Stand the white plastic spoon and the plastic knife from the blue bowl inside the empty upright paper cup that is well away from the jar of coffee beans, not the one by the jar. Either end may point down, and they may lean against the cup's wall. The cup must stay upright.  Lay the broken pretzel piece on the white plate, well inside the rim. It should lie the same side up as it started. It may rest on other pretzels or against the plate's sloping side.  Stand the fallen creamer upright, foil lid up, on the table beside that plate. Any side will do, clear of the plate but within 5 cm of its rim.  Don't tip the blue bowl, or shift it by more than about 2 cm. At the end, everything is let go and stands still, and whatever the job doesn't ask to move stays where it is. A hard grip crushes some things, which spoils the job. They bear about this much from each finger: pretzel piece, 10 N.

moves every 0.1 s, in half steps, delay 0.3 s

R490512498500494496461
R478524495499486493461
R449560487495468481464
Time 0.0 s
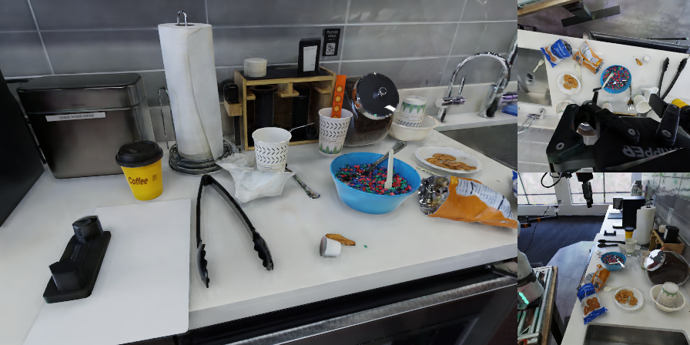C530 R572492355497599511405501468088e667420270

R420588483492452473474
R391616481487436464483
R368632482482426462493
R357642484475424461500
R351648486471424461500
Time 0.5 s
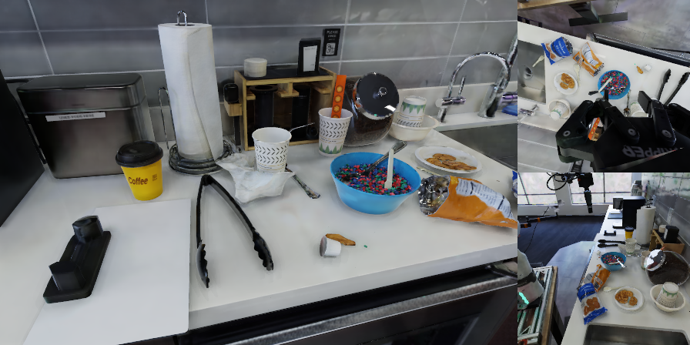C530 R567500351505599509412509454053e661419277

R355654487467428462500
R362658486464432463500
R375664487465440465500
R382668490466444468500
R397672492469452471500
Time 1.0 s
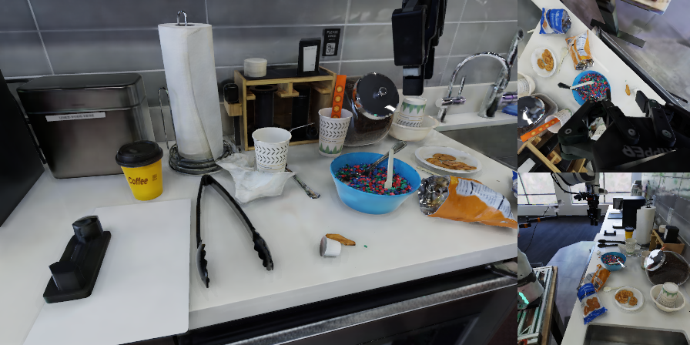C530 R546527345526596505446518418050e636421305

R407676494473458473500
R420666498475466476500
R429654502478470480500
R447620506485476485500
R463592510490482489500
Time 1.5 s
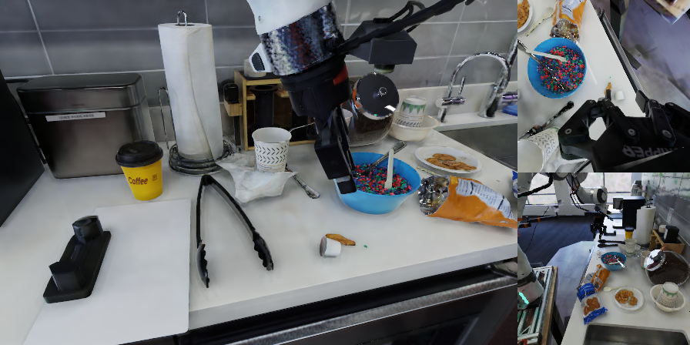C530 R527563340543590497481506402050e606445329

R484566513495488491500
R498548514499492493500
R507534514502494494500
R510526513503494497500
R503516512504494500500
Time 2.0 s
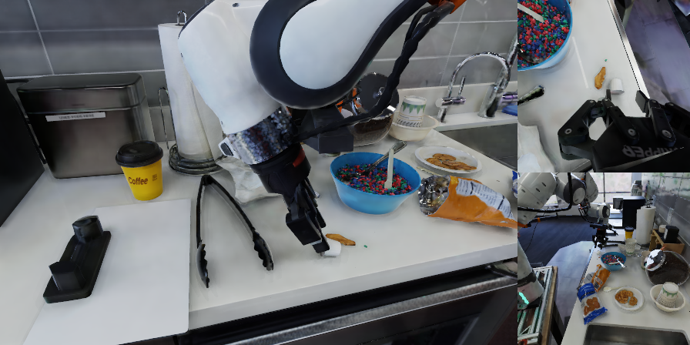C530 R523583339549587493490498401050e594463334

R499508513504494500500
R497502512504496502500
R495502511504496502500
R495500511504496502500
R495500511504496502500
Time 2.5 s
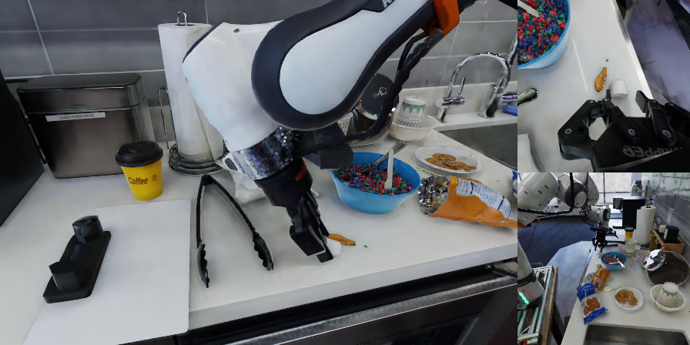C530 R524587339550586493490498401050e593466335

R495500511
R497498507
R498496506
R498496504
R498494504
R499496502
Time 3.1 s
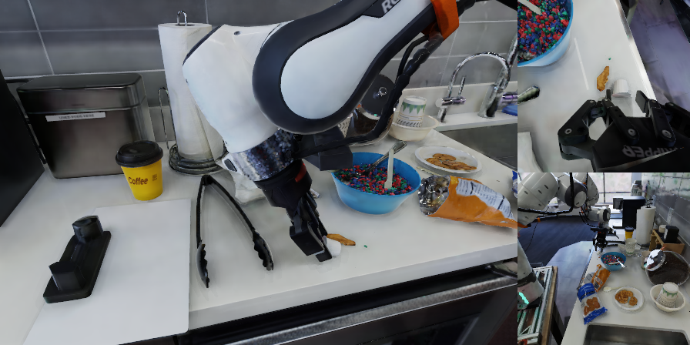C530 R524588340550586495492499400050e593466334

hold
hold
hold
hold
R504504500500496500500
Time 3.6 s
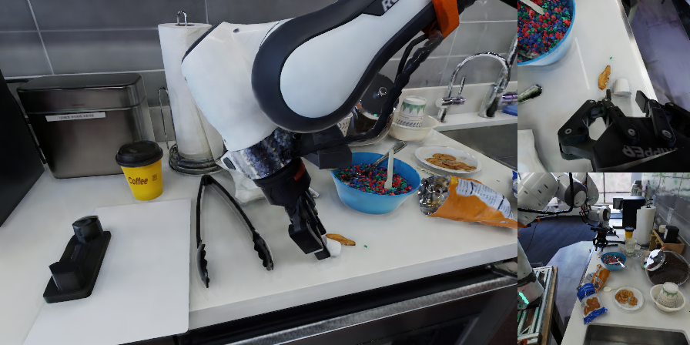C530 R524588341550587496492499400050e593466334

R507508499500492500500
R512512498500488500500
R514514497500486500500
R512512497500490500500
R510508498
R507504499500498500460
R504502500500498500460
R504502500500498500460
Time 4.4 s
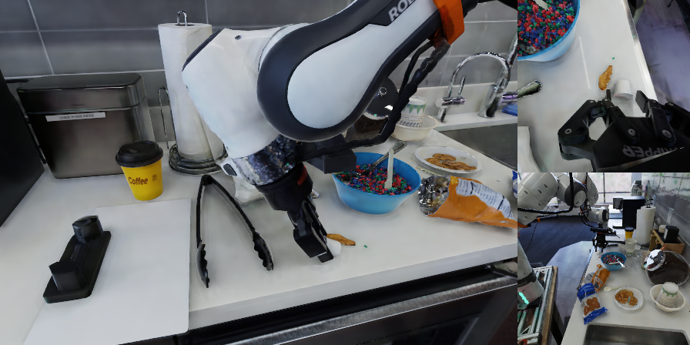C530 R525589341550586499498499400050e593466334

R504502500500500500464
R504502500500500500467
R503502499500500500467
R503502499500500500467
hold
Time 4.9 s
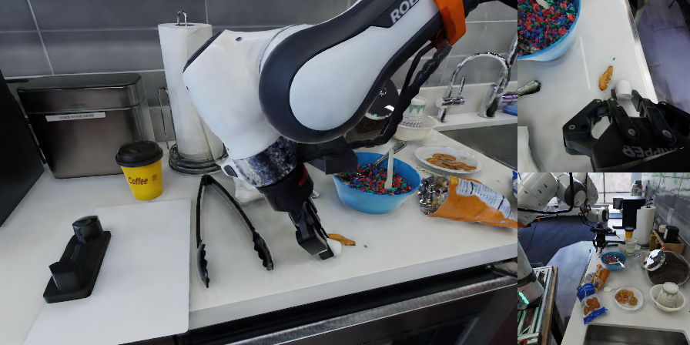C530 R525589341550586499499499400034e593466334

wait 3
R496488500
R492472499
R490448513500502509490
R486426527500502515490
R494406563499502539490
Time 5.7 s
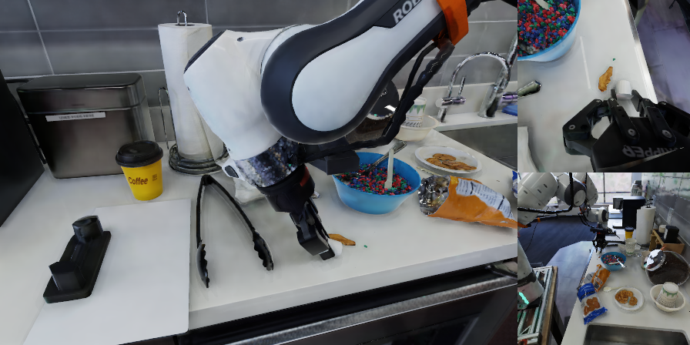C530 R525589341550586499500500400034e594464334

R504394591498500556490
R537390616496500566490
R570388626497500568490
R604400621497502562490
R625414613498500556490
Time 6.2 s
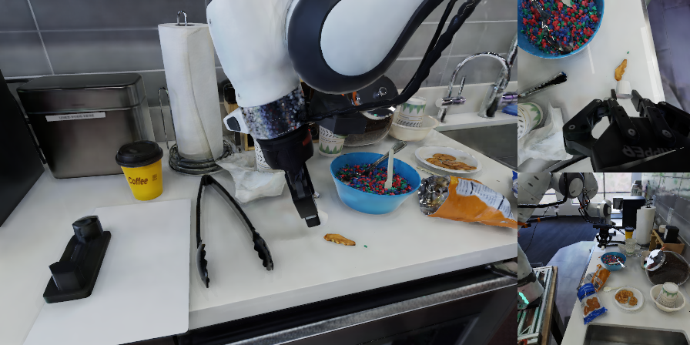C530 R520578352531595501500501400034e603453336

R642430601500500546490
R644440595502500540490
R646448591502500536490
R644452591501500533490
R642458594502498531490
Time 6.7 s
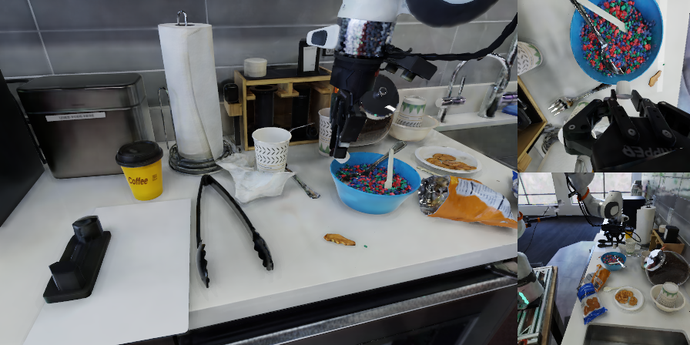C530 R537562380492600499499499400034e631432337

R639462597503498534490
R632478598503498538490
R625492598502498545490
R602520588502498551490
R573542578501496557490
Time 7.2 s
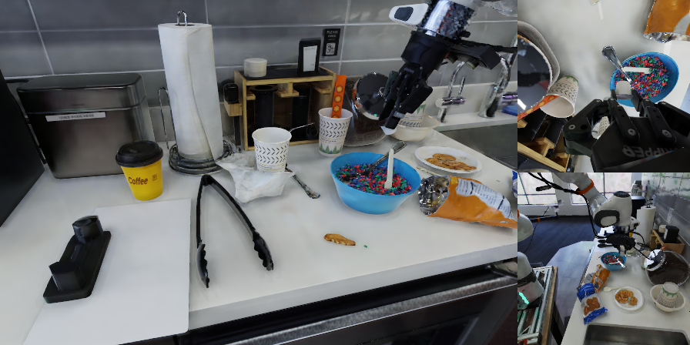C530 R568556400470595499498499400034e650425332

R535574561502496566490
R508594552501498572490
R484592543499500567490
R471582542501502559490
R462566547502504545490
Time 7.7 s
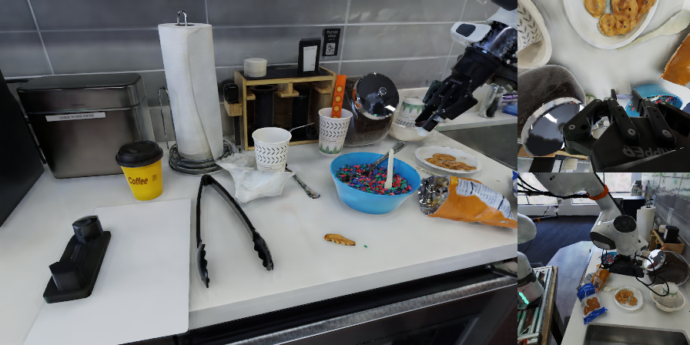C530 R594566412449586500500500400034e671432341

R461556549504504532490
R465538546504502521490
R470528544504502515490
R475512542504502511490
R479504539503502508490
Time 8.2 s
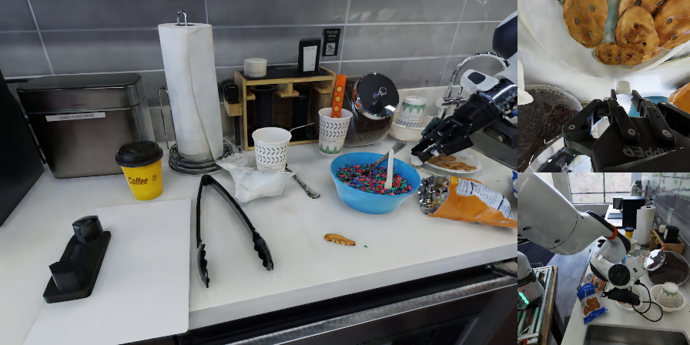C530 R595584412430571499500498400034e694456356

R483500534504500506490
R484500532502500505490
R484500532502500505490
R485500530
R486500527
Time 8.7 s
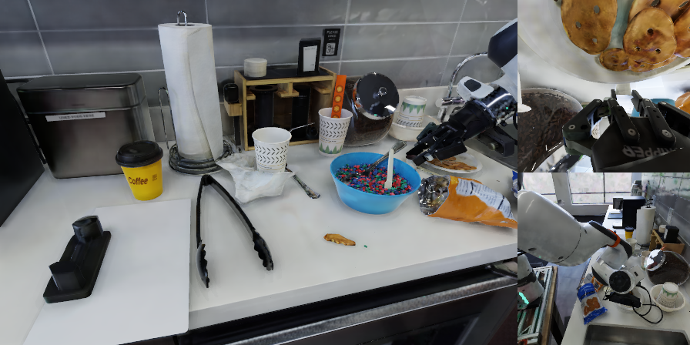C530 R593586414427569499500499400034e697462358

R490500518
R496500509
R499500502
hold
hold
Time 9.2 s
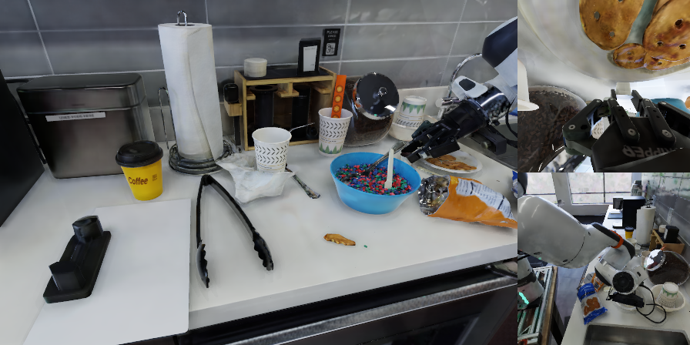C530 R591586418426568501499500400034e696464360

hold
R501500498499500502514
R501500498499500502512
R501500498499500502512
R500498500499498502505
R497494501
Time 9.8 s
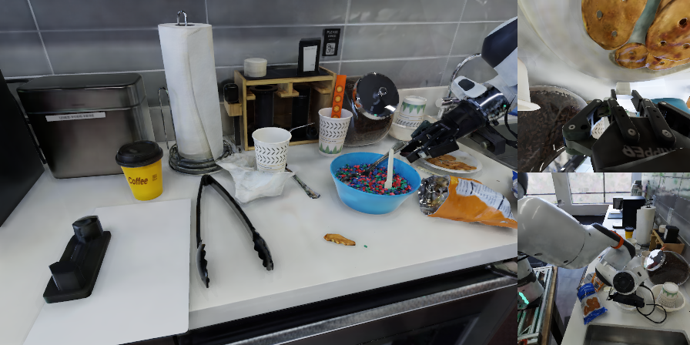C530 R591586418426567501499500400037e696464360

R497490501
R498490499
R496490498
R496492498
R499492497
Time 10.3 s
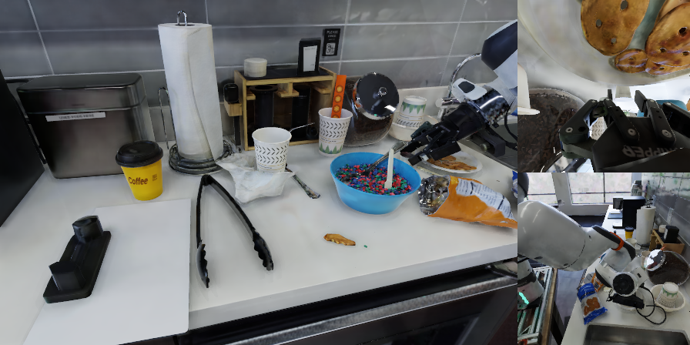C530 R592587418426567501499500400045e697465360

R501494498
R510484498
R519474497
R536450492494508493509
R553430484489514486509
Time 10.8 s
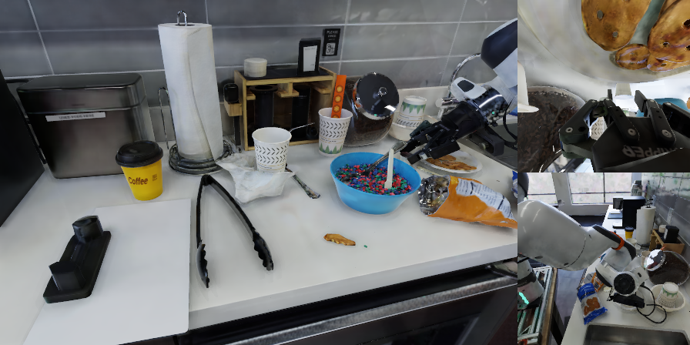C530 R591587418425567500500500400045e697464360

R560426463474530474507
R560432443464544463500
R558448422458556451500
R559460410457564444500
R571476396461570439500
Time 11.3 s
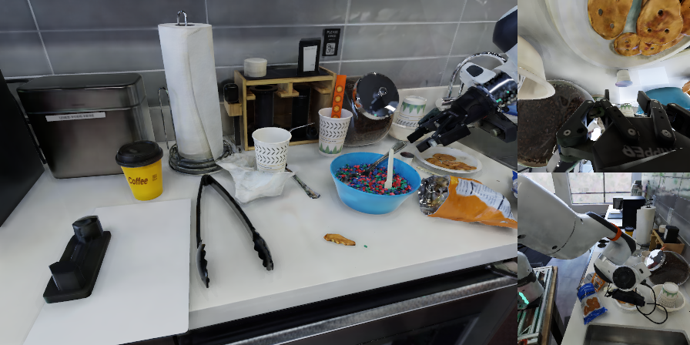C530 R596576418429570502489492401054e693452353

R582486387466574437500
R590510388474576439500
R594530393481578439500
R583554414486574446500
R569568436492570453500
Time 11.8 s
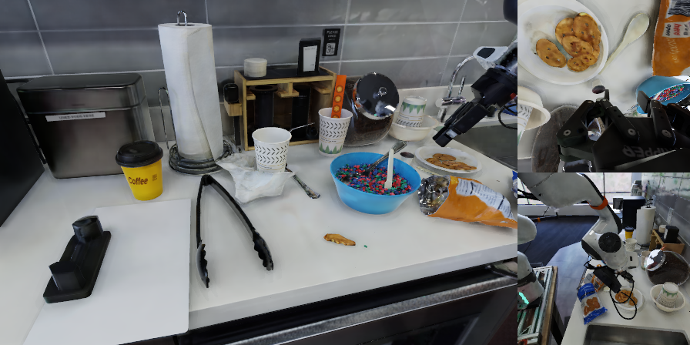C530 R601571403449586502454474415054e674431340

R548570464497554466500
R532572481501540477500
R523562492501526487500
R516558498501516492500
R516542503502512496500
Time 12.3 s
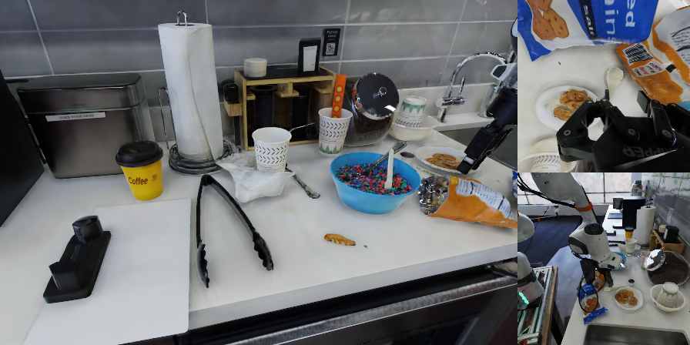C530 R610581389477597507420485442054e653425333

R512530507503508499500
R508520508503508499500
R508514506503506499500
R510512507503506499500
R509510504503506499500
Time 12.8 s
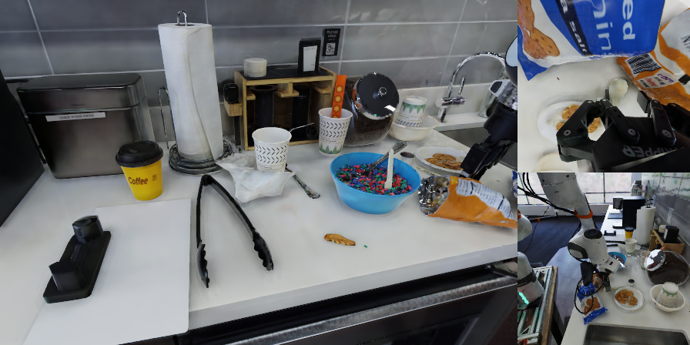C530 R611588388481598507416488447054e649429339

R508510501503506499500
R506508501
R505504498
R503502497
hold
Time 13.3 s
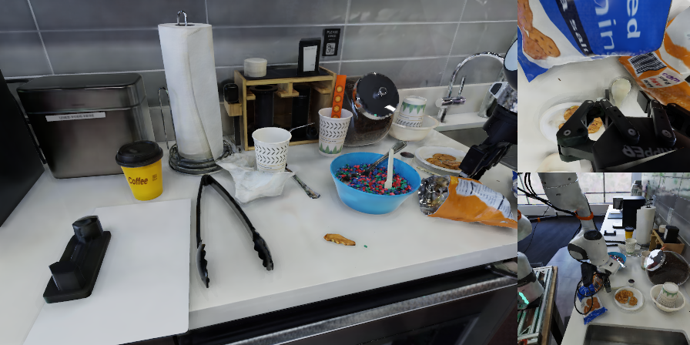C530 R612589389482598509415489449054e650430341

hold
hold
hold
hold
hold
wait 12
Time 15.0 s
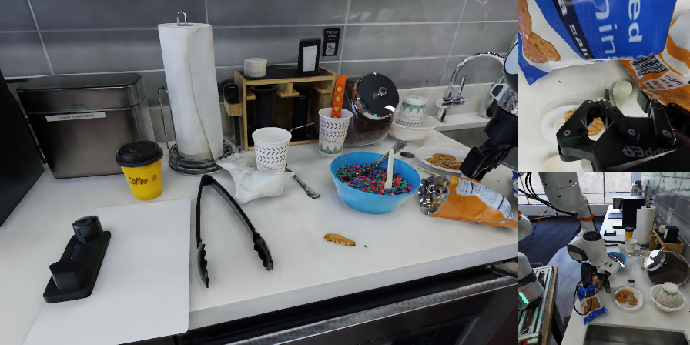C530 R613589388482598510414489450054e650430341

hold
R502506501
R503514503500498500500
R503518503
R503520503
R503524503
R501526503
R501526503
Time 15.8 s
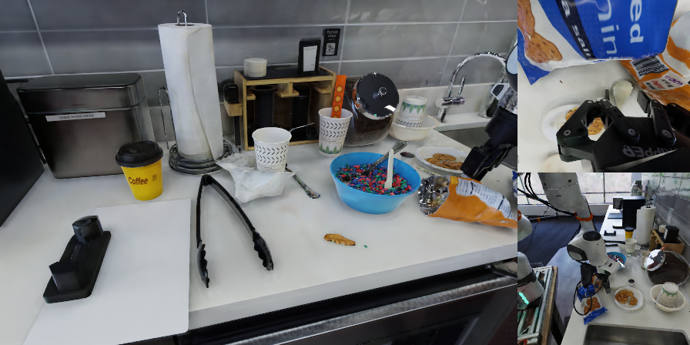C530 R613589388482598510414489449054e650430341

R500528504500498500460
R501528507500498500460
R501524507500498500460
R499522506497500501460
R498524504497498501466
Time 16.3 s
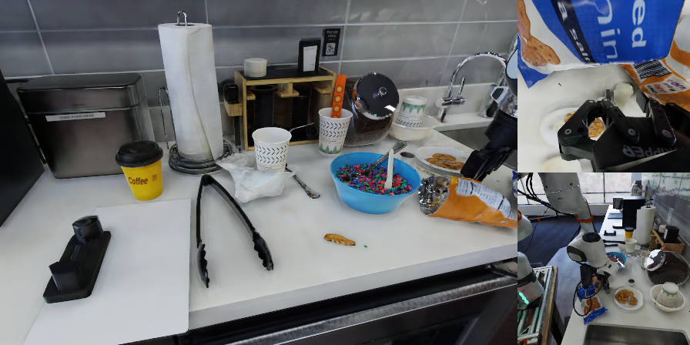C530 R613591388482598510414490449046e650431343

R498524504497498501466
R498524504497498501466
R498524504
R498524504
R498522504
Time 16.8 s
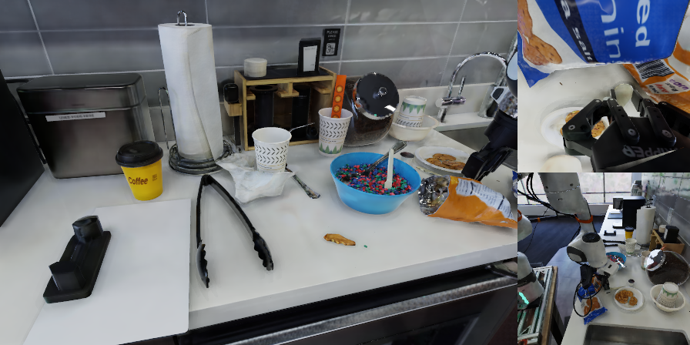C530 R614591388482598511415490449035e650431343

R498522504
R499524502
R499522502
R499522502
R499522502
R500500500500500500490
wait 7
R499486497500498500490
R498470495500496500490
R493442495499494502490
R491416492497494503490
R480404506482508512490
R472404520470520520490
R455400539452536529490
R434396556443546536490
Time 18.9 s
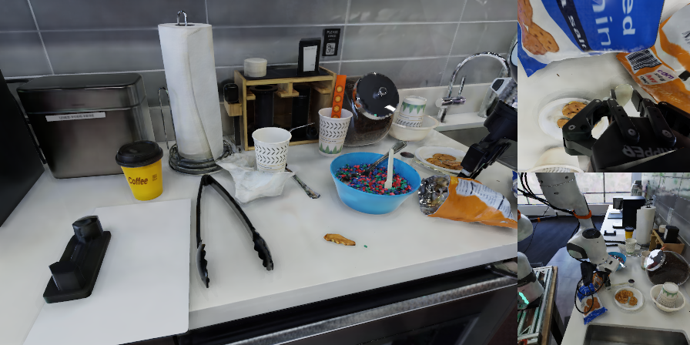C530 R610583388479597508416486448035e652427337

R404392556438554538490
R381392553434558537490
R356398531437560529490
R335406514440560524490
R321420490447558516490
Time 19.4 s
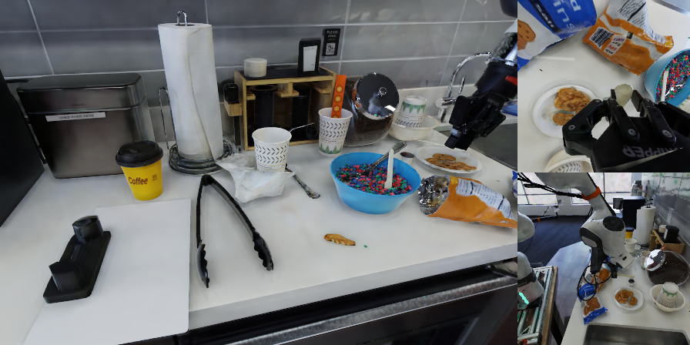C530 R601568395462592488411460477035e654422328

R311428473454556511490
R310434461458554506490
R312436456463552504490
R318438458467552501490
R321440460470554500490
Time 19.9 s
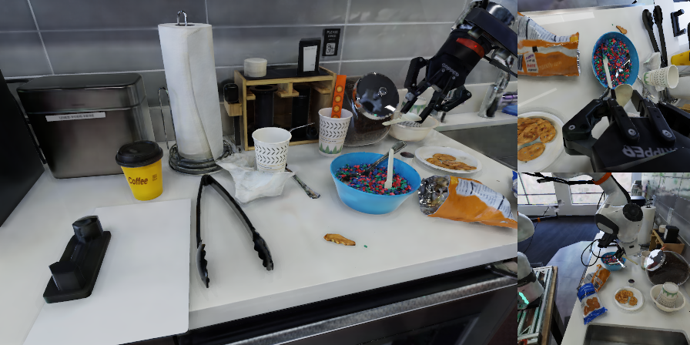C530 R573552396445580478417450525035e651423329

R322440464467554501490
R321442466463554504490
R315444479457558508490
R312450491453560512490
R326462518446558520490
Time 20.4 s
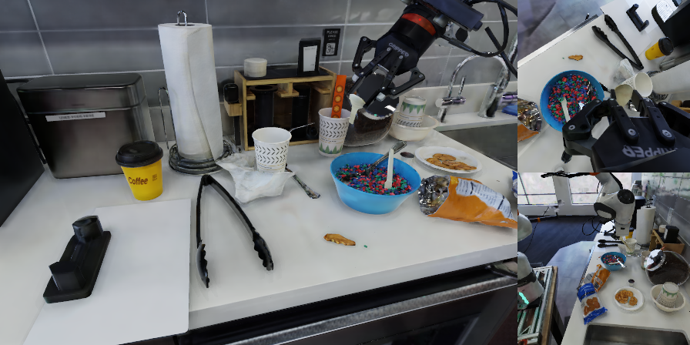C530 R541541387438577481431459559035e644424328

R341474540441554525490
R371490572439548530490
R389502596437544534490
R412524593445536531490
R426540579453528528490
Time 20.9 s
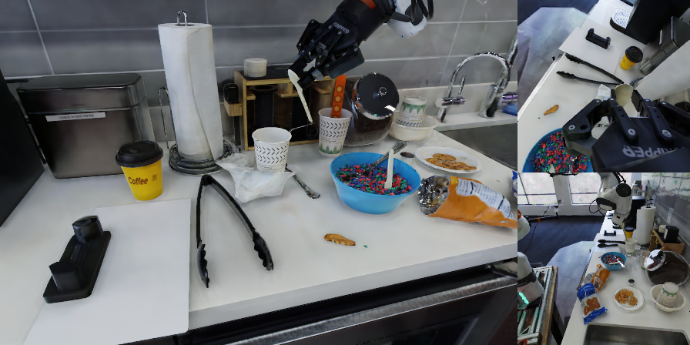C530 R512531385427567485459475588035e638429335

R444568550466518518490
R458584527479510513490
R469598515488504508490
R474606509495502507490
R477606508
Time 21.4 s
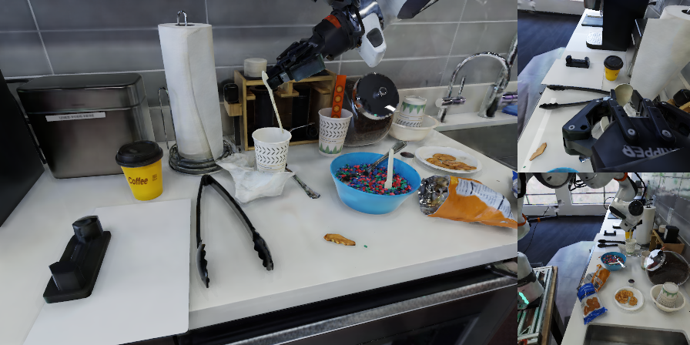C530 R501537398415551483479497598035e635443352

R477606508
R477584508
R477566508
R477538508
R478520506
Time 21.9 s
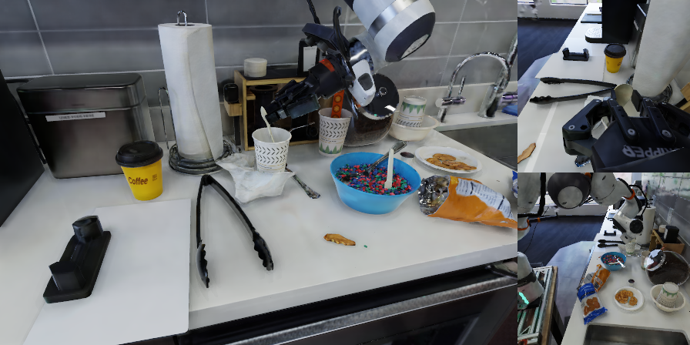C530 R501555398414548482479500598035e634455361

R481510505
R481506503
R482508501
R484508502
R487510501
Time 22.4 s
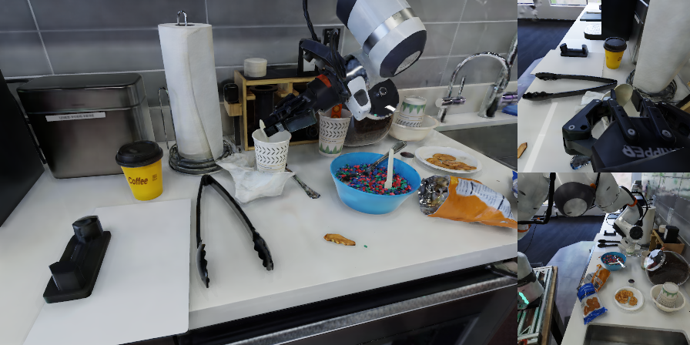C530 R500560399414547482479500598035e633460364

R491508500
R495506502
R498502504
hold
hold
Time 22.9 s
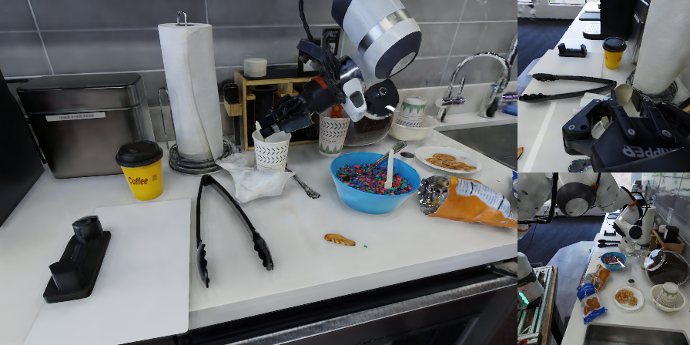C530 R498561399414548483480499598035e631460363

hold
hold
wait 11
R502498496498500499514
R502498496498500499512
R502498496498500499512
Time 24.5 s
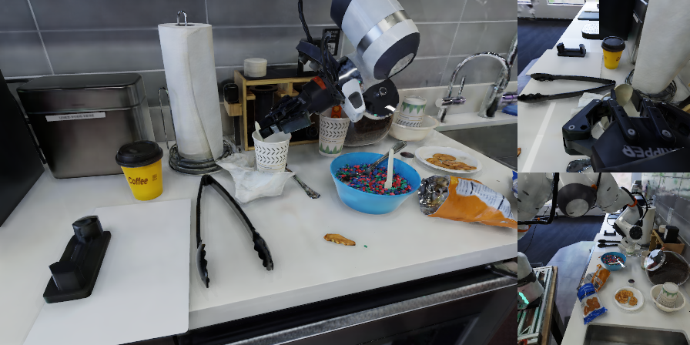C530 R498562400414547483480499598035e630461363

R503498497498500499505
hold
hold
hold
hold
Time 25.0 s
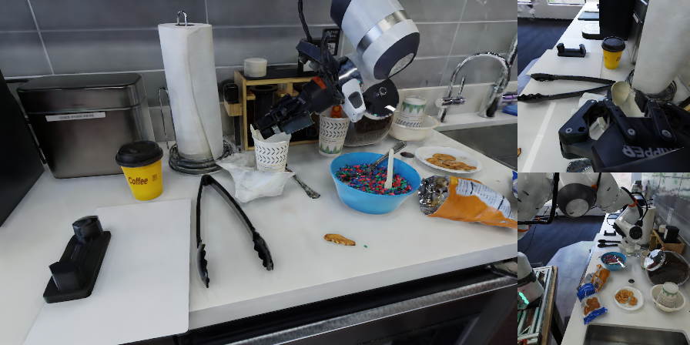C530 R498562399414547483480499598047e630461363

hold
hold
hold
R512486503
R520474504
R543450501503498497500
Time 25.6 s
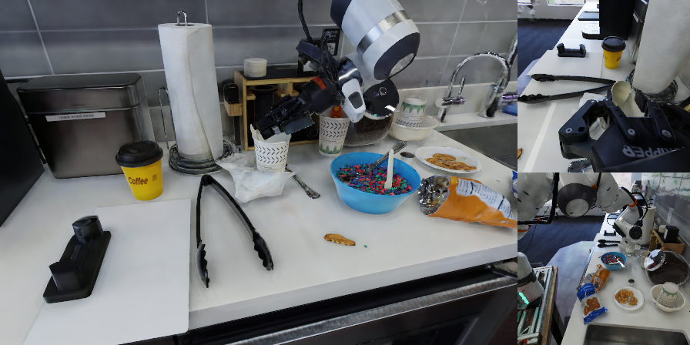C530 R498562399414548483481500598047e631460363

R560432498507496494500
R573436466517484481527
R582448437526474470527
R583480399538460453524
R585506375546450444515
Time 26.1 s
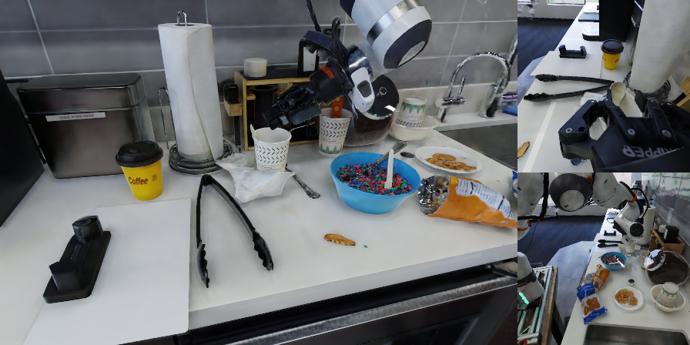C530 R503555400414548483480498598048e633454360

R578544366550442439506
R570568365550438439500
R560594367548436440500
R553612373544434443500
R550616380544434445500
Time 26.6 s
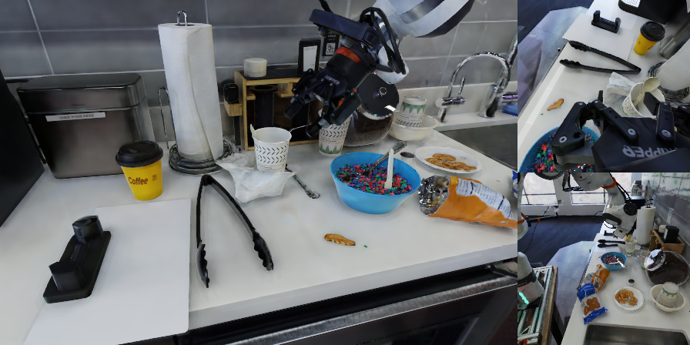C530 R516555382438575476451486586074e632438345

R547616387545434446500
R544598404547442453500
R538582416544450458500
R522574444533464473500
R509570469522474484500
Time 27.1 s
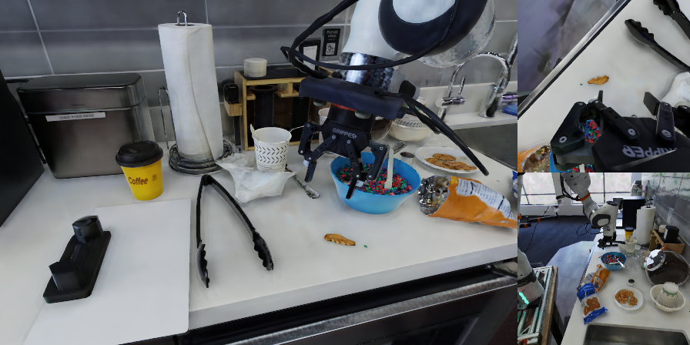C530 R530578355486598485414495551074e618435330

R497564492514484493500
R487560505507488499500
R480544506506490502500
R472532503505492504500
R467520501504492506500
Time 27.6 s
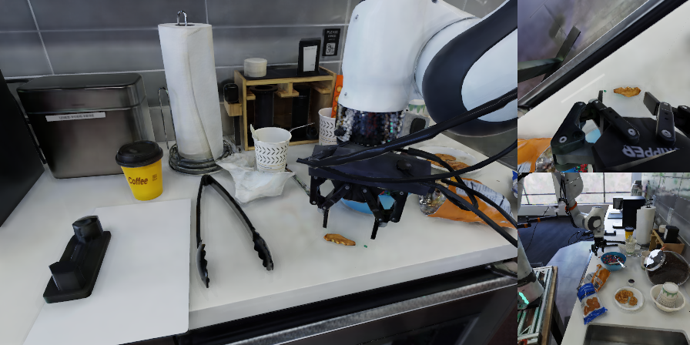C530 R537587347501600498408502538074e610437322

R465516500504492506500
R466514498502492505500
R466514498503492503500
R472514499503492503500
R480512500501494503500
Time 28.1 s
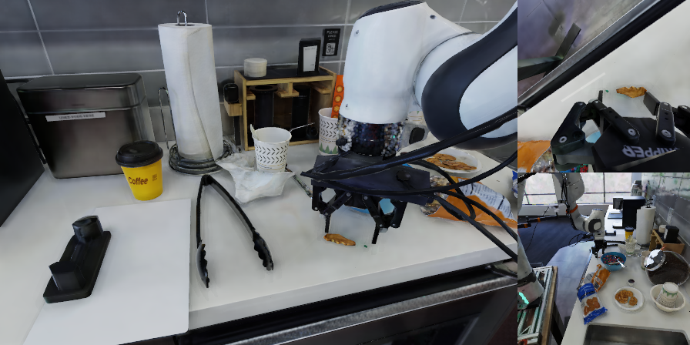C530 R537590348502600498408502538074e608439323

R491510500
R497504503
hold
R502496501
R503496499
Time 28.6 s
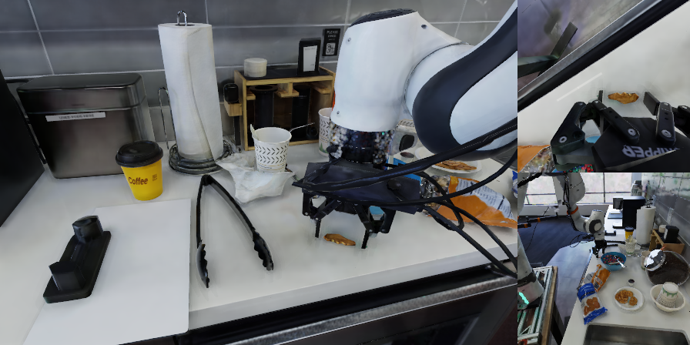C530 R533592347500600500407500536074e606441323

R504496500
R504496500
R504496500
R504496500
R504496500
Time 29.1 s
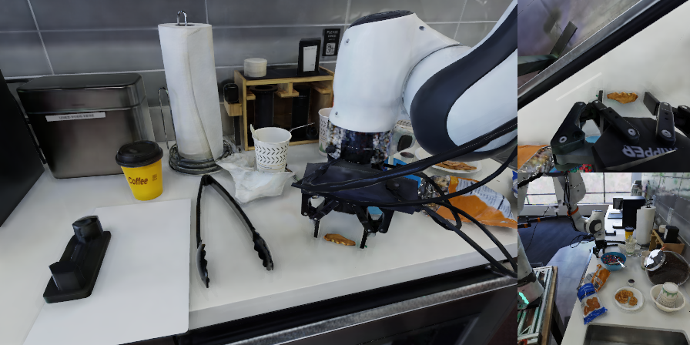C530 R533593348500600500406500535074e606441323

R504496500
R504496500
R504496500
R503496497
R503496497
R504496495
R504498495
R502498496
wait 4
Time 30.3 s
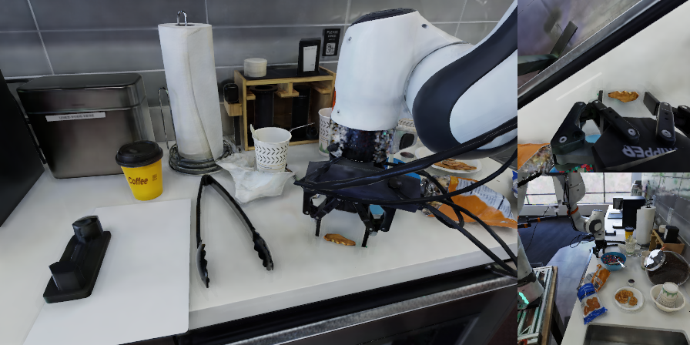C530 R534592348500600500406500535074e606441323

R501504498
R503506499
R503506499
R501506498
R498504499500500500480
R498504499500500500480
R498504499500500500483
R498504499500500500493
R498504499
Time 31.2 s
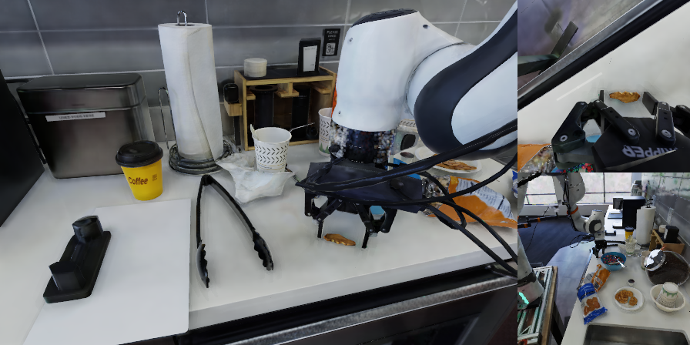C530 R534592348500600499406500535066e606440323

R497504501
R497504501
R497504501
R497504501
R497504501
R497504501
R497488501
R497472501
R507442509
R519412517
R549380539
R577358553
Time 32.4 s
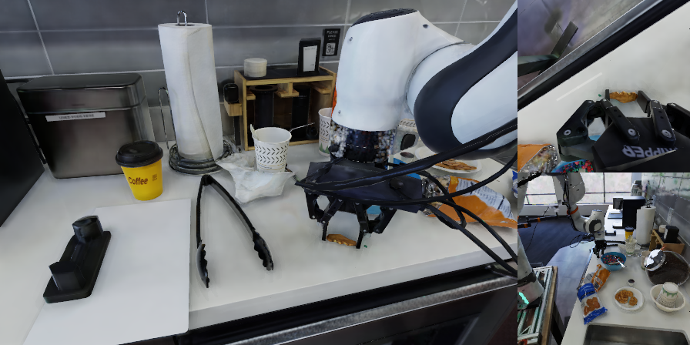C530 R534592348500600499406500535054e607439323

R604348567
R619346571
R634362578
R641378581
R651406589
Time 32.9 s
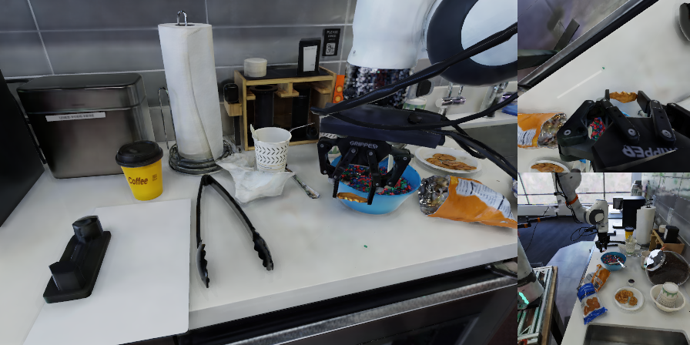C530 R540573358499600499406499535054e619430320

R656428594
R658454599
R655470600
R653490599
R649502599
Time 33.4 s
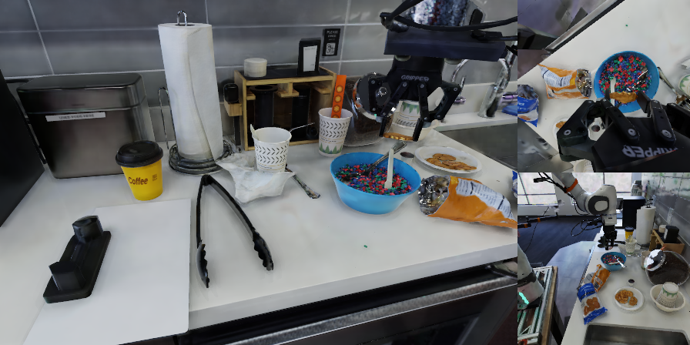C530 R564554378499600500406499535054e637421315

R644522600
R637538601
R626568601
R615592602
R601612598
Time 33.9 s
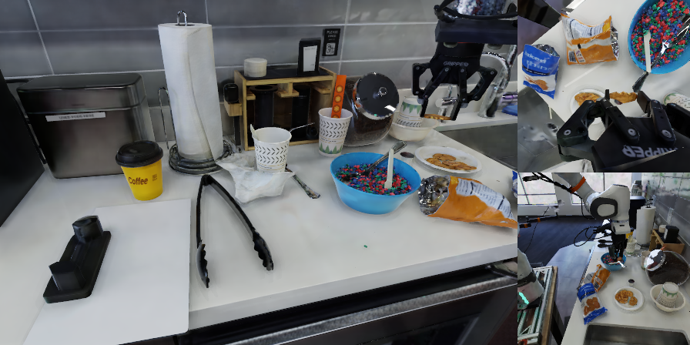C530 R593554398500600499406500535054e644420317

R589622595
R571616583
R556606572
R533590554
R517578540
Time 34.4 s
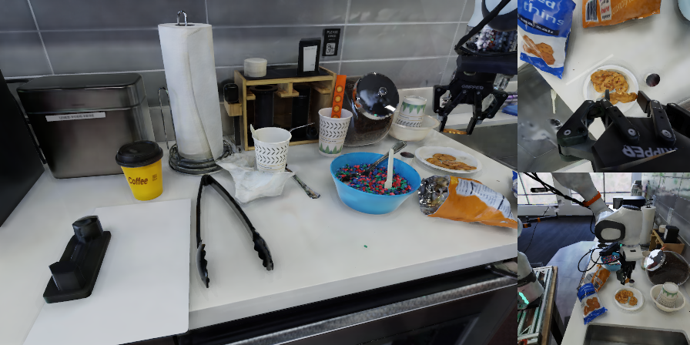C530 R616570414499600499406500535054e642426331

R503562528
R498550521
R495530517
R495514515
R497502516
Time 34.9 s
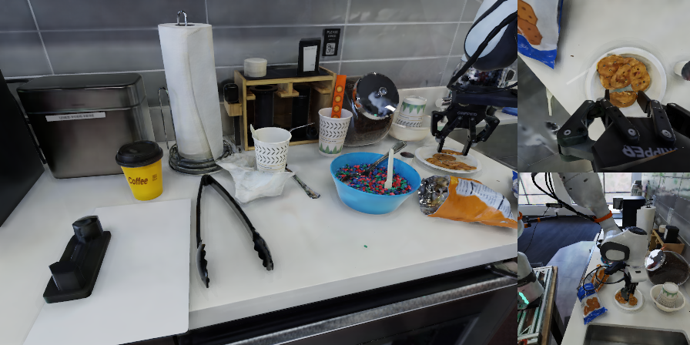C530 R622587420501600498406501535054e638435344

R497498516
R498498514
R499498513
R500500509
R499500506
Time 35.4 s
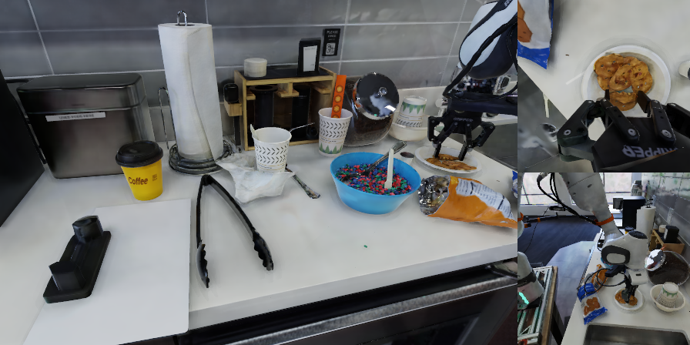C530 R622589420501600498406501535054e637437347

hold
hold
hold
hold
hold
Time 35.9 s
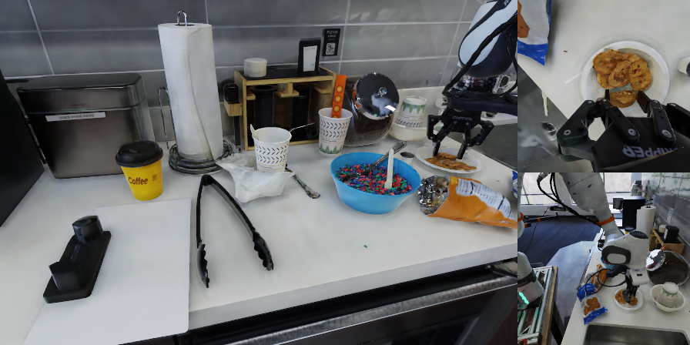C530 R622589422500600499406500535054e638437347

R502500501500500500510
R502500501500500500510
R500500500500500500507
hold
hold
hold
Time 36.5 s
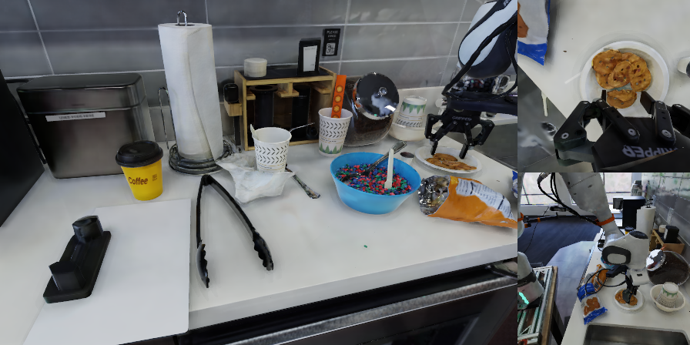C530 R622589422500600499406500535064e638437347

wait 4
R500486500
R501470498
R491434492497498501464
R482398481497498501464
R460360461490498502467
R440336441486496503477
R414340417481496505486
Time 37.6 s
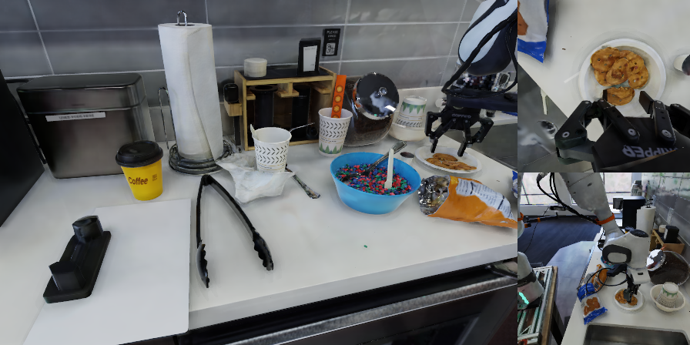C530 R620585423499600500406499534051e639435344

R398356403478498506500
R382398390475498507500
R370434383473500508500
R365478383473500508500
R365508385471498507500
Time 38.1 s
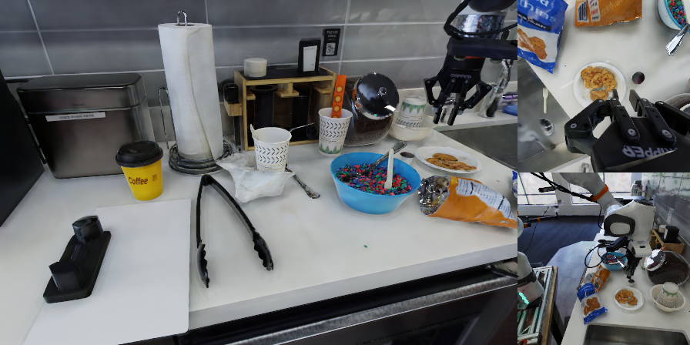C530 R606562415494600492405497530027e642426331

R379544397473498506500
R390570411474500504500
R416582433478502501500
R434582452483502499500
R455572472490502498500
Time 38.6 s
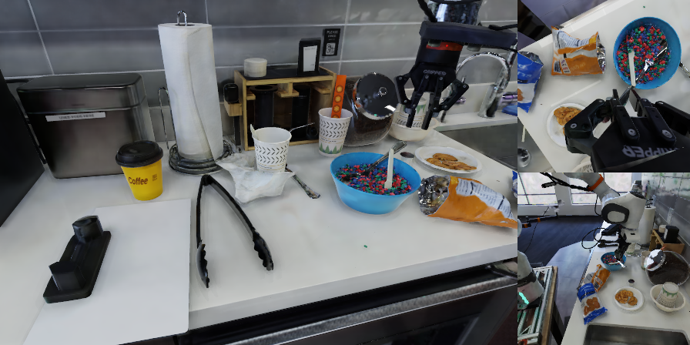C530 R579559394487596477404493527027e638425327

R469560480
R480546487
R487536490
R492520494
R495510496
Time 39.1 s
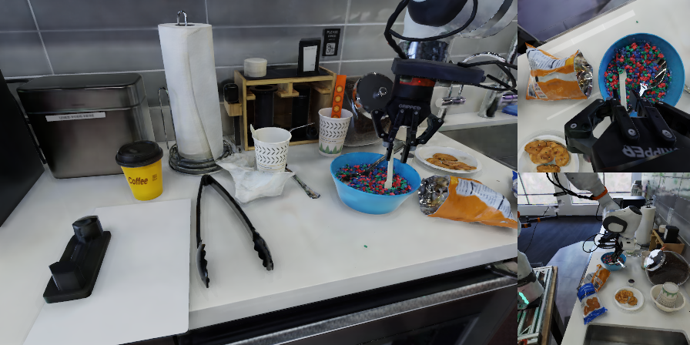C530 R569573385486594468404495527027e631431335

R496502498
R496500498
R497500497
R497500497
hold
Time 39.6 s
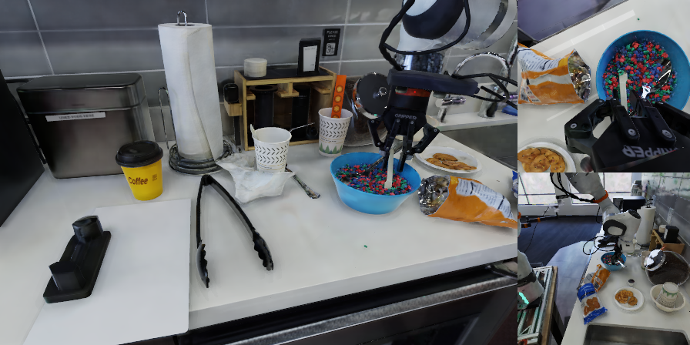C530 R567577385486594468404495528027e629433337

hold
hold
hold
hold
hold
hold
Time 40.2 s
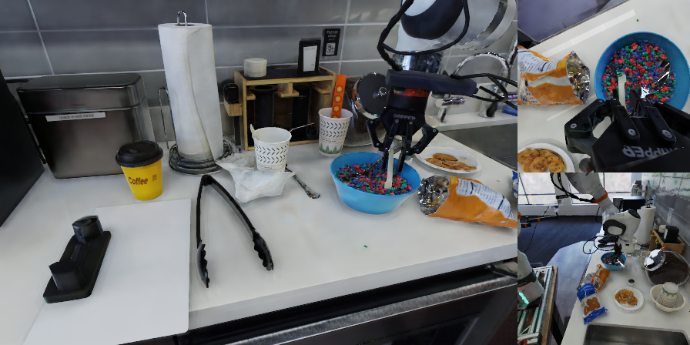C530 R567577384486594468404495528027e628433337

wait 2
R500504500500502500500
R500510500
R500514500500504500500
R501518498499506502500
R501516498
R502512496
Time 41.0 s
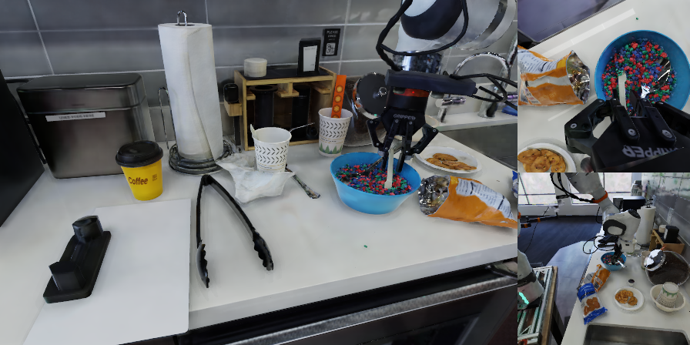C530 R567577384486594469404496529027e628433337

R502506496500502500473
R502502496500500500473
R502502496500500500477
R502502496500500500486
R502502496500500500490
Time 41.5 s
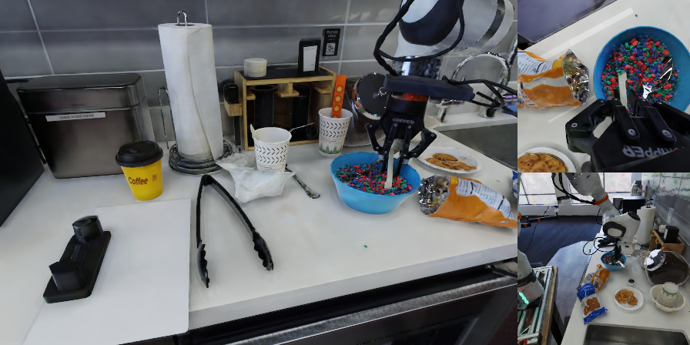C530 R567579384485594469405495531019e628434338

R502502496500500500490
R502502496500500500490
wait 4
R506490507
R510480517
R514462534
R520446550
R518430558501496503490
R517420562501492503490
R486406546509474510490
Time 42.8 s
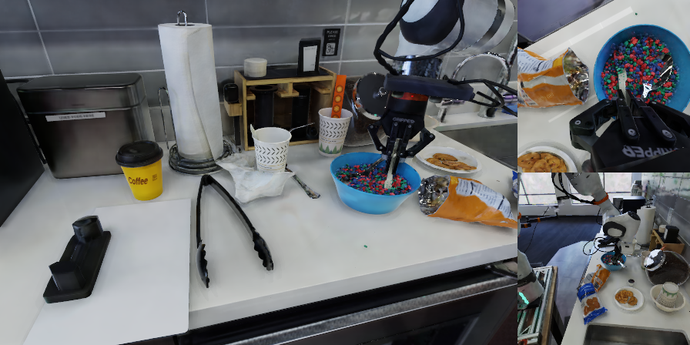C530 R567579386485594469405495532010e628434337

R458396532516458518490
R420378518527438527490
R398364510535424530490
R379364517543418532490
R368374528550416530490
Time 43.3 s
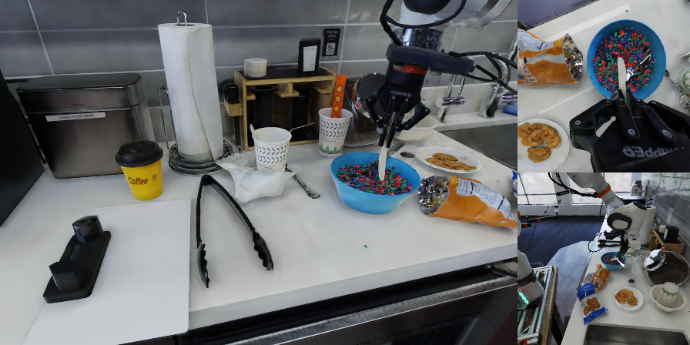C530 R562564395480595475403484518010e631430334

R356398540553414528490
R344418548557414525490
R334442557558416521490
R325460566557416518490
R337480560559420515490
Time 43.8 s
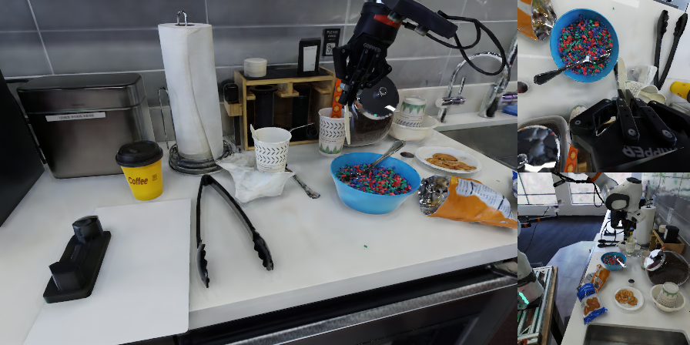C530 R535542397468594491413468462010e630428329

R352490556558422512490
R394504534554430510490
R429508517551438507490
R463532510541450505491
R484552506534462502490
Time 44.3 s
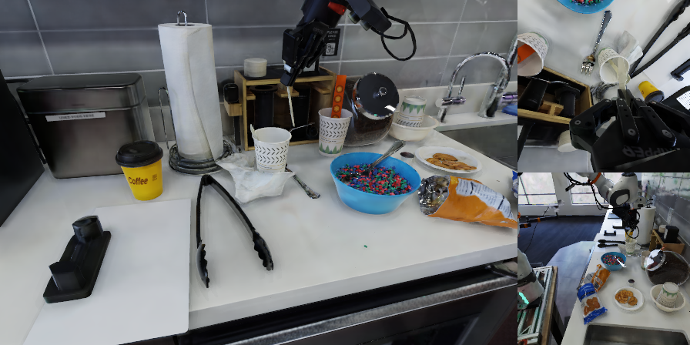C530 R509537402459591506443480420010e623433332

R499582506522474499490
R506604511514484497490
R507610514510490498490
R505608518507492499491
R502584520507494499491
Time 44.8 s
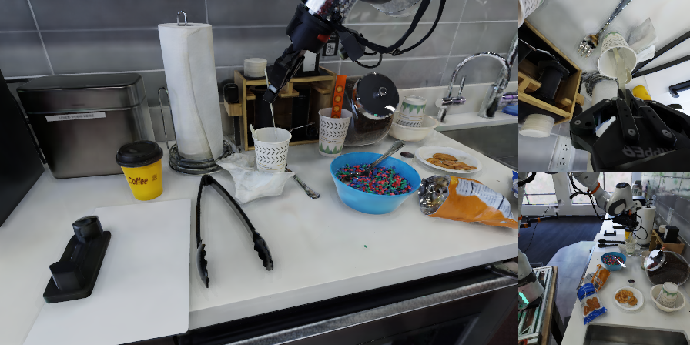C530 R503548401454588514465497406010e618439337

R499558522507494499491
R497528523507494499491
R495504522507494499491
R492492523506494501490
R492490523506496501491
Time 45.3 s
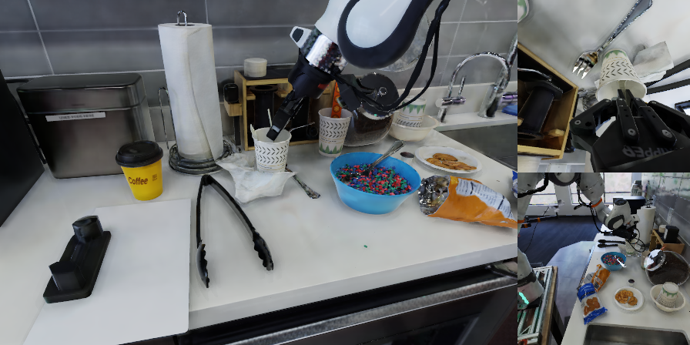C530 R504565400454588514466497406010e614446342

R492490523507496499491
R493492521507496499491
R494494519505496498491
R497498512
R499502506
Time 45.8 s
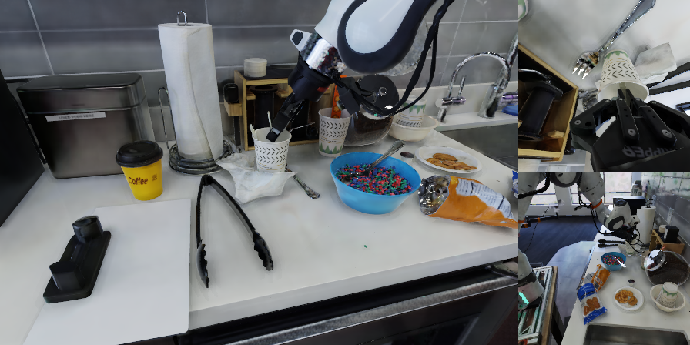C530 R504565401454587515467498406010e614447343

R500504500
R501504498
hold
hold
hold
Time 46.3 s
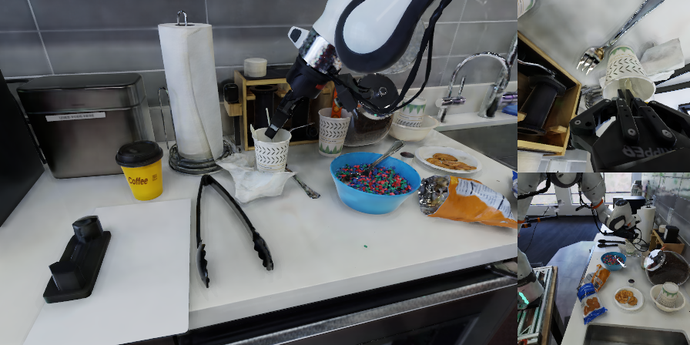C530 R503565403453587516468500405010e613447343

hold
hold
hold
R503498499500500500516
R503498499500500500517
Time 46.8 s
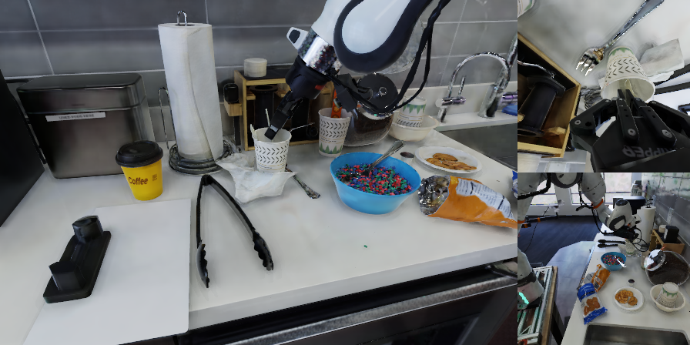C530 R503565403454587515468500405010e613448343

R503498499500500500516
R503498499499500502507
hold
hold
hold
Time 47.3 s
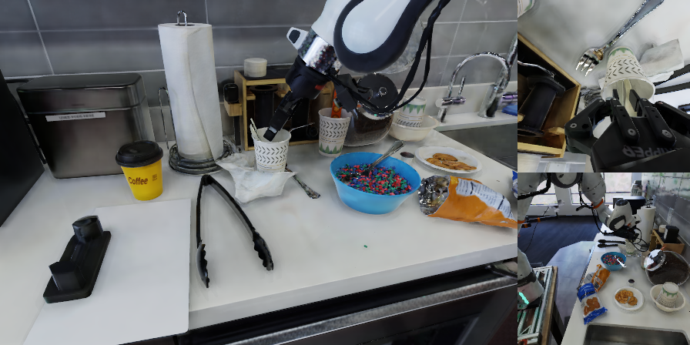C530 R503565403454588515468500405027e613448343

hold
hold
hold
hold
R506484496
R511466494
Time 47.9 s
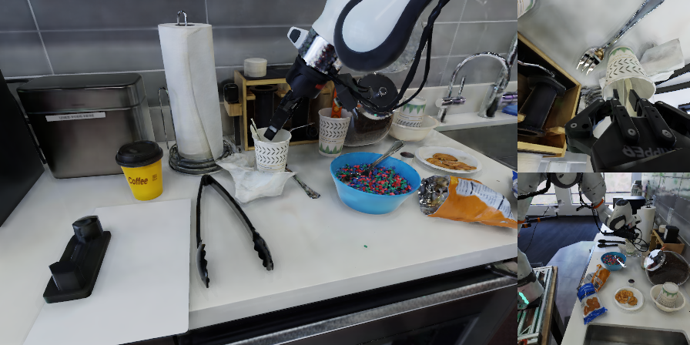C530 R503565403454587515468500405026e614447343

R526428490
R542396483
R562386472
R578388460
R577416459
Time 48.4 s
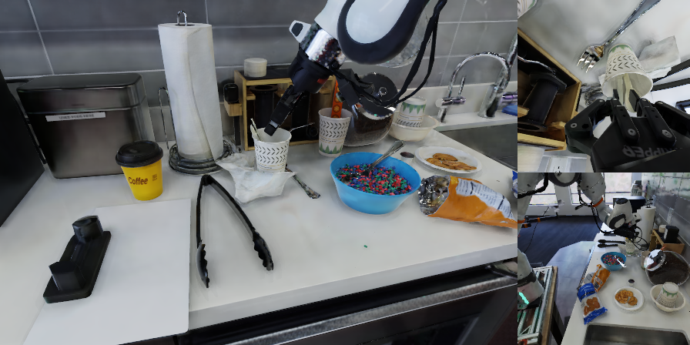C530 R504560403452587515469499405026e616445342

R568444460
R548472471
R530488480
R518496488
R511498494
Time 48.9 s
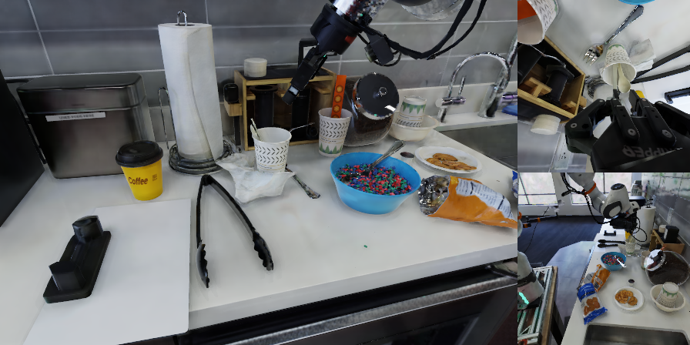C530 R513543399452586516469500405026e627433335

R508496497
R505494498
R505494498
R503494497
R503496499
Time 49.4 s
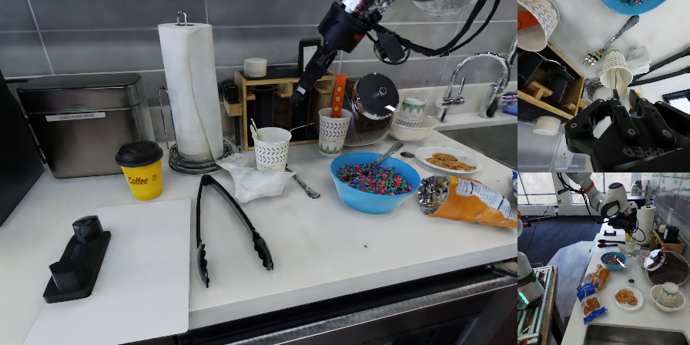C530 R516543397453587515469500405026e628431332

hold
hold
hold
hold
hold
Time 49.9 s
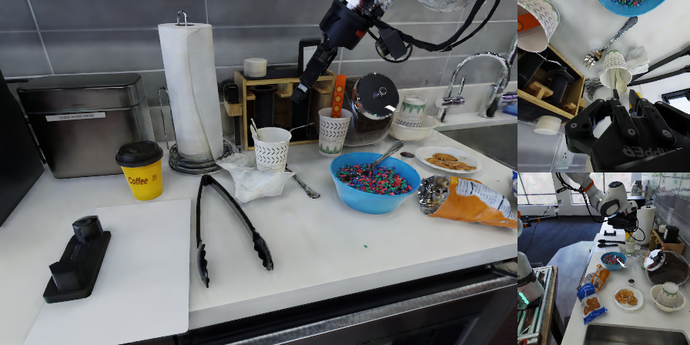C530 R516542397453587515468500405026e629430332

hold
hold
hold
hold
hold
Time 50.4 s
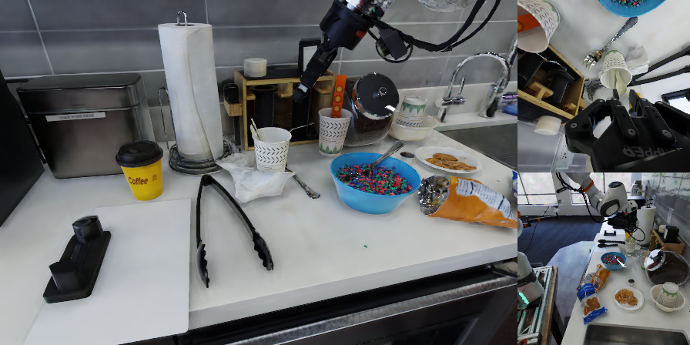C530 R516542397453587515468500405026e629430332

hold
hold
hold
hold
hold
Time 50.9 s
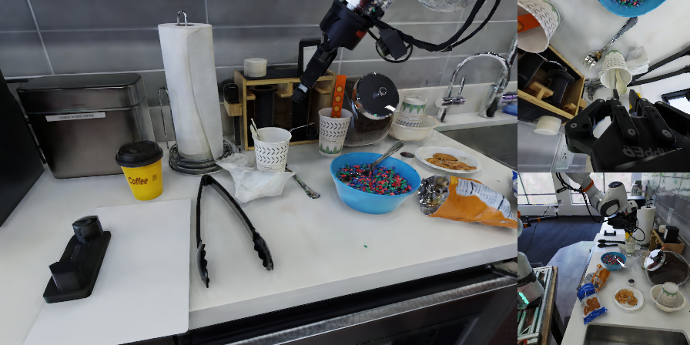C530 R516542397453587515468500405026e629430332

done
